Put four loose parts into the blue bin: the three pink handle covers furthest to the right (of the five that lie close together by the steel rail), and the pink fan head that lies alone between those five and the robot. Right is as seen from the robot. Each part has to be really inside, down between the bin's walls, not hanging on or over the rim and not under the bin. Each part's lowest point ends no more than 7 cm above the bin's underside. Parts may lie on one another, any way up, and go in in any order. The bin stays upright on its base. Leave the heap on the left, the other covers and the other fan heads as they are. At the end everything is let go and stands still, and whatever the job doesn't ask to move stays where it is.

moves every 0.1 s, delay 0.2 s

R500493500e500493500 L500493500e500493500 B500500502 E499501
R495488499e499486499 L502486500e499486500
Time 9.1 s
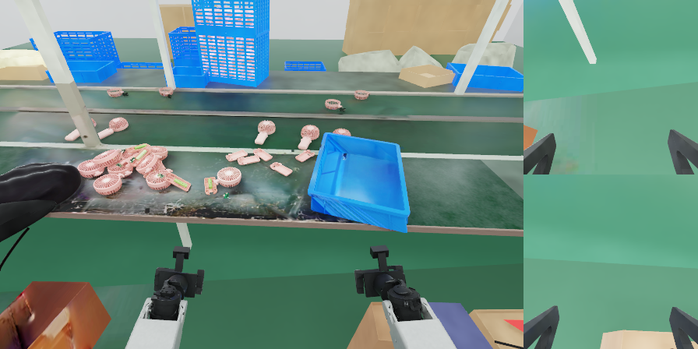C537 R585684366506561579599487503089e579656214 L438686366489562578599516501089e449656215 E500538

R495483499e499480499 L502480500e499480500
R496480499e499478499 L500478500e499478500
R498478499e500478500 L500477500e499478500
R498478500e500478500 L501477500e499477500
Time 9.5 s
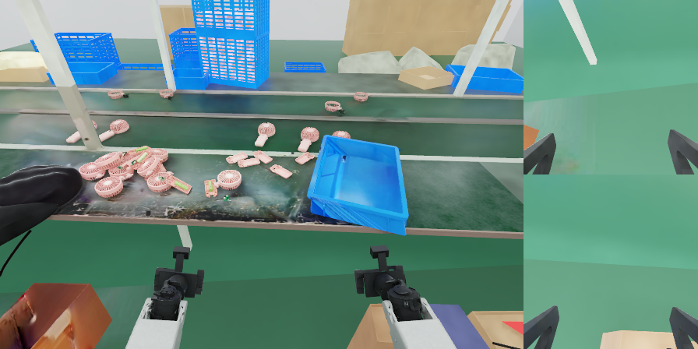C537 R585684366506561579599487503089e579656214 L438686366489562578599516501089e449656215 E500538

R498478500e500477500 L500477500e499477500
R498478500e500477500 L500477500e499477500
R498479499e500477499 L500477500e499477500
R498479499e500478500 L500477500e499477500
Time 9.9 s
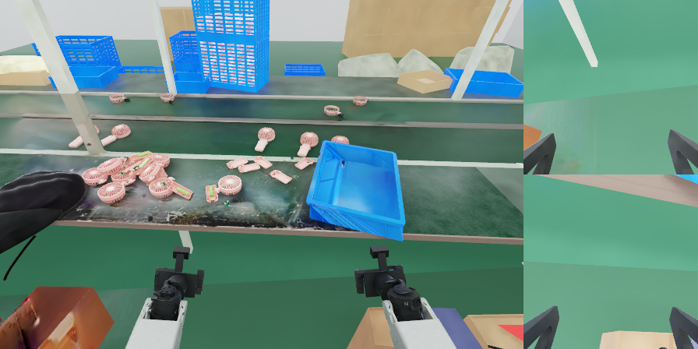C537 R585684366506561579599487503089e579656214 L438686366489562578599516501089e449656215 E500538

R499478500e499478500 L500477500e499477500
R499478500e500478500 L501478500e499477500
R500478500e500477500 L501477500e499477500
R500477500e500477500 L500477500e500477500
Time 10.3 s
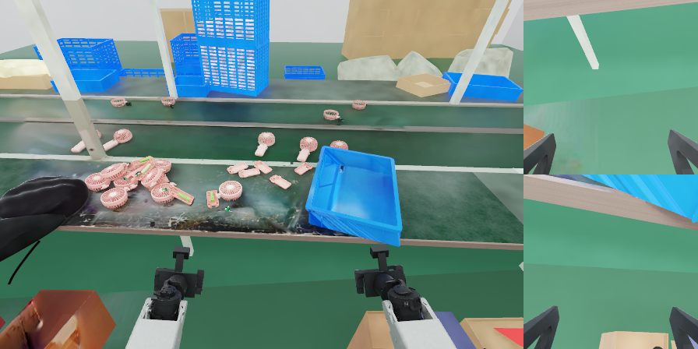C537 R585684366506561579599487503089e579656214 L438686366489562578599516501089e449656215 E500538

R500477500e500478500 L500477500e500477500
R499477500e500478500 L500477500e499478500
R499478500e500478500 L500478500e499478500
R499478500e499477500 L500477500e499477500
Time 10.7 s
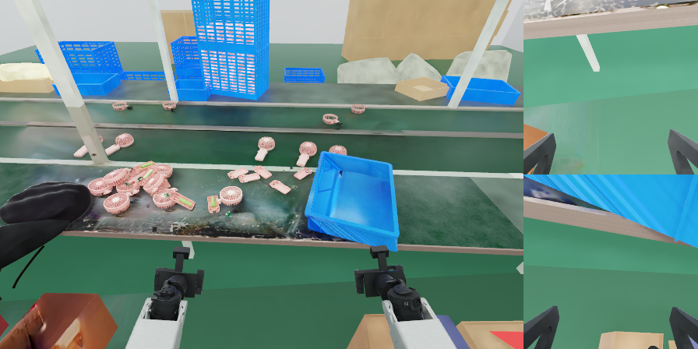C537 R585684366506561579599487503089e579656214 L438686366489562578599516501089e449656215 E500538

R499478500e500477500 L500477500e500477500
R500477500e500477500 L500477500e500477500
R500477500e500478500 L501478500e499477500
R499477500e499478500 L501478500e499477500
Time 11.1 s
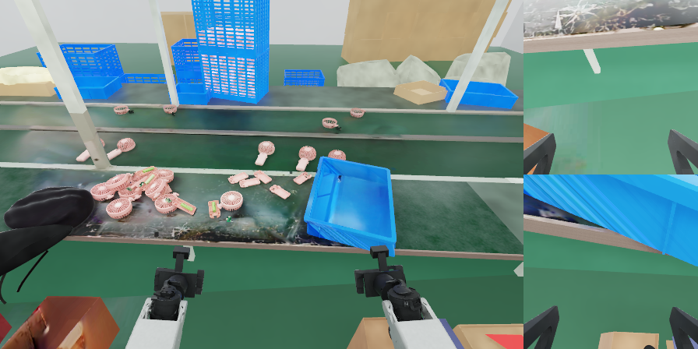C537 R585684366506561579599487503089e579656214 L438686366489562578599516501089e449656215 E500538

R499478500e500478500 L500477500e499477500
R500478500e500477500 L500477500e500477500
R500478500e500477500 L500477500e500477500
R500477500e500477500 L501477500e499477500
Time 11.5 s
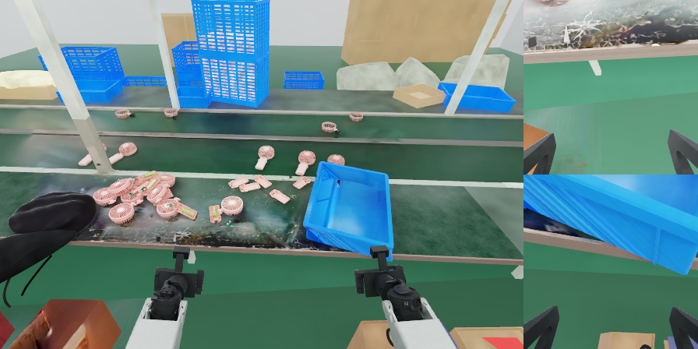C537 R585684366506561579599487503089e579656214 L438686366489562578599516501089e449656215 E500538

R500477500e500478500 L501477500e499478500
R499478500e500478500 L500478500e499478500
R499478500e500478500 L500478500e500478500
R500478500e500477500 L500477499e500477499
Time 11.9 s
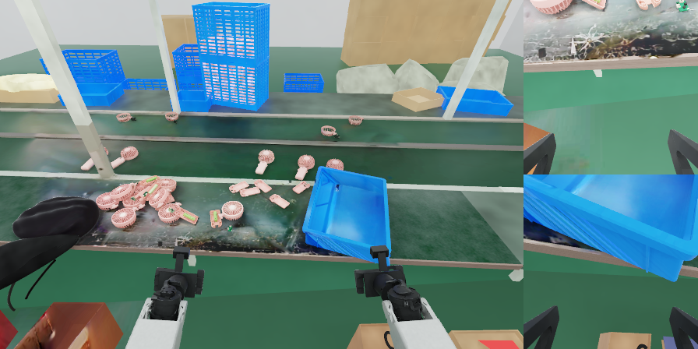C537 R585684366506561579599487503089e579656214 L438686366489562578599516501089e449656215 E500538

R500478500e500477500 L500477500e499477500
R500478500e500477500 L500477500e499477500
R499477500e499477500 L500477500e499477500
R499477500e499477500 L501478500e500477500
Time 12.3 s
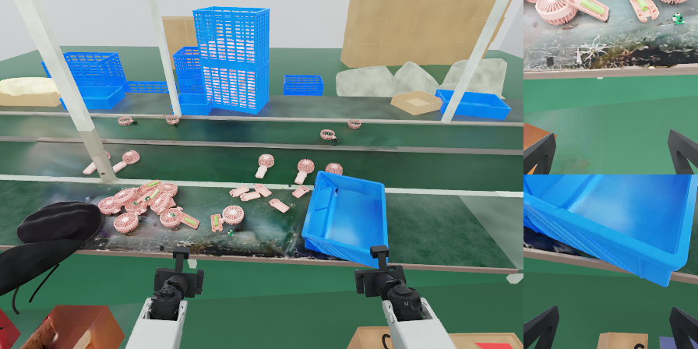C537 R585684366506561579599487503089e579656214 L438686366489562578599516501089e449656215 E500538

R500477500e500478500 L500477500e500477500
R500478500e500478500 L500477500e500478500
R500478500e500478500 L500477500e499478500
R500478500e500477500 L501477500e499477500
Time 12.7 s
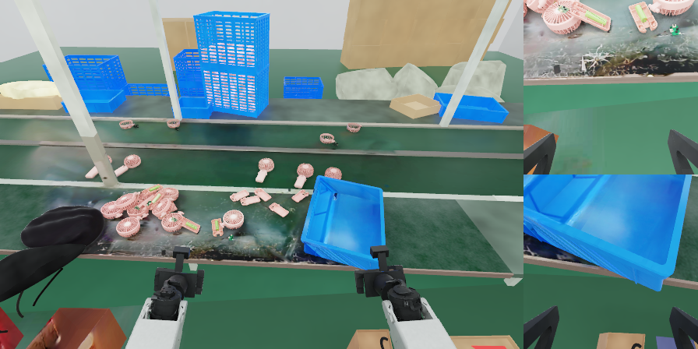C537 R585684366506561579599487503089e579656214 L438686366489562578599516501089e449656215 E500538

R500477500e500477500 L500477500e499477500
R500477500e500477500 L500477500e500477500
R500477500e500477500 L500478500e500477500
R500477500e500478500 L500477500e500477500
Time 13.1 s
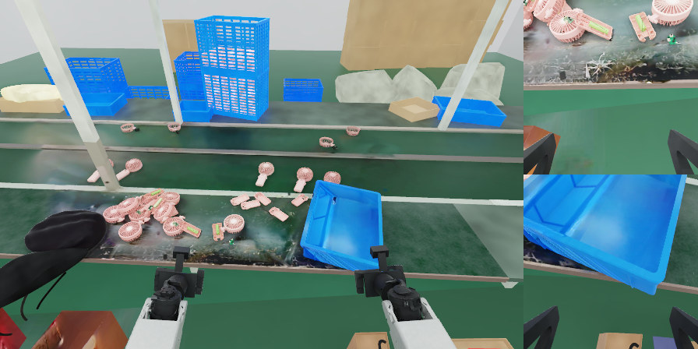C537 R585684366506561579599487503089e579656214 L438686366489562578599516501089e449656215 E500538

R500478500e500478500 L500477500e500478500
R500478500e500478500 L500477500e499478500
R500478500e500477500 L500477500e499477500
R500477500e500477500 L500477500e500477500
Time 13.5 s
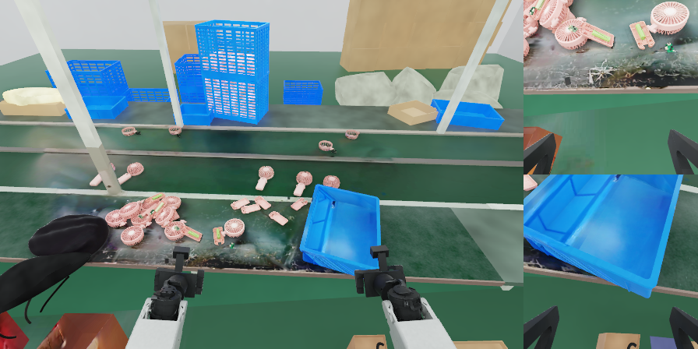C537 R585684366506561579599487503089e579656214 L438686366489562578599516501089e449656215 E500538

R500477500e500477500 L500477500e500477500
R500477500e500478500 L500477500e500477500
R500481500e500481500 L500481500e499481500
R500488500e500488500 L501488500e499488500
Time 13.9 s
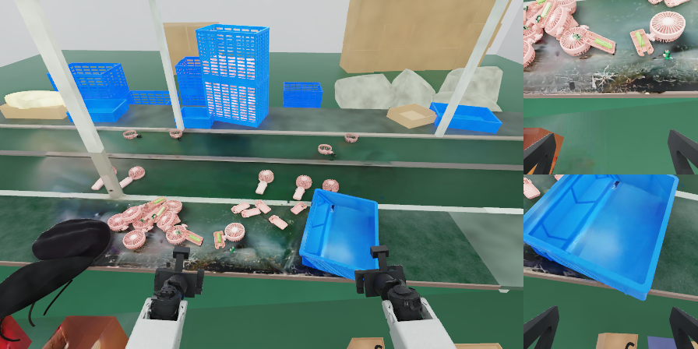C537 R585684366506561579599487503089e579657214 L438686366489562578599516501089e449656215 E500538

R500495500e499493500 L500495500e500493500
Re499495500 Le500495500
Re499495500 Le500495500
Re500495500 Le500495500
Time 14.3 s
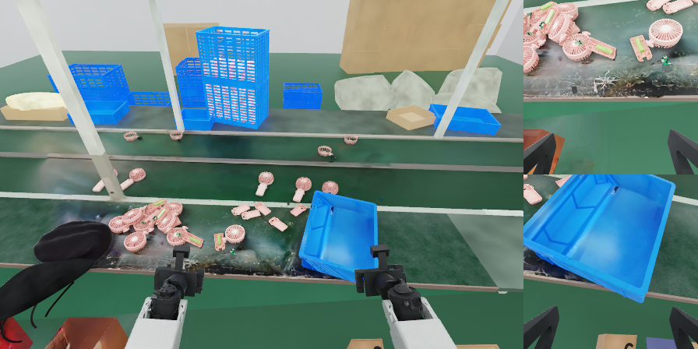C537 R585683366506560579599487503089e579656214 L438684366489561578599516501089e449656215 E500538

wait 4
B505500502
B510501503
B515501503
B518502503
B520502503
B520503504
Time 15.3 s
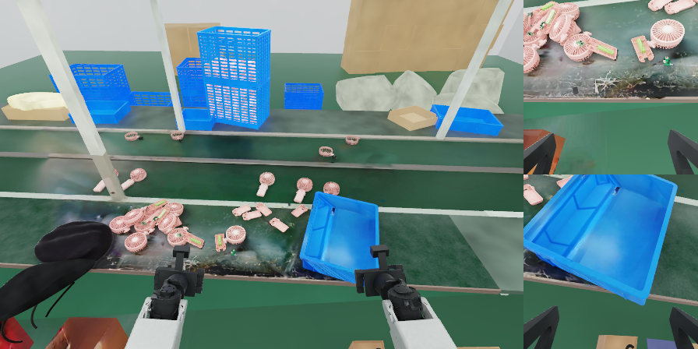C537 R585683366506561579599487503089e579656214 L438685366489561578599516501089e449656215 E500538

B520503504
B520503504
B520503503
B520503503
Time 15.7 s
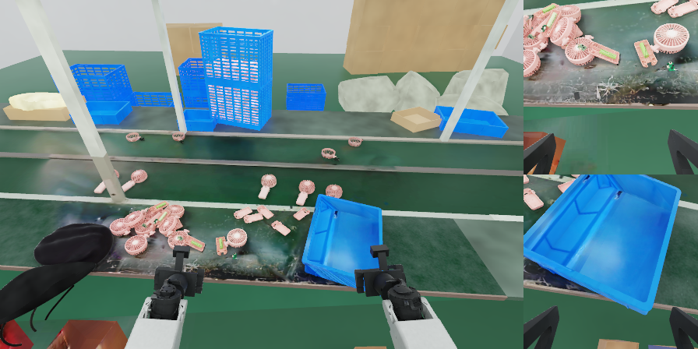C537 R585683366506561579599487503089e579656214 L438685366489561578599516501089e449656215 E500538

B520503504
B519503504
B519504504
B519504503
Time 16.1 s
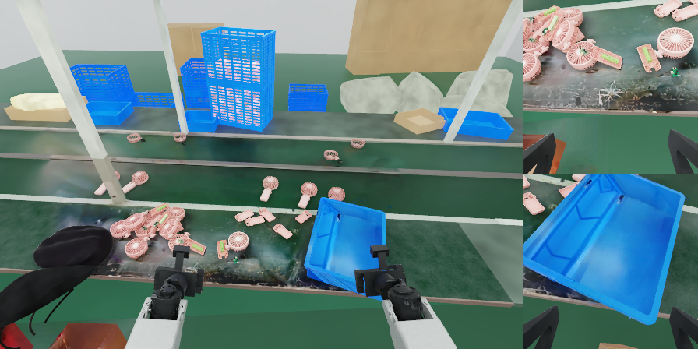C537 R585683366506561579599487503089e579656214 L438685366489561578599516501089e449656215 E500538

B520504504
B520503504
B520503504
B520503503
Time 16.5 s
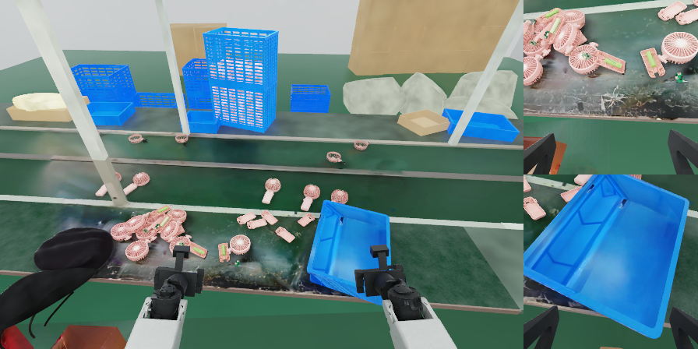C537 R585683366506561579599487503089e579656214 L438685366489561578599516501089e449656215 E500538

B520503503
B520503503
B520503504
B519504504
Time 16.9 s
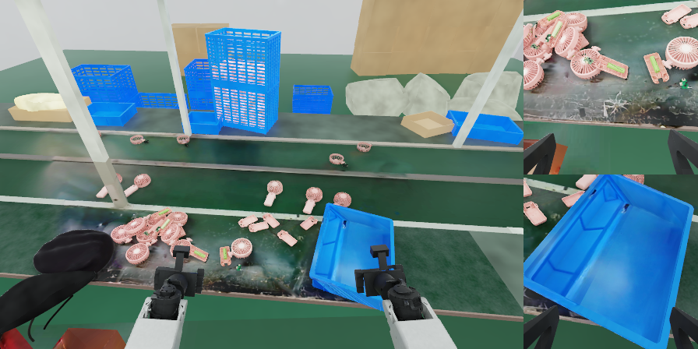C537 R585683366506561579599487503089e579656214 L438685366489561578599516501089e449656215 E500538

B519504504
B519504504
B520503503
B520503503
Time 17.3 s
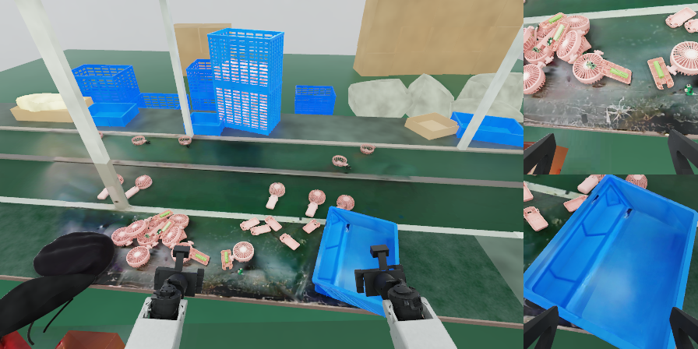C537 R585683366506561579599487503089e579656214 L438685366489561578599516501089e449656215 E500538

B520503503
B520503504
B520503504
B520503504
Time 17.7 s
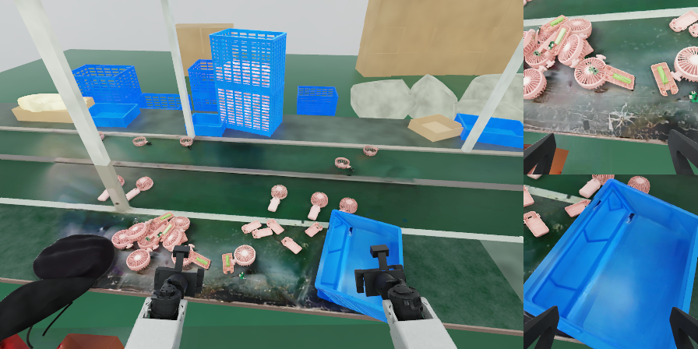C537 R585683366506561579599487503089e579656214 L438685366489561578599516501089e449656215 E500538

B520503504
B520503504
B519504504
B519504503
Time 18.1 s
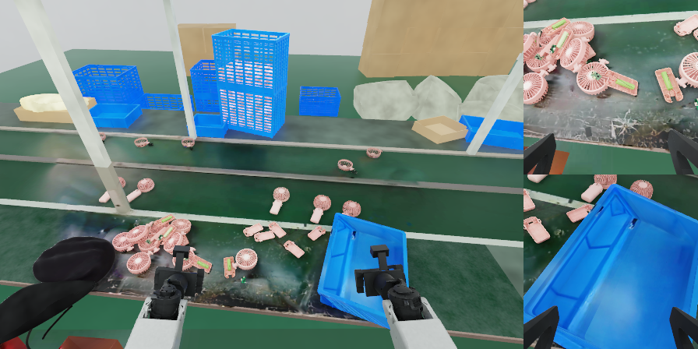C537 R585683366506561579599487503089e579656214 L438685366489561578599516501089e449656215 E500538

B519504503
B520503503
B520503504
B520503504
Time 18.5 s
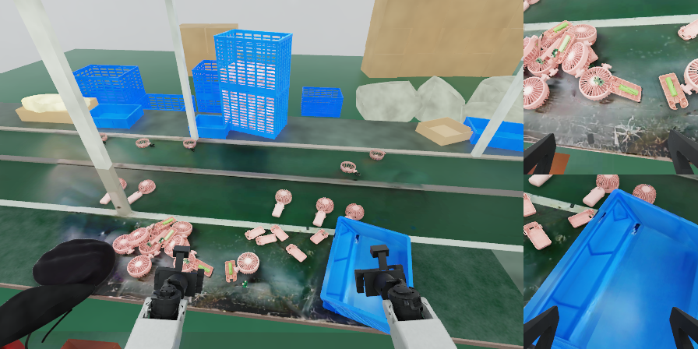C537 R585683366506561579599487503089e579656214 L438685366489561578599516501089e449656215 E500538

B520503504
B520503504
B520503503
B520503503
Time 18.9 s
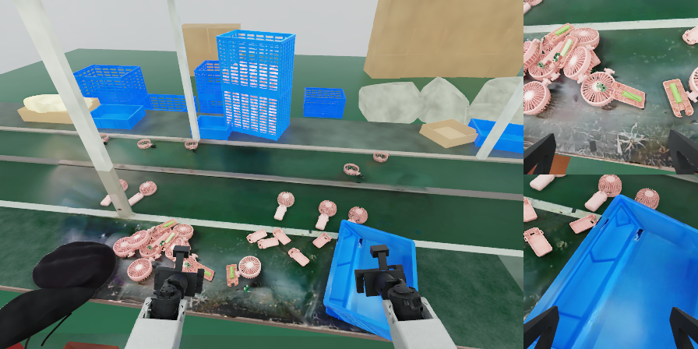C537 R585683366506561579599487503089e579656214 L438685366489561578599516501089e449656215 E500538

B520503503
B520503504
B520504504
B519504504
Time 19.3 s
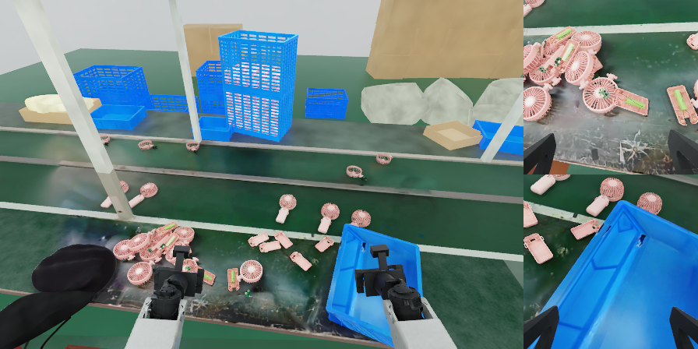C537 R585683366506561579599487503089e579656214 L438685366489561578599516501089e449656215 E500538

B519504504
B519503503
B520503503
B520503504
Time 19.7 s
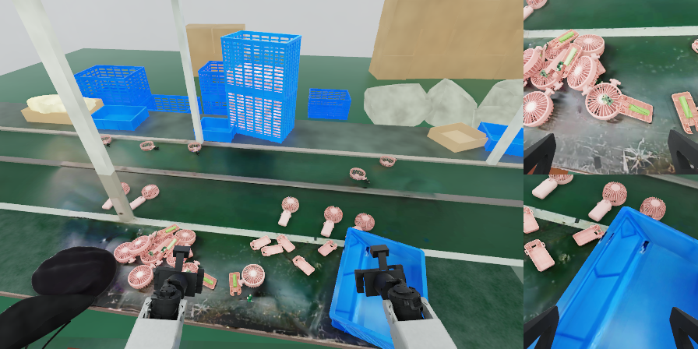C537 R585683366506561579599487503089e579656214 L438685366489561578599516501089e449656215 E500538

B520503504
B520503504
B520503503
B520503503
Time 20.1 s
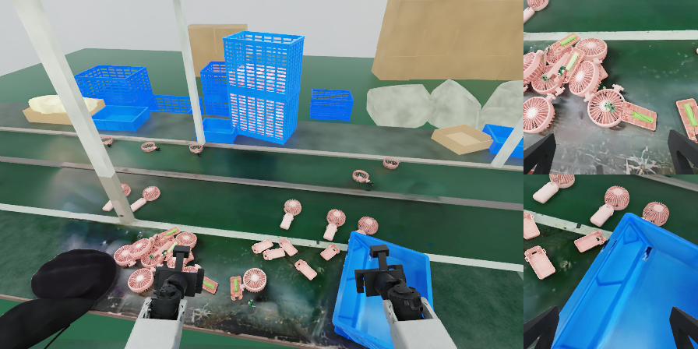C537 R585683366506561579599487503089e579656214 L438685366489561578599516501089e449656215 E500538

B520503503
B520503504
B520504504
B520504504
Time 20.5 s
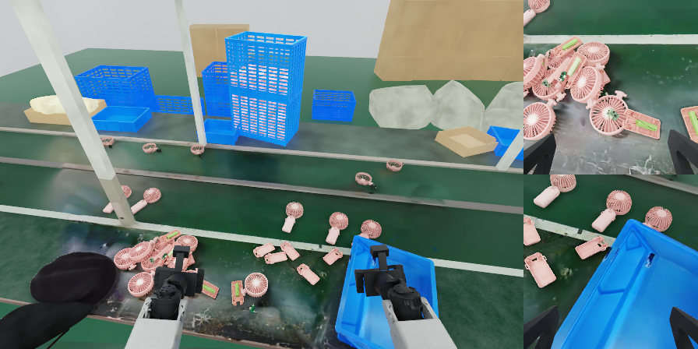C537 R585683366506561579599487503089e579656214 L438685366489561578599516501089e449656215 E500538

B520504504
B520503503
B519503503
B519503503
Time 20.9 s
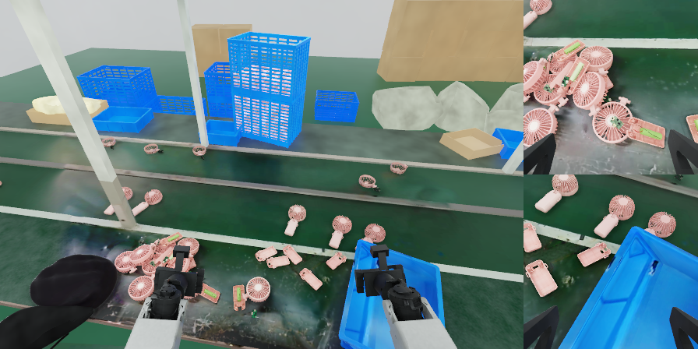C537 R585683366506561579599487503089e579656214 L438685366489561578599516501089e449656215 E500538

B519503504
B520503504
B520503504
B520503504
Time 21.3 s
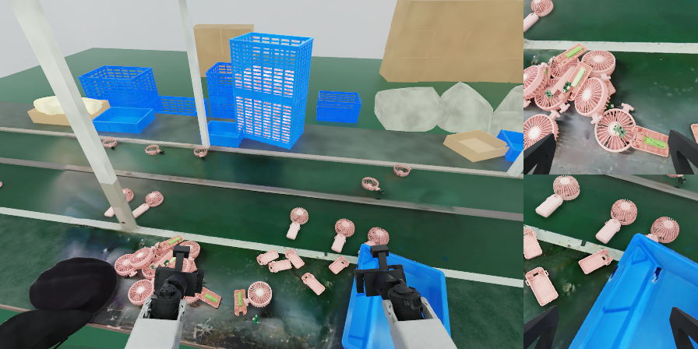C537 R585683366506561579599487503089e579656214 L438685366489561578599516501089e449656215 E500538

B520503504
B520503503
B520503503
B520503503
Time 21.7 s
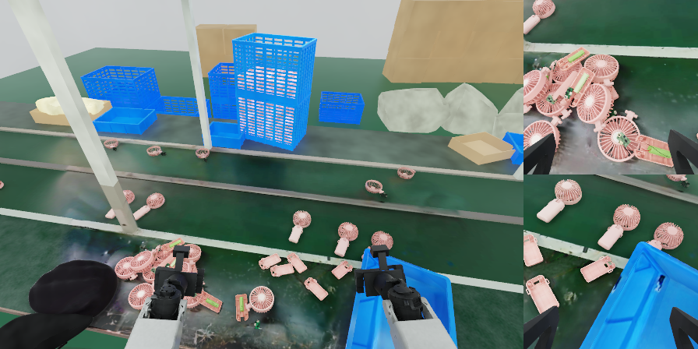C537 R585683366506561579599487503089e579656214 L438685366489561578599516501089e449656215 E500538

B520504504
B520504504
B520504504
B520503504
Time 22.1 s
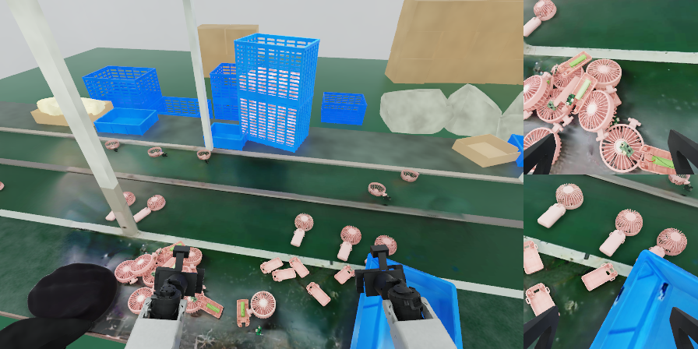C537 R585683366506561579599487503089e579656214 L438685366489561578599516501089e449656215 E500538

B520503503
B520503503
B520503503
B520503504
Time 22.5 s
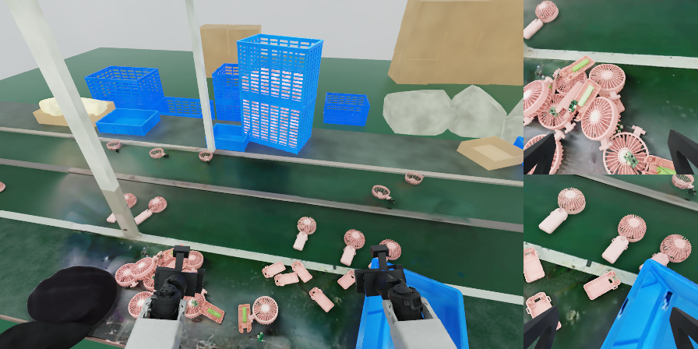C537 R585683366506561579599487503089e579656214 L438685366489561578599516501089e449656215 E500538

B520503504
B519503504
B519503504
B519503503
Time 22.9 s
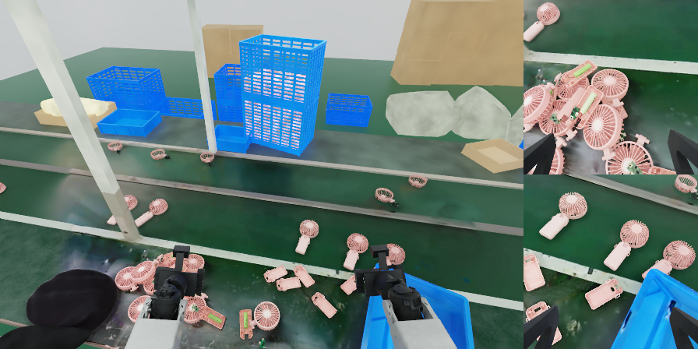C537 R585683366506561579599487503089e579656214 L438685366489561578599516501089e449656215 E500538

B520503503
B520503504
B520503504
B520503504
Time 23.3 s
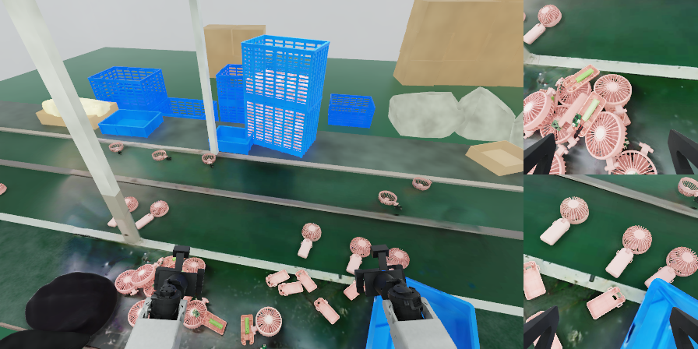C537 R585683366506561579599487503089e579656214 L438685366489561578599516501089e449656215 E500538

B520503504
B520503503
B520504503
B520504503
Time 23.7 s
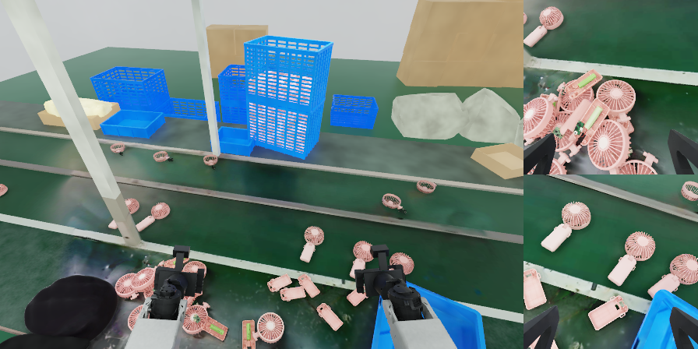C537 R585683366506561579599487503089e579656214 L438685366489561578599516501089e449656215 E500538

B520504504
B520503504
B520503504
B520503504
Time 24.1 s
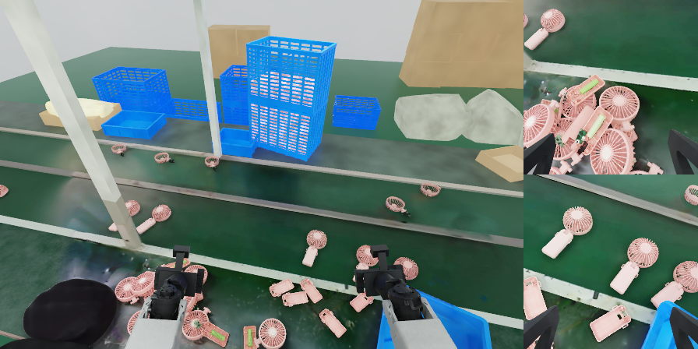C537 R585683366506561579599487503089e579656214 L438685366489561578599516501089e449656215 E500538

B520503503
B520503503
B520503504
B520503504
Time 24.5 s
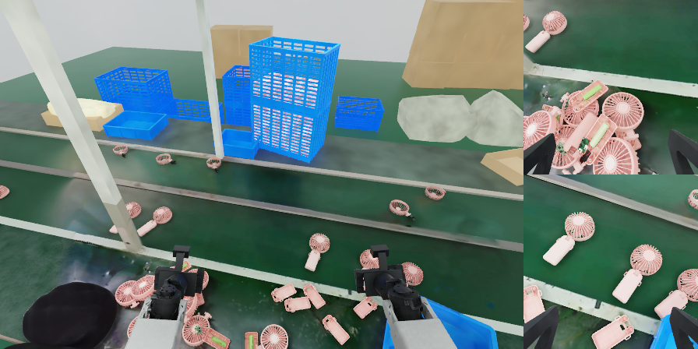C537 R585683366506561579599487503089e579656214 L438685366489561578599516501089e449656215 E500538

B520503504
B520503504
B520503503
B520503503
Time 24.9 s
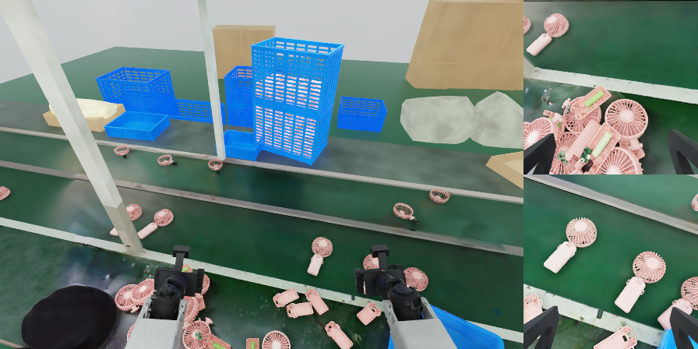C537 R585683366506561579599487503089e579656214 L438685366489561578599516501089e449656215 E500538

B520503503
B520503504
B520503504
B520503504
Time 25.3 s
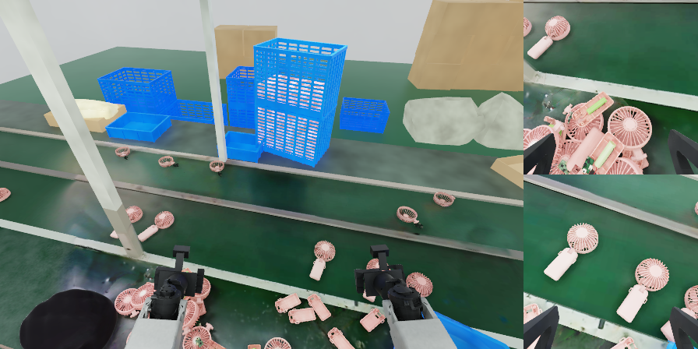C537 R585683366506561579599487503089e579656214 L438685366489561578599516501089e449656215 E500538

B520503504
B519503503
B515503502
B510502501
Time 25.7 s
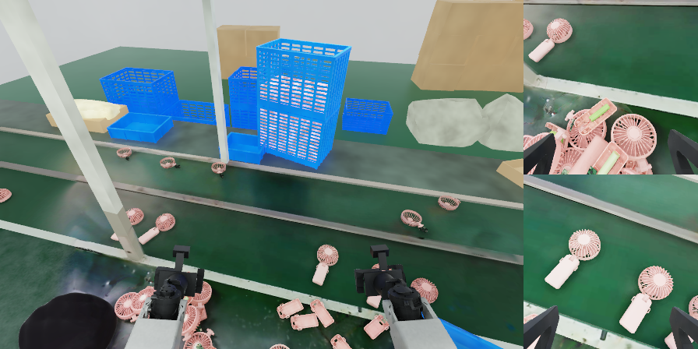C537 R585683366506561579599487503089e579656214 L438685366489561578599516501089e449656215 E500538

B505502501
hold
hold
hold
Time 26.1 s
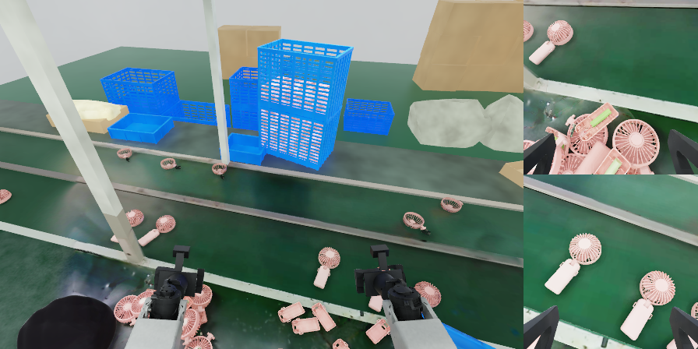C537 R585683366506561579599487503089e579656214 L438685366489561578599516501089e449656215 E499539

E385642
E385642
E420598
E478526
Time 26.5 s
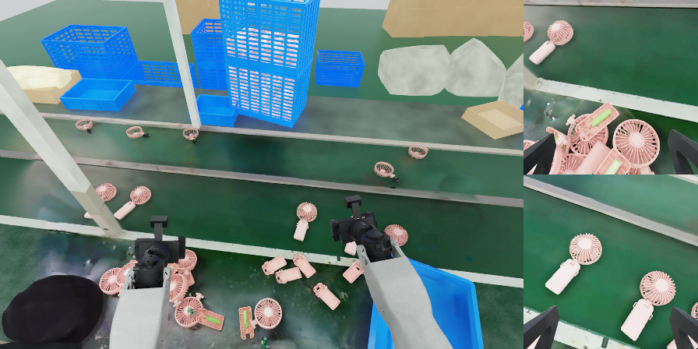C553 R555679377488561579596487525089e583652228 L412681344472561574596516523089e455652199 E491549

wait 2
R501500499
R502502498500499499500
R505507495499496495500
R509511492498494491500
R514515489497490486500
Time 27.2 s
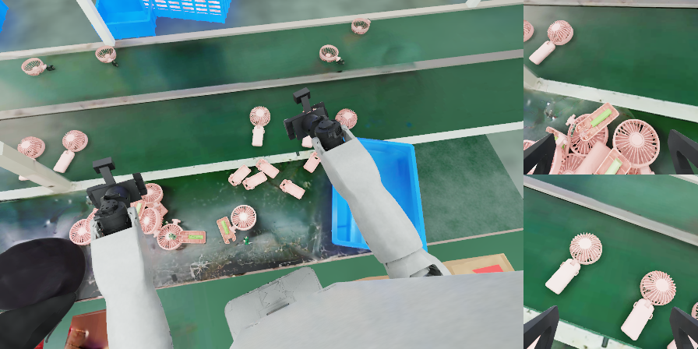C566 R529677381474561575589486543089e585649240 L394678324459561568590516540089e463649189 E477566

R517518488497487482500
R519520488496483478481
R522520490495480475481
R521520491494476473490e562471546
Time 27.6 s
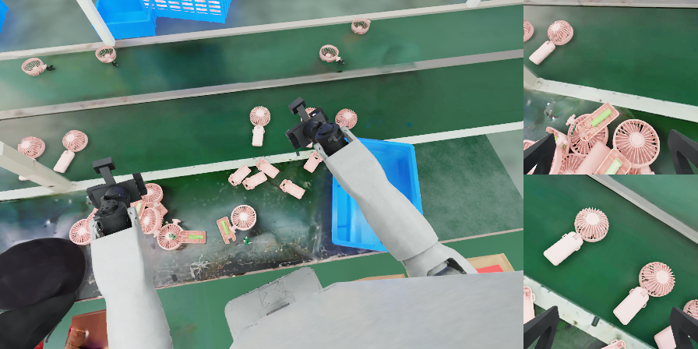C566 R531683376474569568577473557085e597647244 L394678324459561568590516540089e463649189 E477566

R521518493493471471500e563463557
R523519494492467469500e562455567
R526521493491464467500e558449573
R528524494490460467500e551444576
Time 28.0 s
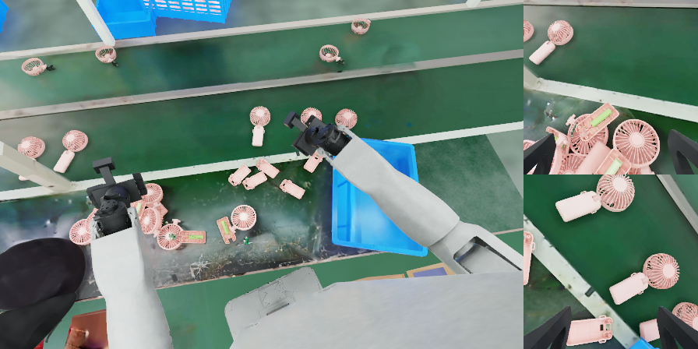C566 R533690371476579557552461576069e613640256 L394678324459561568590516540089e463649189 E477566

R531525495489457466500e542443576
R533525498489454468500e531445573
R535524502489453469500e520450567
R533525503488452472500e509458559
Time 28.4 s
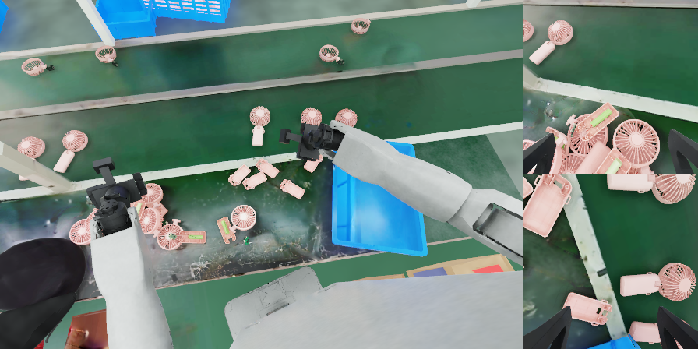C566 R534698365480589541511461591069e624629272 L394678323459561568590516540089e463649189 E477566

R531527502486451474500e499466552
R528530502486452478500e490475544
R524532503486454481500e482483537
R519531505488462486500e477492528
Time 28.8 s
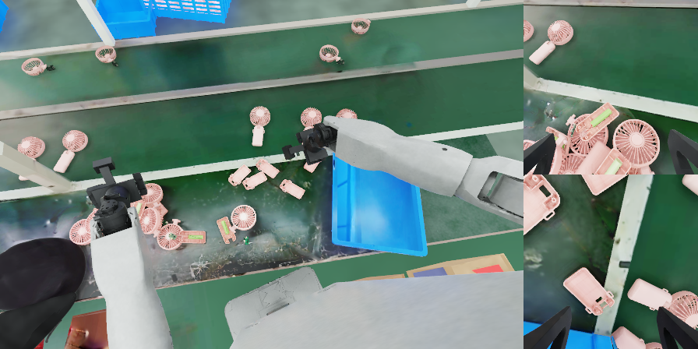C566 R539707362487597522461475588069e626620287 L394678323459561568590516540089e463649189 E477566

R511528508490472491500e475499520
R500521506494484496500
R494516501496490499500
R495512499498495500500
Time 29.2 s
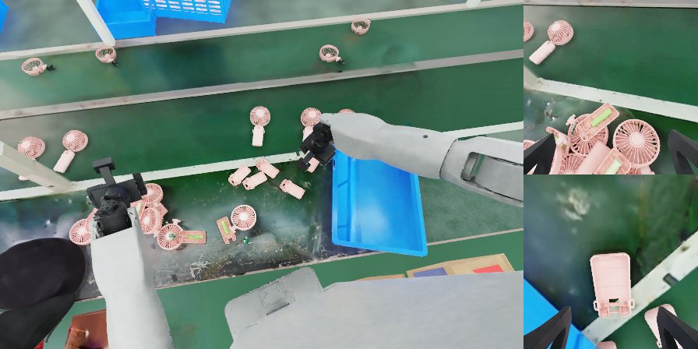C566 R548720363500600503423498564069e620617296 L394678323459561568590516540089e463649189 E477566

R499508500
R500503501
hold
hold
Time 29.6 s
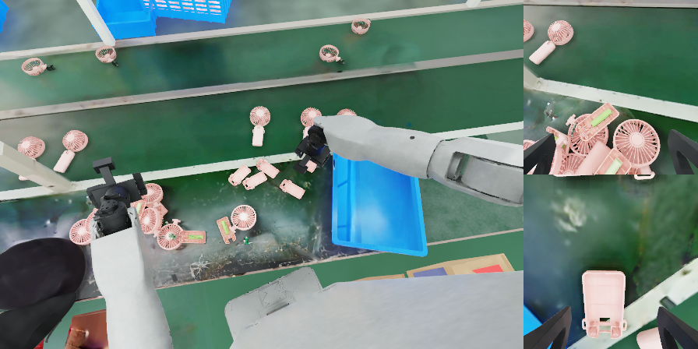C566 R545725362500600500419500559069e616619297 L394678323459561568590516540089e463649189 E477566

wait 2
R500500499
R500502497
R500509493
R500515490
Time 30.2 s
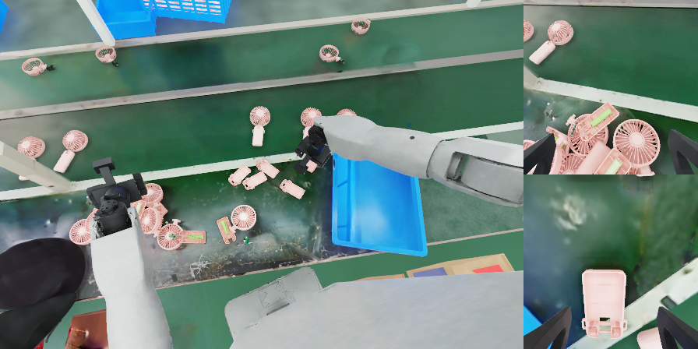C566 R546725363499600500419499558069e616619297 L394678323459561568590516540089e463649189 E477566

R501521489
R499523490
R499516495
R498509498
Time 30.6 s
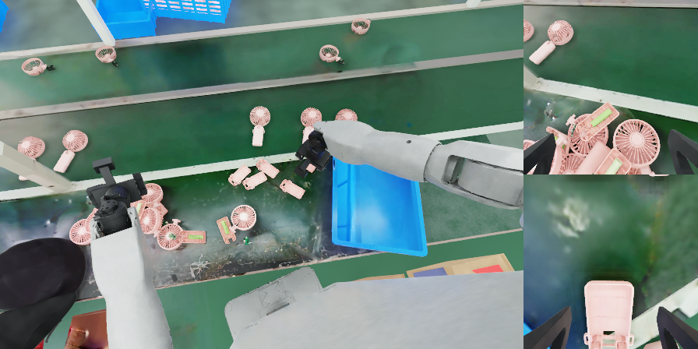C566 R546730361500600501419499558069e614620296 L394678323459561568590516540089e463649189 E477566

R499504499500500500467
R500501499500500500467
R499500498500500500480
R499500499500500500495
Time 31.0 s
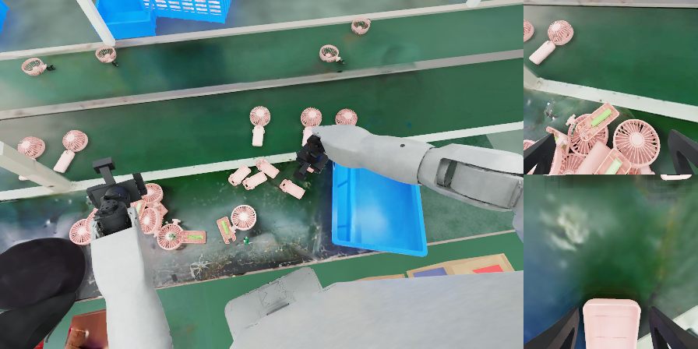C566 R546734360500600501419500558049e612622295 L394678323459561568590516540089e463649189 E477566

R500500499500500500495
R499499499500500500495
R499499499500500500505
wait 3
R500497499
R500494499
R501484500
R501475500502500500500
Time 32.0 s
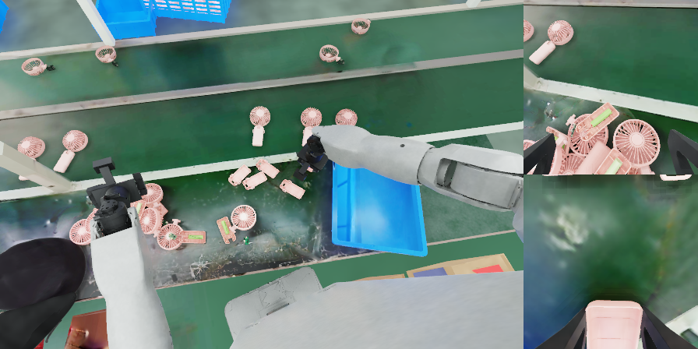C566 R546734360500600501419499558042e613622295 L394678323459561568590516540089e463649189 E477566

R505462504505500499500
R508453505507501498500
R512444504509501497500
R515439502510500497500
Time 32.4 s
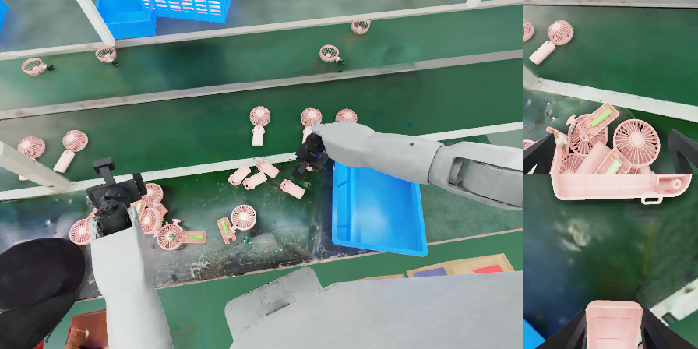C566 R544724358500600504418498557042e618619295 L394678323459561568590516540089e463649189 E477566

R526443499510500497500
R535449499510501497500
R549461495507501497500
R555470492505500497500
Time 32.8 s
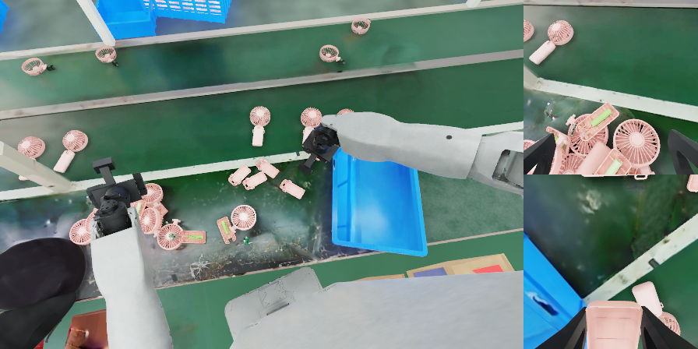C566 R549702358503598517418492557042e633608295 L394678323459561568590516540089e463649189 E477566

R541483494503501498500
R547490493
R550491492
R539494490
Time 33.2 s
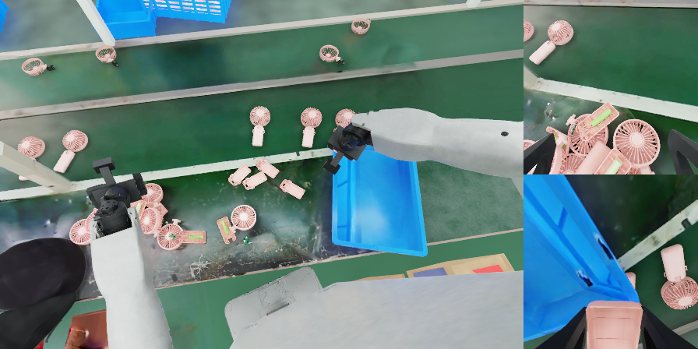C566 R567692357506597524418491557042e648596291 L394678323459561568590516540089e463649189 E477566

R552499492499500497500
R557501492
R562510487498500499500
R569517487497501498500
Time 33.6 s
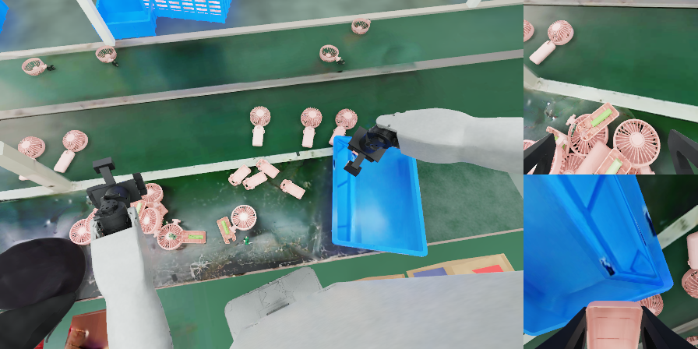C566 R582691354504597525418489557042e657586287 L394678323459561568590516540089e463649189 E477566

R557530489494501500500
R546538490491501501500
R529549493490501502500
R517555494490501503500
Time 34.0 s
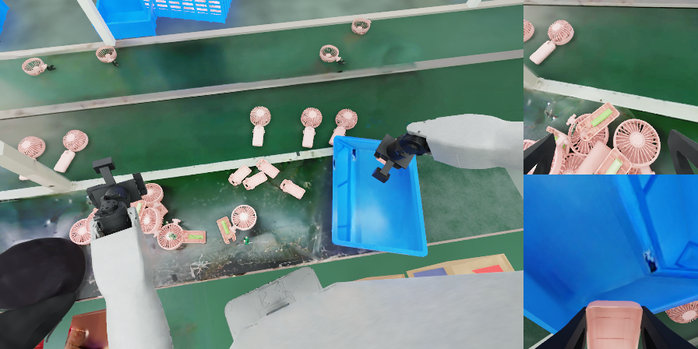C566 R604699351504598519418493557042e663578283 L394678323459561568590516540089e463649189 E477566

R505555495490501503500e478545498
R499551496491500503500e475545498
R497542496494500502500
R498533498496500501500
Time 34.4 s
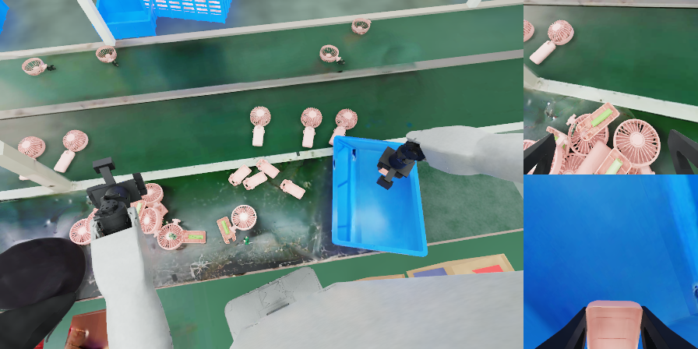C566 R612720349501600505419498558042e658590282 L394678323459561568590516540089e463649189 E477566

R497518501
R496508505
R500500506501501501516
R501497506501501500516
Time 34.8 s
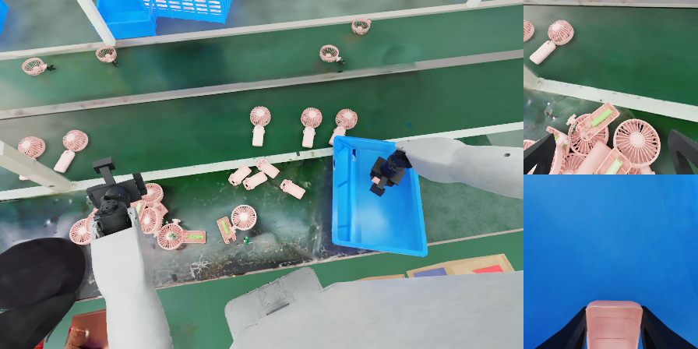C566 R611733346500600499419501558042e651601282 L394678323459561568590516540089e463649189 E477566

R501497504501500500511
R500497503
R501497503
R501497503
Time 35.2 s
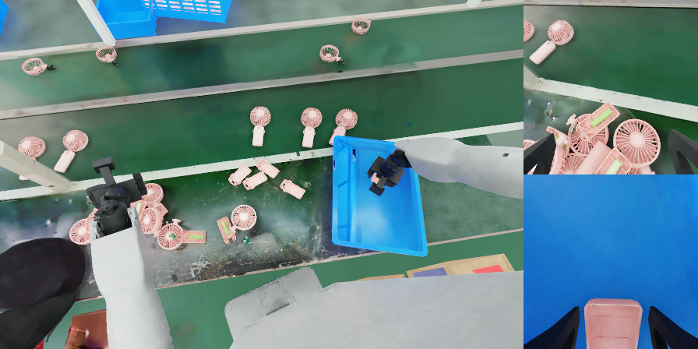C566 R611733346500600500419500558055e650601282 L394678323459561568590516540089e463649189 E477566

R500497503
R500498502
R501498502
hold
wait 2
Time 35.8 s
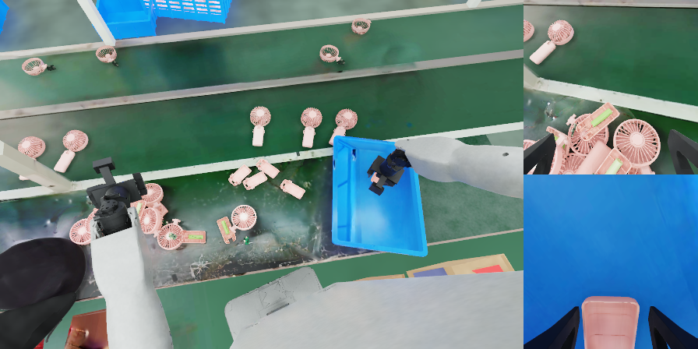C566 R610733347499600500419500558055e650601282 L394678323459561568590516540089e463649189 E477566

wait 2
R500497500
R500494500
R500484500501502501500
R499476500502504501500
R497466499505507503518
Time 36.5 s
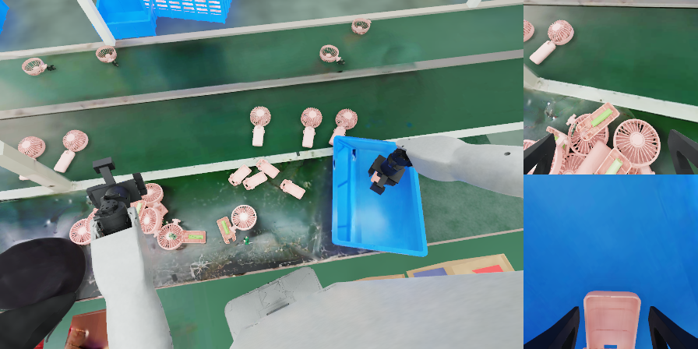C566 R611732348499600501419499558055e652599282 L394678323459561568590516540089e463649189 E477566

R497462497507509504518
R490459493508513507511
R485458492510517509500
R473464490509519511500
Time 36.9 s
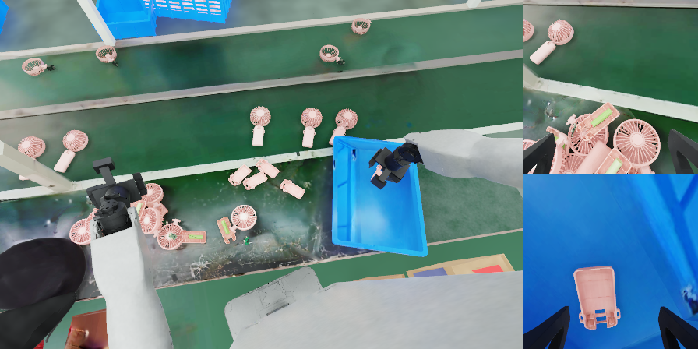C566 R607718349494599510427489567072e658590281 L394678323459561568590516540089e463649189 E477566

R467472487507521512500
R458481487504523513500
R449489484501523514500
R445496484498523514500
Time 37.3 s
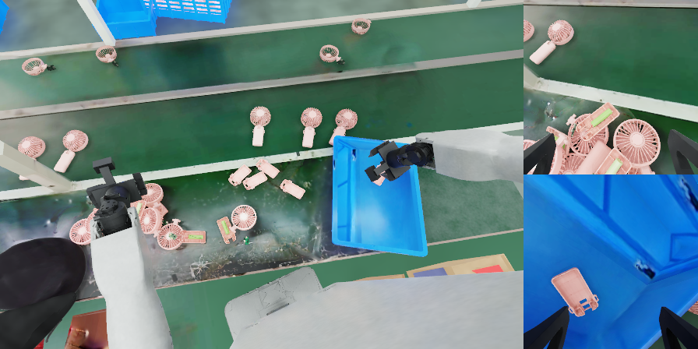C566 R597703349483595528453468582073e664580278 L394678323459561568590516540089e463649189 E477566

R442500484496524515500
R440502484495524516500
R439503484495523516500
R439506483494522516500e477552475
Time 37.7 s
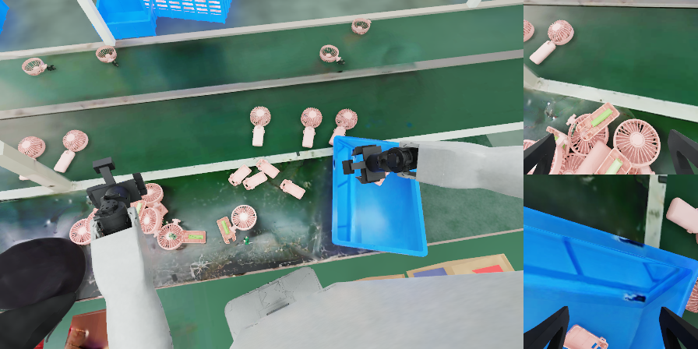C566 R576700346475591534491463592073e662588275 L394678323459561568590516540089e463649189 E477566

R438508482493522516500e472556470
R439515481490523515500e464559470
R436520480488523515500e456561471
R437530482485521512500e448560476
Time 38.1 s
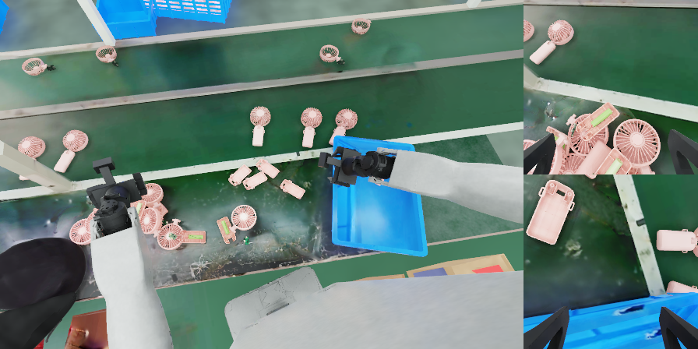C566 R556700344468587538524468592073e654605269 L394678323459561568590516540089e463649189 E477566

R442539484483520509500e442558481
R450545489483516505500e442549491
R455547492483513503500e443542499
R466542496486508501500e454529506
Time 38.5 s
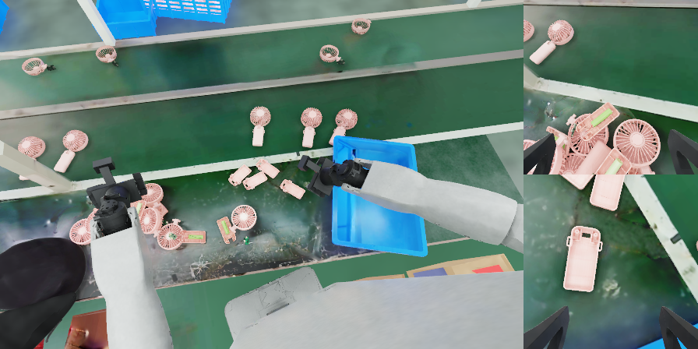C566 R541710338467589532545485588073e641621263 L394678323459561568590516540089e463649189 E477566

R477534497490503500500e467517509
R489518499495501500500
R499508502
R501502503
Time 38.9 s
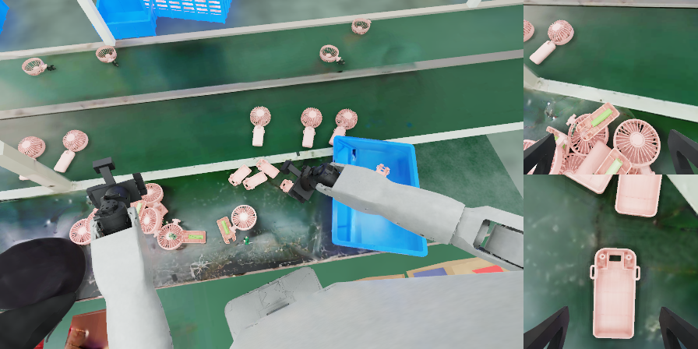C566 R529725336468592521553500585073e626632263 L394678323459561568590516540089e463649189 E477566

hold
hold
hold
hold
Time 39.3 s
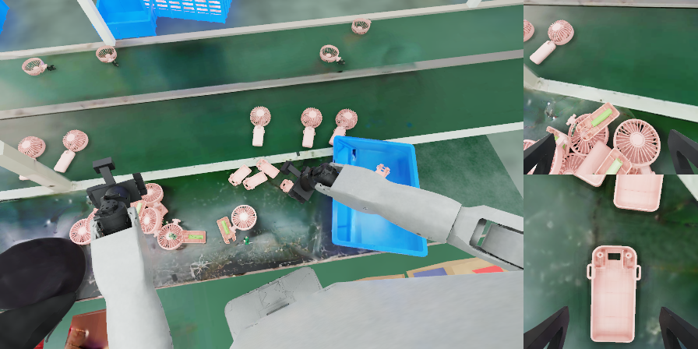C566 R530727337469593520553500584073e625632264 L394678323459561568590516540089e463649189 E477566

R499501500
R499502500
R498507501
R496511501501501501500
R495514500
R496516497e493501504
R498511497e497499506
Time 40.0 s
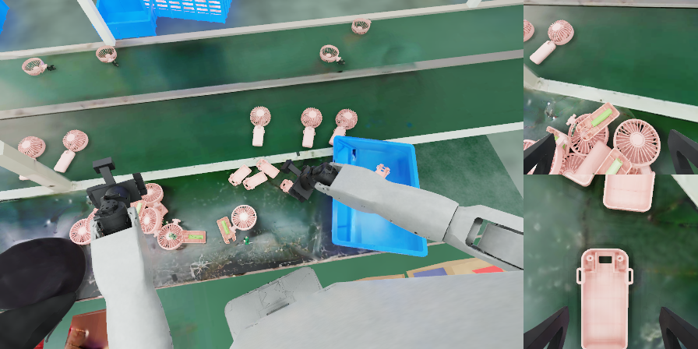C566 R530730339469592521555499584073e624633264 L394678323459561568590516540089e463649189 E477566

R499504502
R500500504500501500463
R499499503500501500463
R500499501500500500476
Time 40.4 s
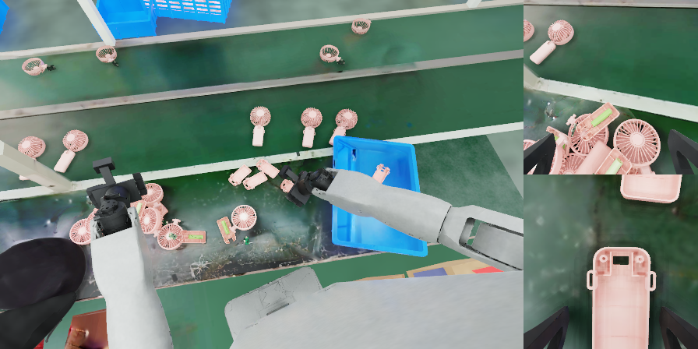C566 R529734336468593521554500584066e622634265 L394678323459561568590516540089e463649189 E477566

R500500499500500500495
R501499500500500500495
R500499499500500500495
R500499499500500500505
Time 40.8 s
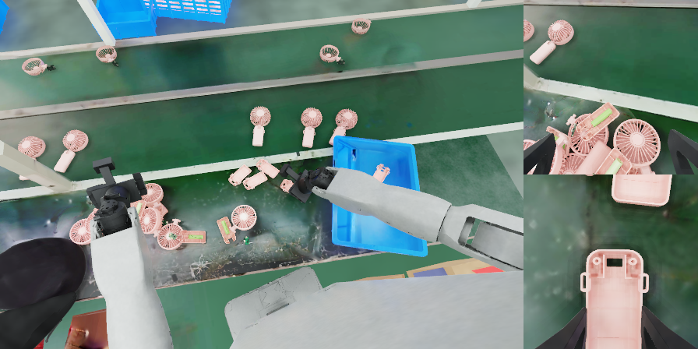C566 R529734337469593521555499584041e622634265 L394678323459561568590516540089e463649189 E477566

R500500499
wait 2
R500497500
R500494500
R500484500
R500475500
R504463501
R508456502
R515449503e532476509
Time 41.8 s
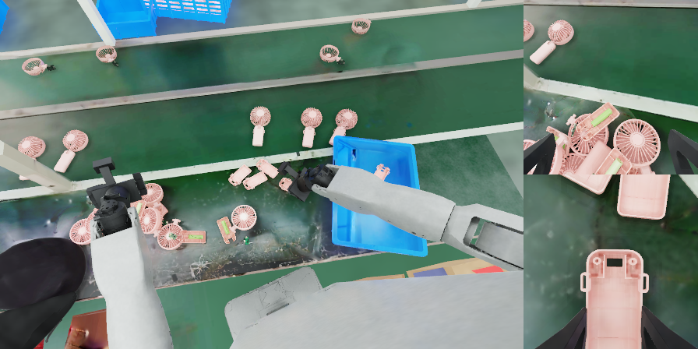C566 R528727337468592521555500584041e624632265 L394678323459561568590516540089e463649189 E477566

R520447505e536470512
R535452512
R543459515
R553472516
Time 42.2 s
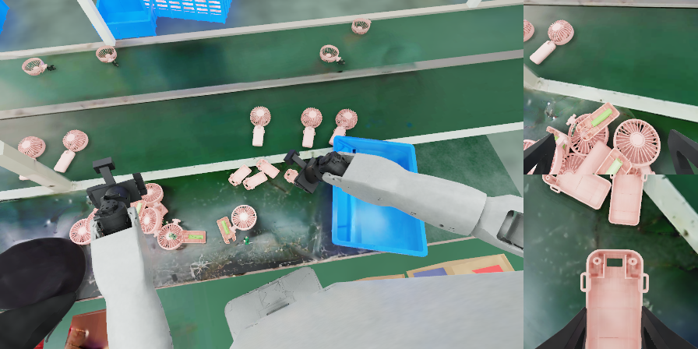C566 R533708339467592521555501584041e635624268 L394678323459561568590516540089e463649189 E477566

R559483514e541452512
R563491516e537450512
R567495519e534451510
R571503523
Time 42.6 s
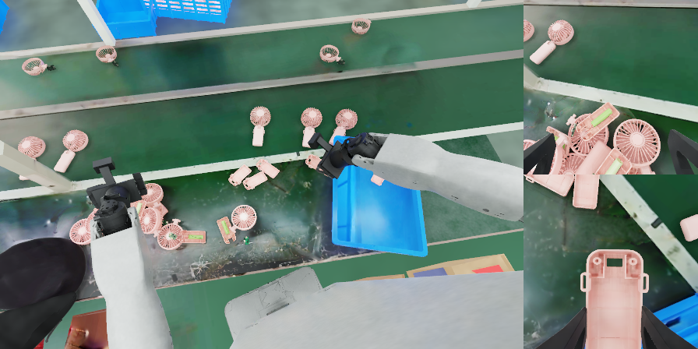C566 R551697345467592521555500584041e649610271 L394678323459561568590516540089e463649189 E477566

R571510523
R559520519
R549528514
R536541509
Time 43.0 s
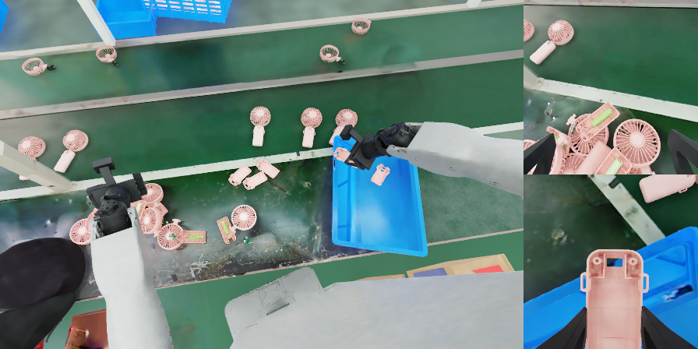C566 R576699354468592522555499584041e658596274 L394678323459561568590516540089e463649189 E477566

R528549507
R513549505
R504546504
R498536504
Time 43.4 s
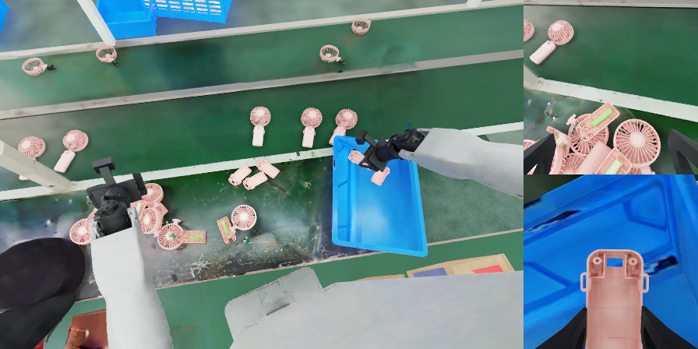C566 R592716358470593521555498584041e656600274 L394678323459561568590516540089e463649189 E477566

R495529503
R496517503
R496508502
R498501502500500500516
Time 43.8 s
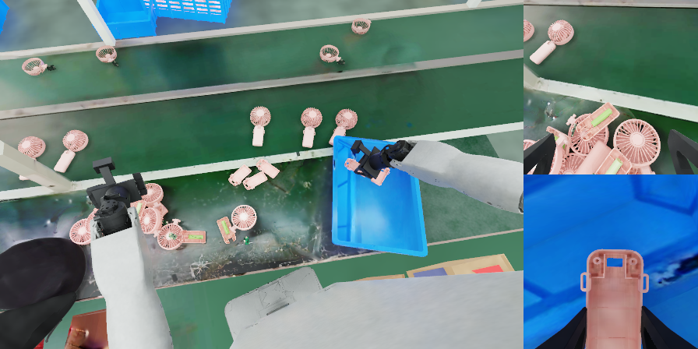C566 R592730358469593521555499583041e649609273 L394678323459561568590516540089e463649189 E477566

R500499502500500500516
R500498502500500500511
R500499502
hold
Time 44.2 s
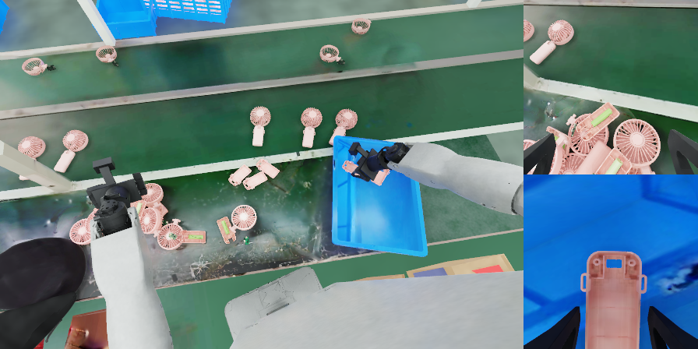C566 R591732358468593521555500583055e647611273 L394678323459561568590516540089e463649189 E477566

R500498501
hold
hold
hold
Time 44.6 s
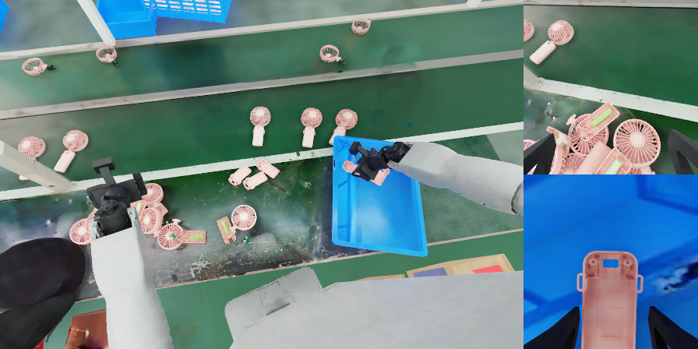C566 R591732358469593521555500583055e647611273 L394678323459561568590516540089e463649189 E477566

hold
R500497500
R500495500
R499485500501500501500
R499476500502500501500
R498465500505501502500
R496460499507502503500
R485457495508502505500
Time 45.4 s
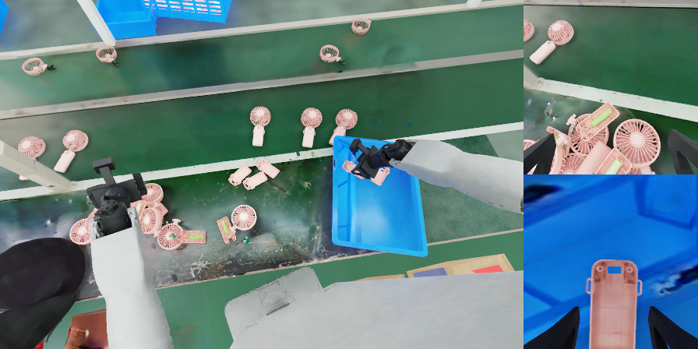C566 R589725359467591523555499584055e650607273 L394678323459561568590516540089e463649189 E477566

R477458493509501505500
R463464492508501505500
R454471493507502505500
R443482493504502504500e487522491
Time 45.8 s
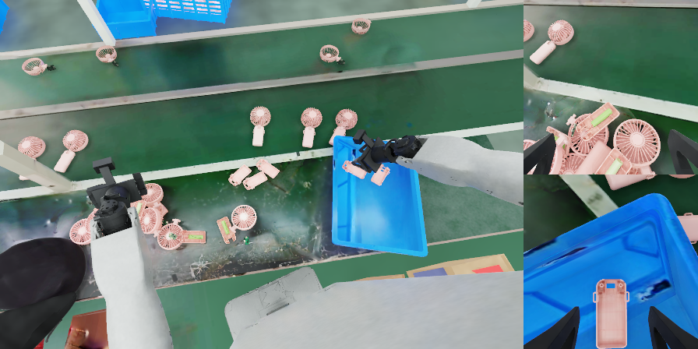C566 R584708360463586536558491581055e657600270 L394678323459561568590516540089e463649189 E477566

R437490491501501503500e478533492
R432496492499502502500
R430497494499502502500
R429496499500502503500
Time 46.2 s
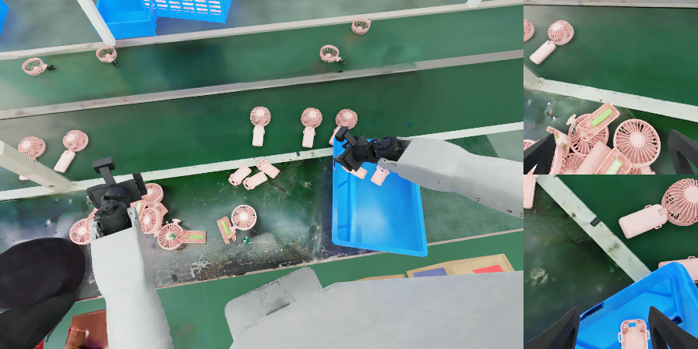C566 R564702358462582542561488578055e653607268 L394678323459561568590516540089e463649189 E477566

R430497501
R433504500498501501500
R436510500497502500500
R444519501494501498500
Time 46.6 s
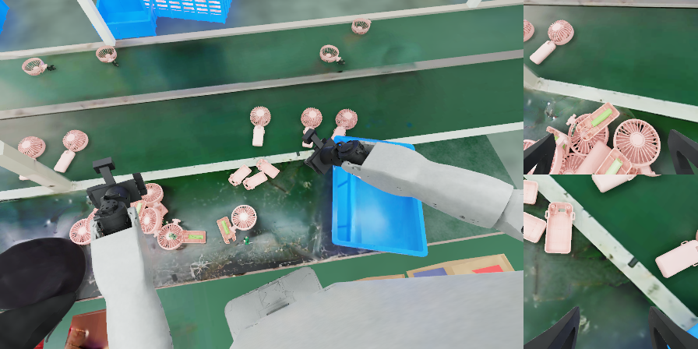C566 R538702356461582542563490577055e638621269 L394678323459561568590516540089e463649189 E477566

R450527499492500497500
R463533501491500496500
R472535503491501496500
R483532503492501496500
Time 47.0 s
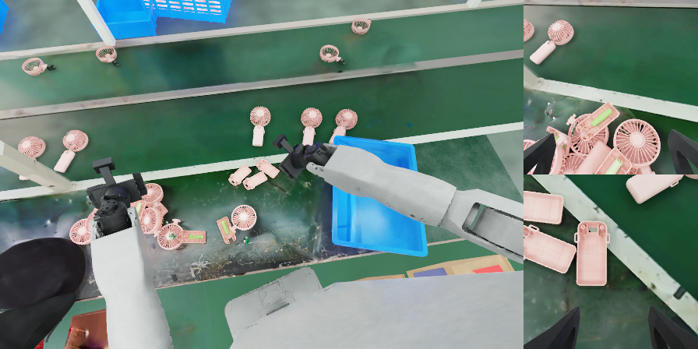C566 R519713355465587534563495577055e620632272 L394678323459561568590516540089e463649189 E477566

R490528503493500496500e475501517
R495519503496500498500e486497515
R499510506
R500502506
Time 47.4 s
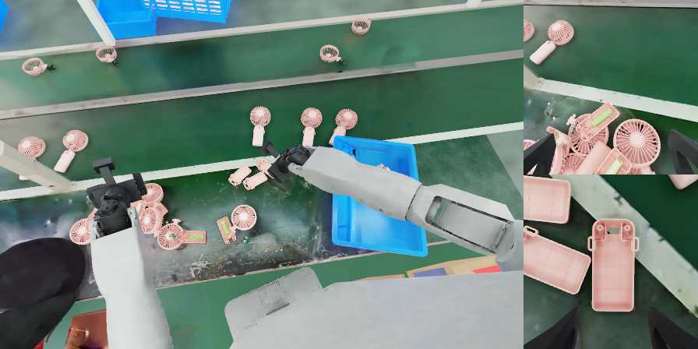C566 R512726354470592524562500578055e607635277 L394678323459561568590516540089e463649189 E477566

R499501502
hold
Re501496505
R499498502e502496506
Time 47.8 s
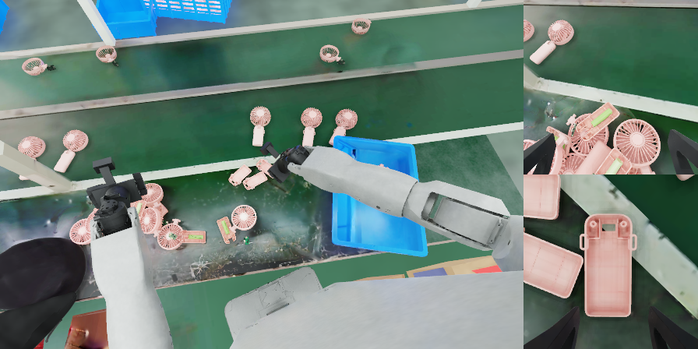C566 R513728355471593524563499578055e606635279 L394678323459561568590516540089e463649189 E477566

R499497502
R502498502
R502499501
hold
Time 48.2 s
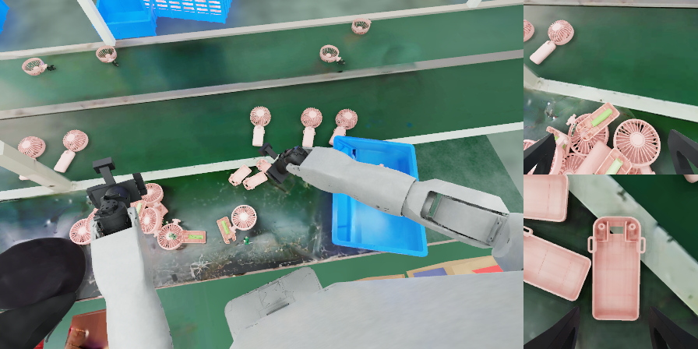C566 R511729354470592523563500578055e606635280 L394678323459561568590516540089e463649189 E477566

hold
hold
hold
hold
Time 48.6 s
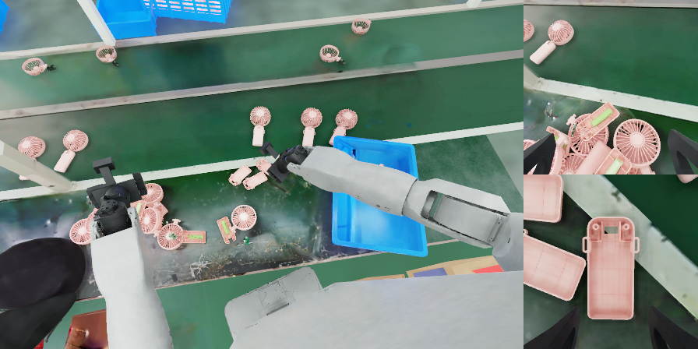C566 R512728355470592524563500578055e606634280 L394678323459561568590516540089e463649189 E477566

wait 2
R499500500
R499501500
R499505500
R500509500500499499500
R500512499e495497507
R498511499e495497507
R497505501
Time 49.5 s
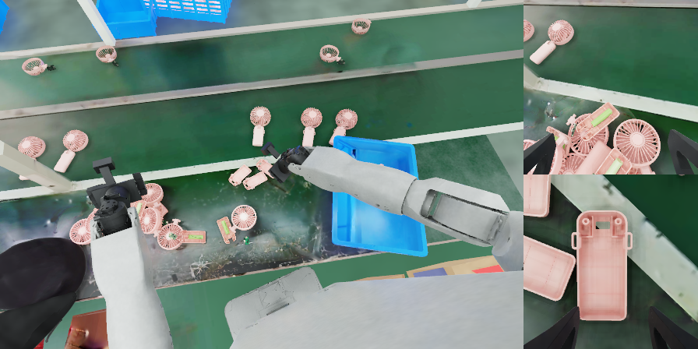C566 R513731356471593524563499578055e605634281 L394678323459561568590516540089e463649189 E477566

R501503503
R499500502500500500480
R499499501500500500480
R498499500500500500490
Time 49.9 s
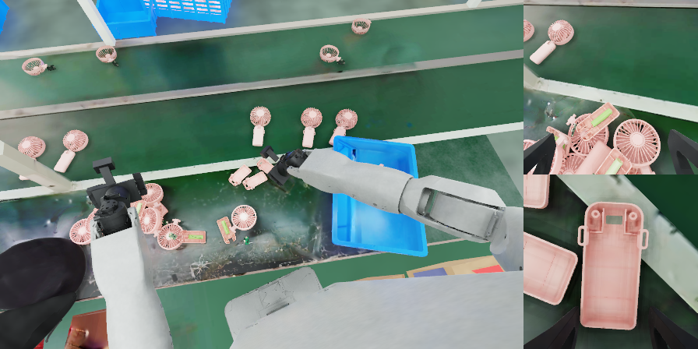C566 R513734355471593524563499578051e604634282 L394678323459561568590516540089e463649189 E477566

R498500499500500500494
R498500499500500500494
R499499499500500500494
R500499500500500500504
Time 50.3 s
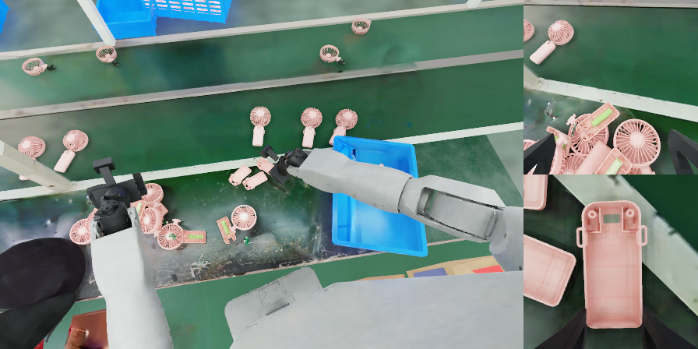C566 R513734355471593524563499578042e604634282 L394678323459561568590516540089e463649189 E477566

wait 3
R500497500500500500506
R500494499
R501484500
R501476499499499500500
R504465499499497500500
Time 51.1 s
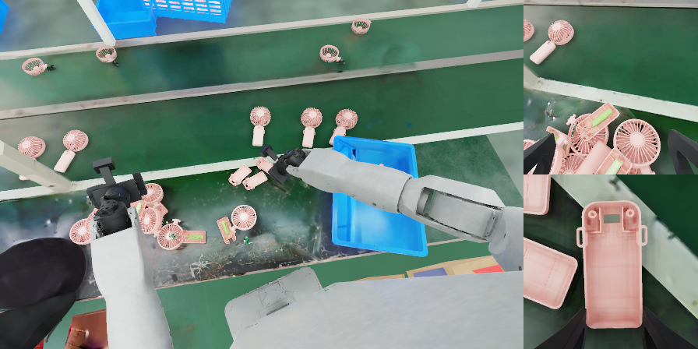C566 R511733355471593524562499578042e605633282 L394678323459561568590516540089e463649189 E477566

R510457501500496499500e529480513
R517449500500494499500e538472517
R524445503500492498500
R534449502501490498500
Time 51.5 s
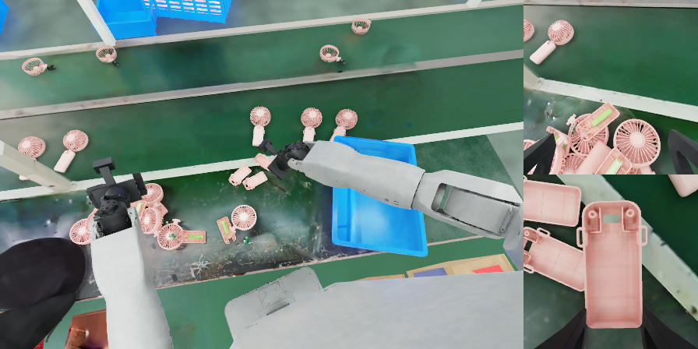C566 R511719353469593521559501581042e612629285 L394678323459561568590516540089e463649189 E477566

R543456500501489498500
R555468496500488497500e554447515
R564477491500486497500e555441512
R571483491500484498500e555439507
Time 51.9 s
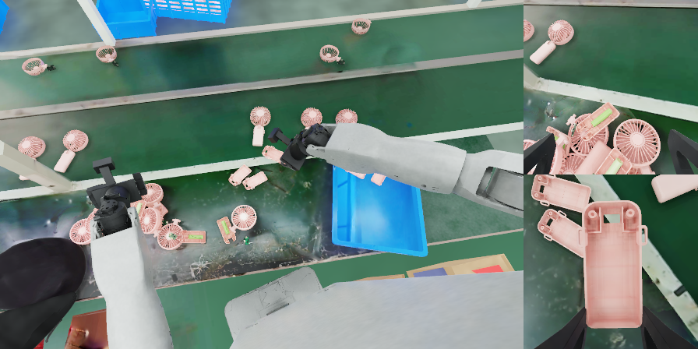C566 R522702353468593517548500588042e628617290 L394678323459561568590516540089e463649189 E477566

R580484494501483499500e555437500
R586488493501482499500e554437494
R591492491501482498500e550439489
R593496486500481498500e546442486
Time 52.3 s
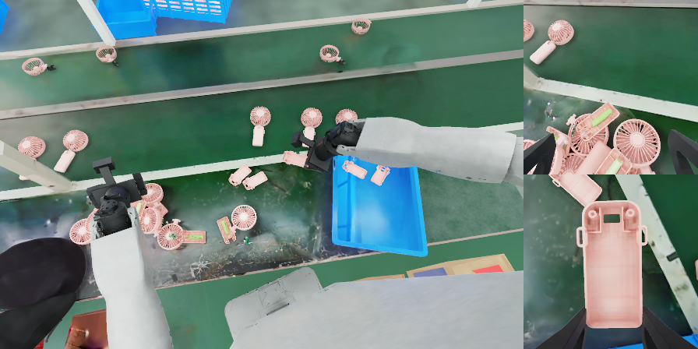C566 R540698349466593511532501595042e643601292 L394678323459561568590516540089e463649189 E477566

R592498485500481499500e541446483
R588504487500482499500e533455483
R583510486499484499500e525465485
R570523488499488499500
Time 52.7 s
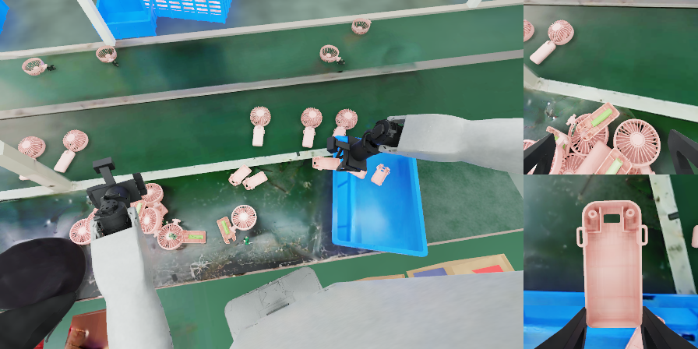C566 R566696345463593504509499600042e656585288 L394678323459561568590516540089e463649189 E477566

R554529490500490500500
R536541490500491501500
R528548489499491501500
R515551492499493501500
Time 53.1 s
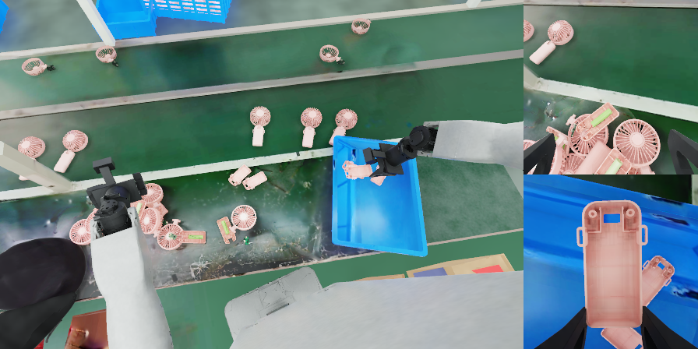C566 R593705343464593498491498600042e662578284 L394678323459561568590516540089e463649189 E477566

R507549493499495501500
R500539496
R498531497
R499519497
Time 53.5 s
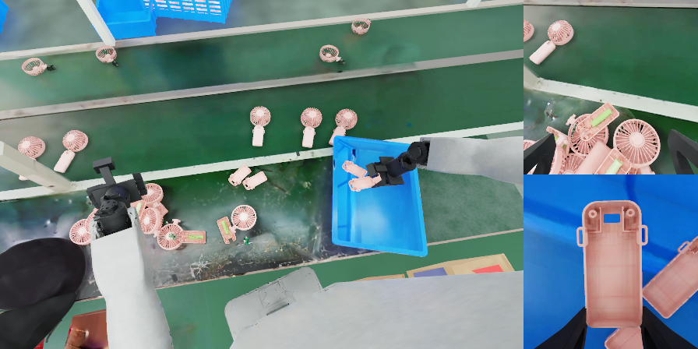C566 R600724340463593494482499598042e657589285 L394678323459561568590516540089e463649189 E477566

R499511498
R501504498499500500515
R503501499499500499515
R502500500500500500511
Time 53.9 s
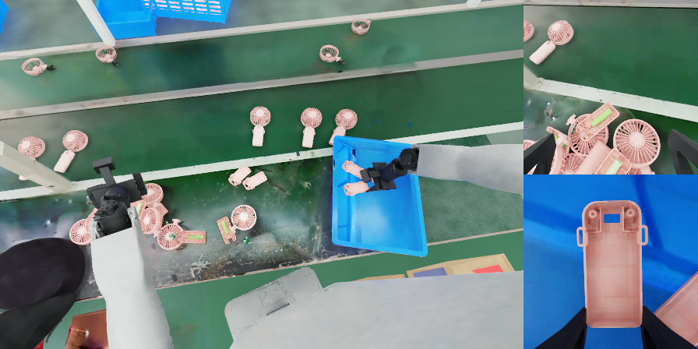C566 R598731339462592493481499598044e652595285 L394678323459561568590516540089e463649189 E477566

hold
R502499499
R502499499
hold
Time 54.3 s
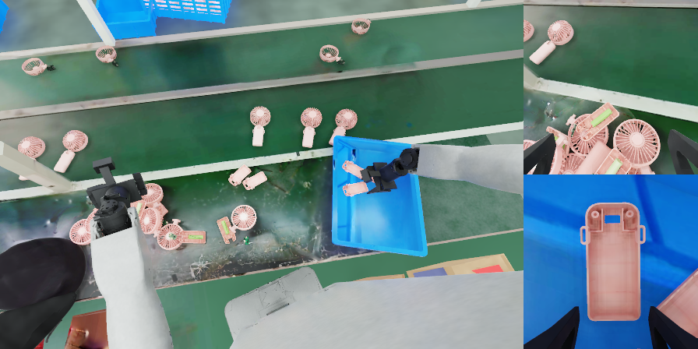C566 R598732340462592493481499598056e653595285 L394678323459561568590516540089e463649189 E477566

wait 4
R500496499
R500494499
R501484500500499499500
R500476501
R496464501501497498535
R493456502502496498535
R481451501503493498522
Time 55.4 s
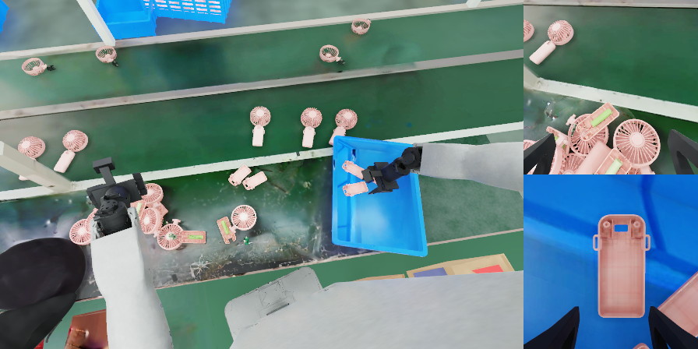C566 R598726337463593492479500598062e655591285 L394678323459561568590516540089e463649189 E477566

R474451500504492497505
R460459496504490497500
R451467494504489498500
R441479491504487498500
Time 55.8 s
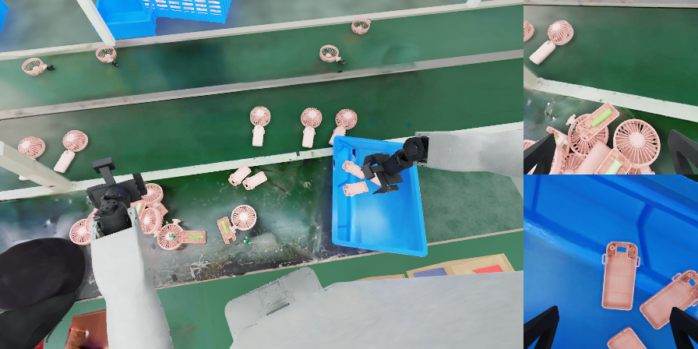C566 R591709336468595492470498595089e660581285 L394678323459561568590516540089e463649189 E477566

R435487489504486497500
R430492490504486498500
R428495487503485498500e471536512
R430497487502485498500e466538513
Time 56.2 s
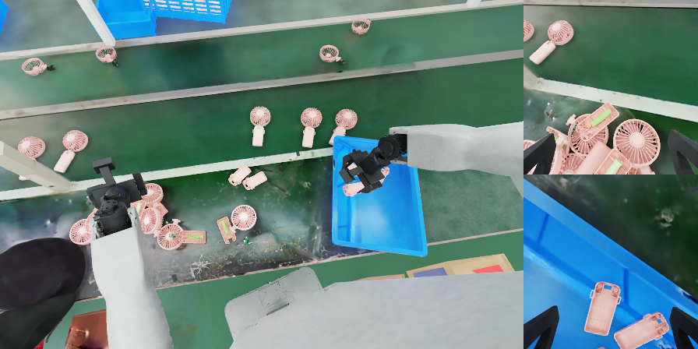C566 R571702333475597492453495588089e656584289 L394678323459561568590516540089e463649189 E477566

R430499485502486498500
R431499484502486497500
R429496488502486498500
R426494491502486499500
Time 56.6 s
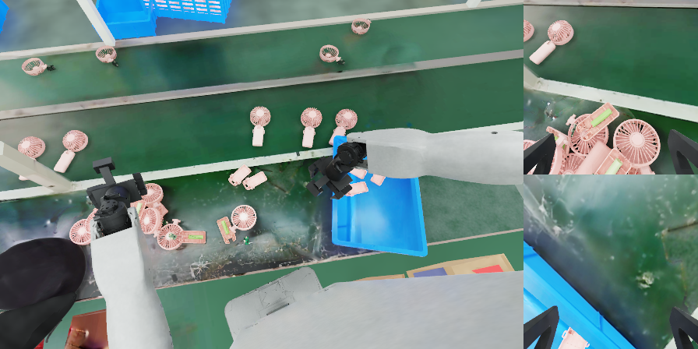C566 R547703326483598490435497576089e644598294 L394678323459561568590516540089e463649189 E477566

R429495492502487499500
R454496498502492500500
R456499496501493499500e464518507
R475501497501496498500e477512503
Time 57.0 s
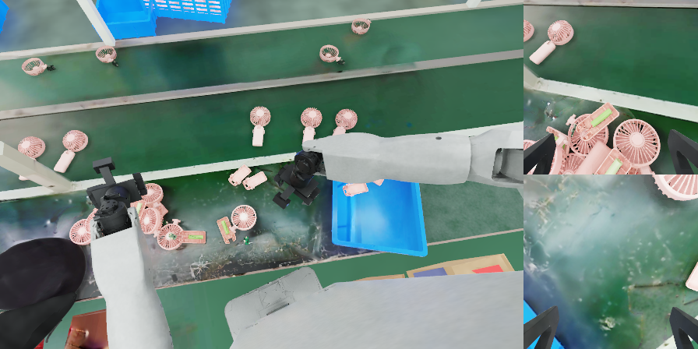C566 R521702321487599489422497563089e626608301 L394678323459561568590516540089e463649189 E477566

R463504494501495498500
R467500494500496500500
R458506493500495500500
R453515493501494500500
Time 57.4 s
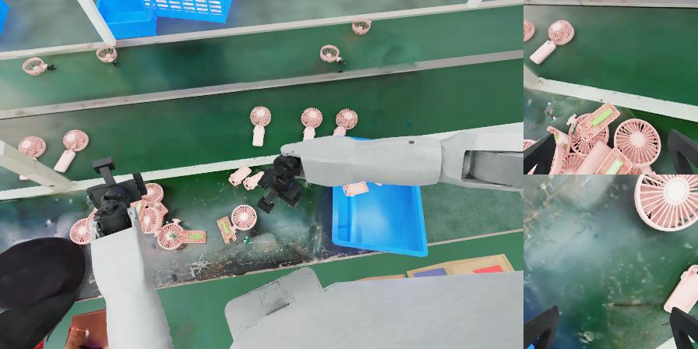C566 R511704318491599488418500557089e615614303 L394678323459561568590516540089e463649189 E477566

R456523496501495499500
R456524490500496500500
R469522492
R480521497
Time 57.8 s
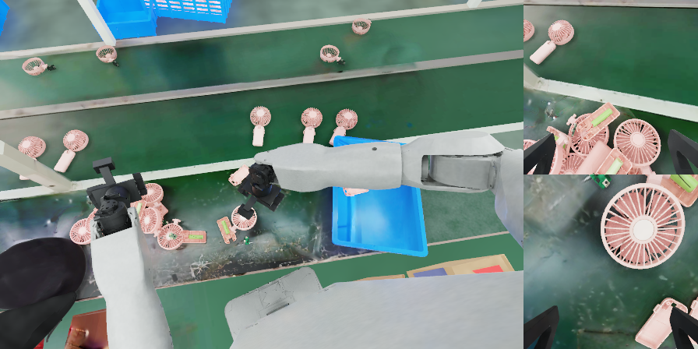C566 R496711316493599488414500552089e600620304 L394678323459561568590516540089e463649189 E477566

R491514499
R499510502
R500504500
hold
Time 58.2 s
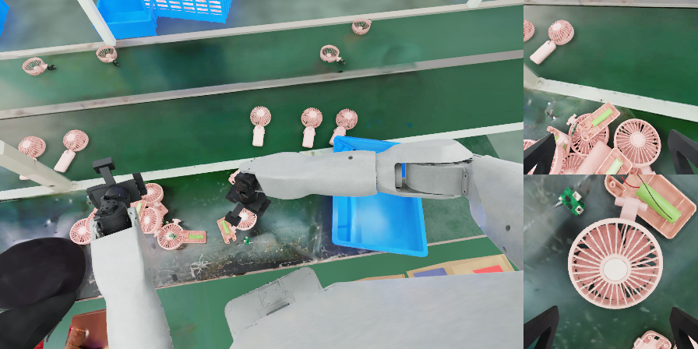C566 R488718314493599488414500550089e591624302 L394678323459561568590516540089e463649189 E477566

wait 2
R500502501
R500504500
R499511500
R498518499
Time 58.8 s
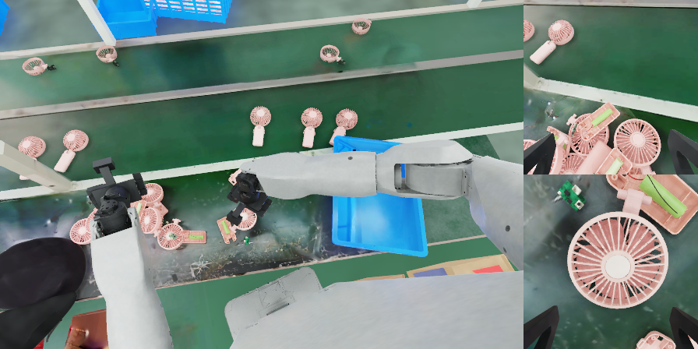C566 R488720315493599489414500551089e590624302 L394678323459561568590516540089e463649189 E477566

R496521496
R495520493
R495513493
R496507495
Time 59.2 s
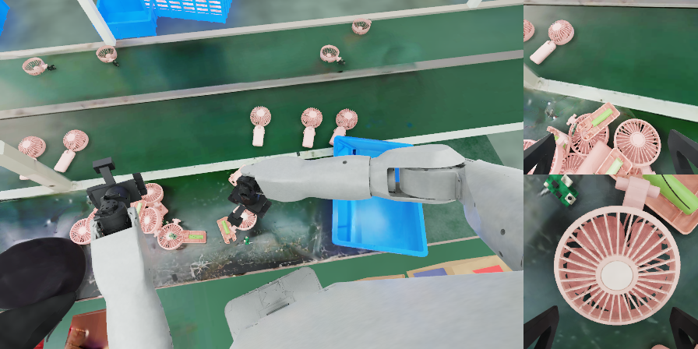C566 R488727315493599489414500551089e588626300 L394678323459561568590516540089e463649189 E477566

R497502499500500501465
R499500501500500501465
R500499501500500500473
R500499500500500500473
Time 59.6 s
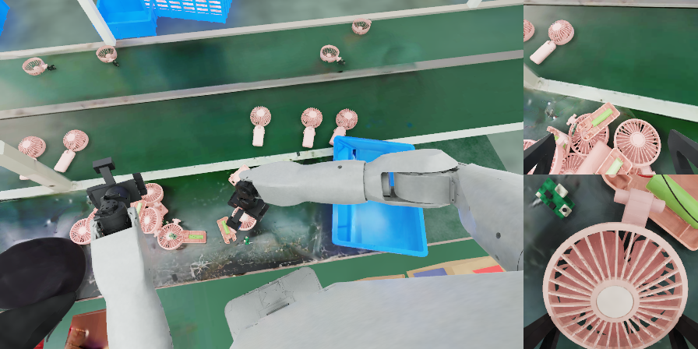C566 R487730313493599488414500551082e586627298 L394678323459561568590516540089e463649189 E477566

R499499500500500500473
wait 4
R500497500
R500494500
R501484500
R500475500
R504462502
R509454507
R519448508
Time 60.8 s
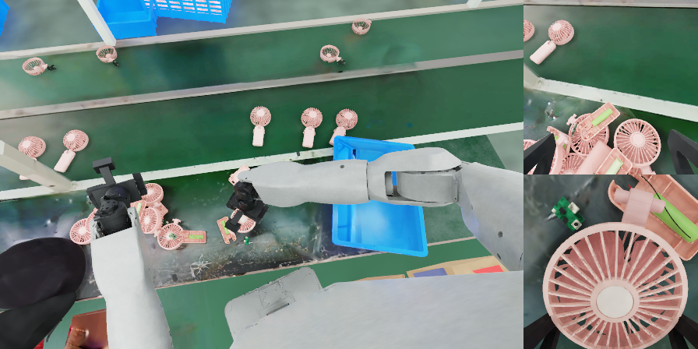C566 R487724310493599487413500549082e588626300 L394678323459561568590516540089e463649189 E477566

R526448507
R540457505
R549465505
R558477504
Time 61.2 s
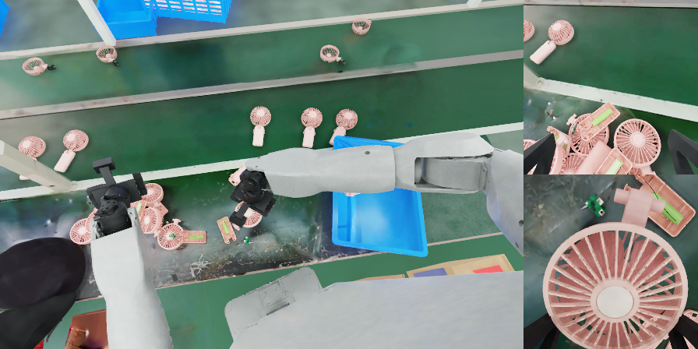C566 R493706311492599488413499549082e600619304 L394678323459561568590516540089e463649189 E477566

R541489503
R543493501
R526494497
R539494495e534486488
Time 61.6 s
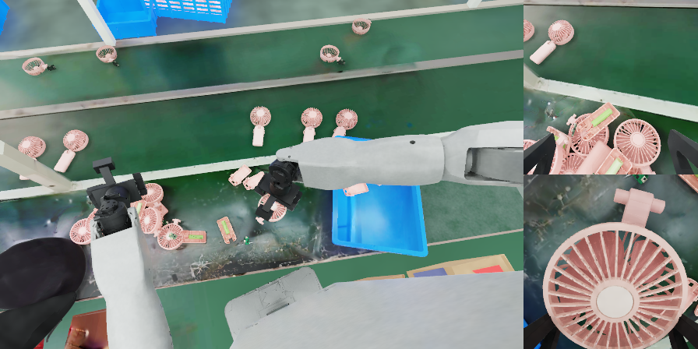C566 R512699314494599489414500550082e618611304 L394678323459561568590516540089e463649189 E477566

R553497500e544480484
R546499499
R552501499
R553498498
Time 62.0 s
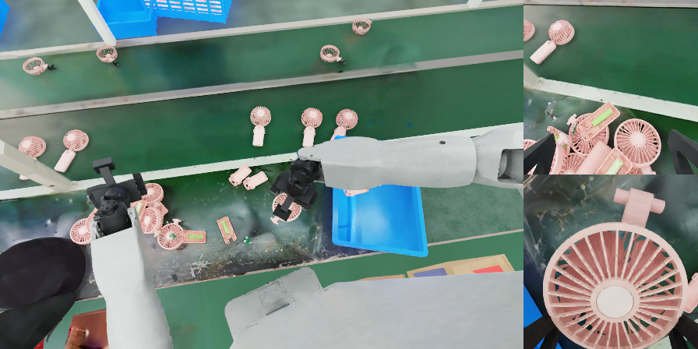C566 R526697314492599489414498550082e630606300 L394678323459561568590516540089e463649189 E477566

R565497496
R577500499
R576503501
R571504499
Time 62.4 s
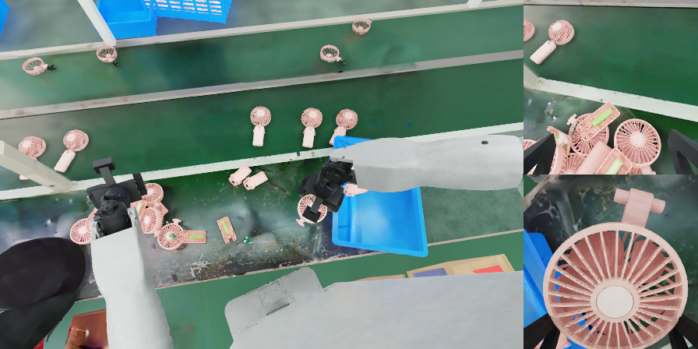C566 R545697313492599489413498549082e644596295 L394678323459561568590516540089e463649189 E477566

R564512497
R560520496
R550532497
R540539497
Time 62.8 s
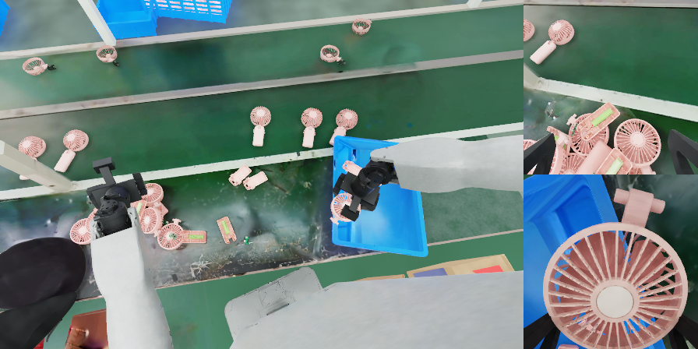C566 R571701314492599490413498550082e657584288 L394678323459561568590516540089e463649189 E477566

R526543498
R516543497
R505536496e490524494
R500529497e491522494
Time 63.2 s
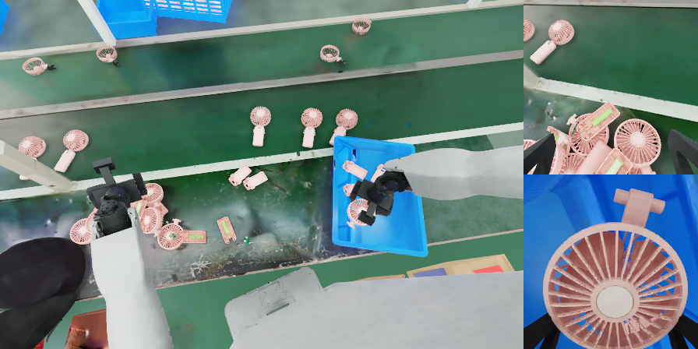C566 R587716314493599489414500551082e658585285 L394678323459561568590516540089e463649189 E477566

R500519495
R497511495
R498503499499500501514
R498500499500500501509
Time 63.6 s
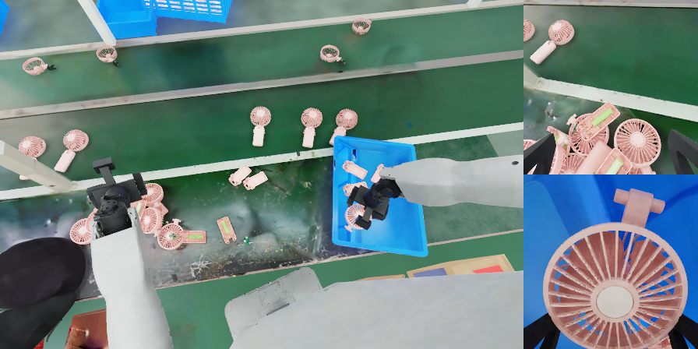C566 R587727313493599489414500550082e655592284 L394678323459561568590516540089e463649189 E477566

R501499500500500500508
hold
R500498499
hold
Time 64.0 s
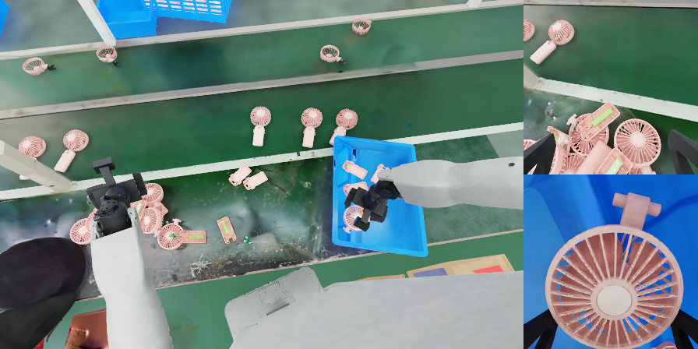C566 R586728313492599488413499550089e655593284 L394678323459561568590516540089e463649189 E477566

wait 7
R500497501
R500495502
R502487503
R502480504
R503468509
R504460513
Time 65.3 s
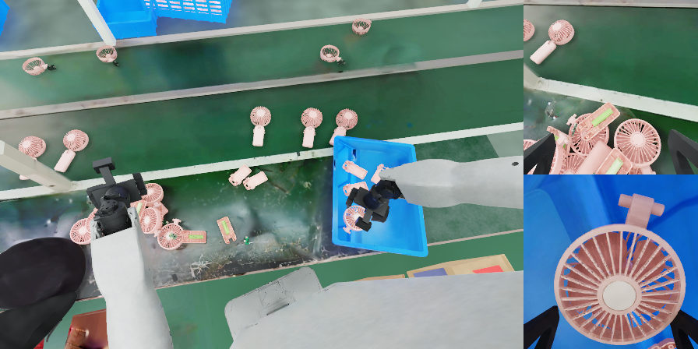C566 R587725312493599488413500550089e656591284 L394678323459561568590516540089e463649189 E477566

R505451514
R506447514
R506449511
R504453511
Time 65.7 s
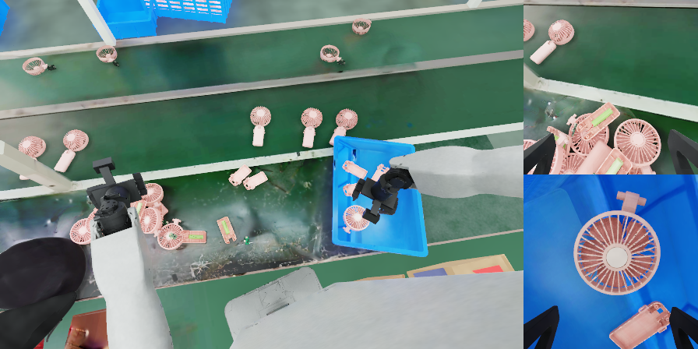C566 R589710315493599488413500550089e661581284 L394678323459561568590516540089e463649189 E477566

R503464507
R501471505
R501482503
R499489501
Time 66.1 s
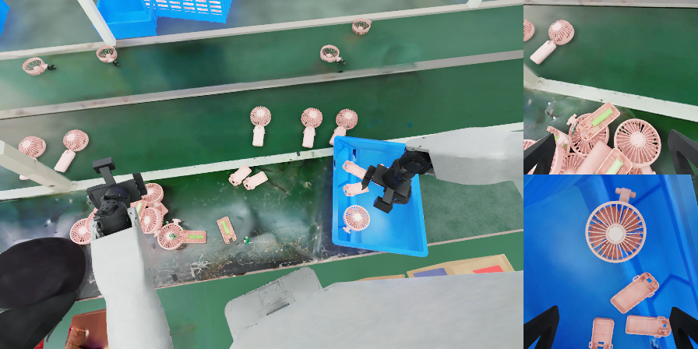C566 R591694319493599488414500550089e665570283 L394678323459561568590516540089e463649189 E477566

R499495501
R497496501
R497497501
R497497501
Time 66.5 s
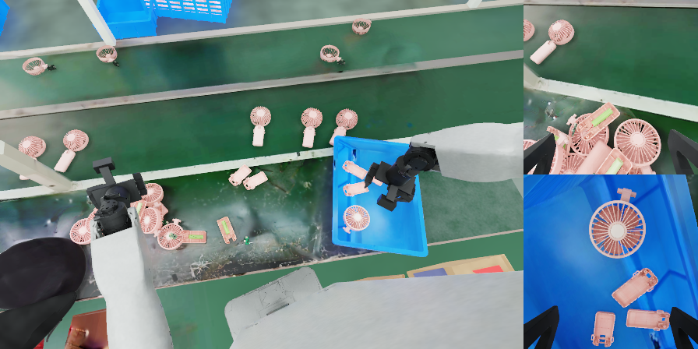C566 R591691319493599488413500550089e666567283 L394678323459561568590516540089e463649189 E477566

R498498501
R498498501
R498498501
R499498501
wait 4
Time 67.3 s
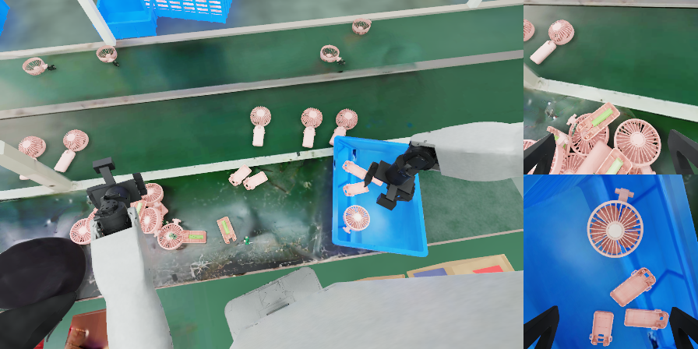C566 R591691319493599488413499550089e666567283 L394678323459561568590516540089e463649189 E477566

hold
hold
hold
hold
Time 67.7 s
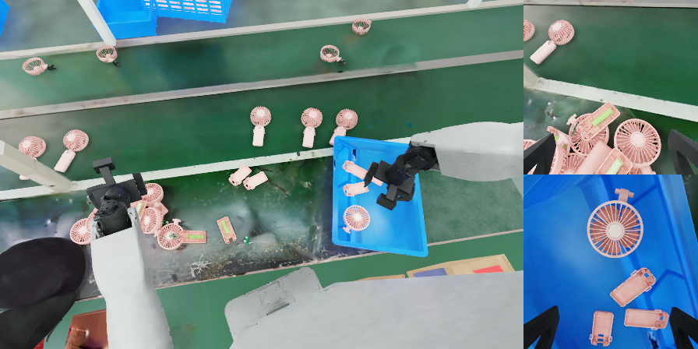C566 R591691319493599488413499550089e666567283 L394678323459561568590516540089e463649189 E477566

hold
hold
hold
hold
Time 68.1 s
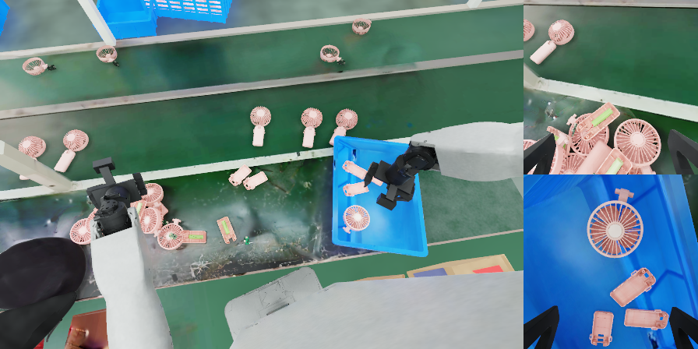C566 R591691319493599488413499550089e666567283 L394678323459561568590516540089e463649189 E477566

hold
hold
hold
hold
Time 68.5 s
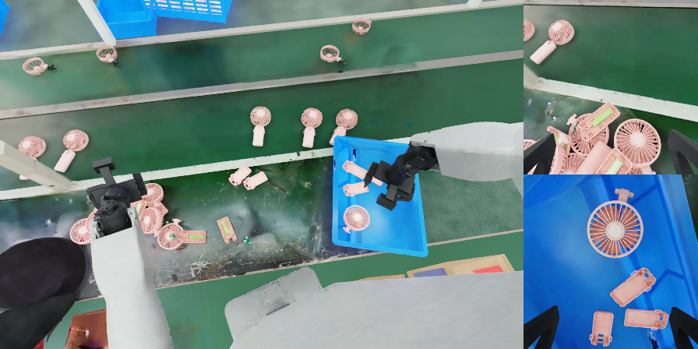C566 R591691319493599488413499550089e666567283 L394678323459561568590516540089e463649189 E477566

done
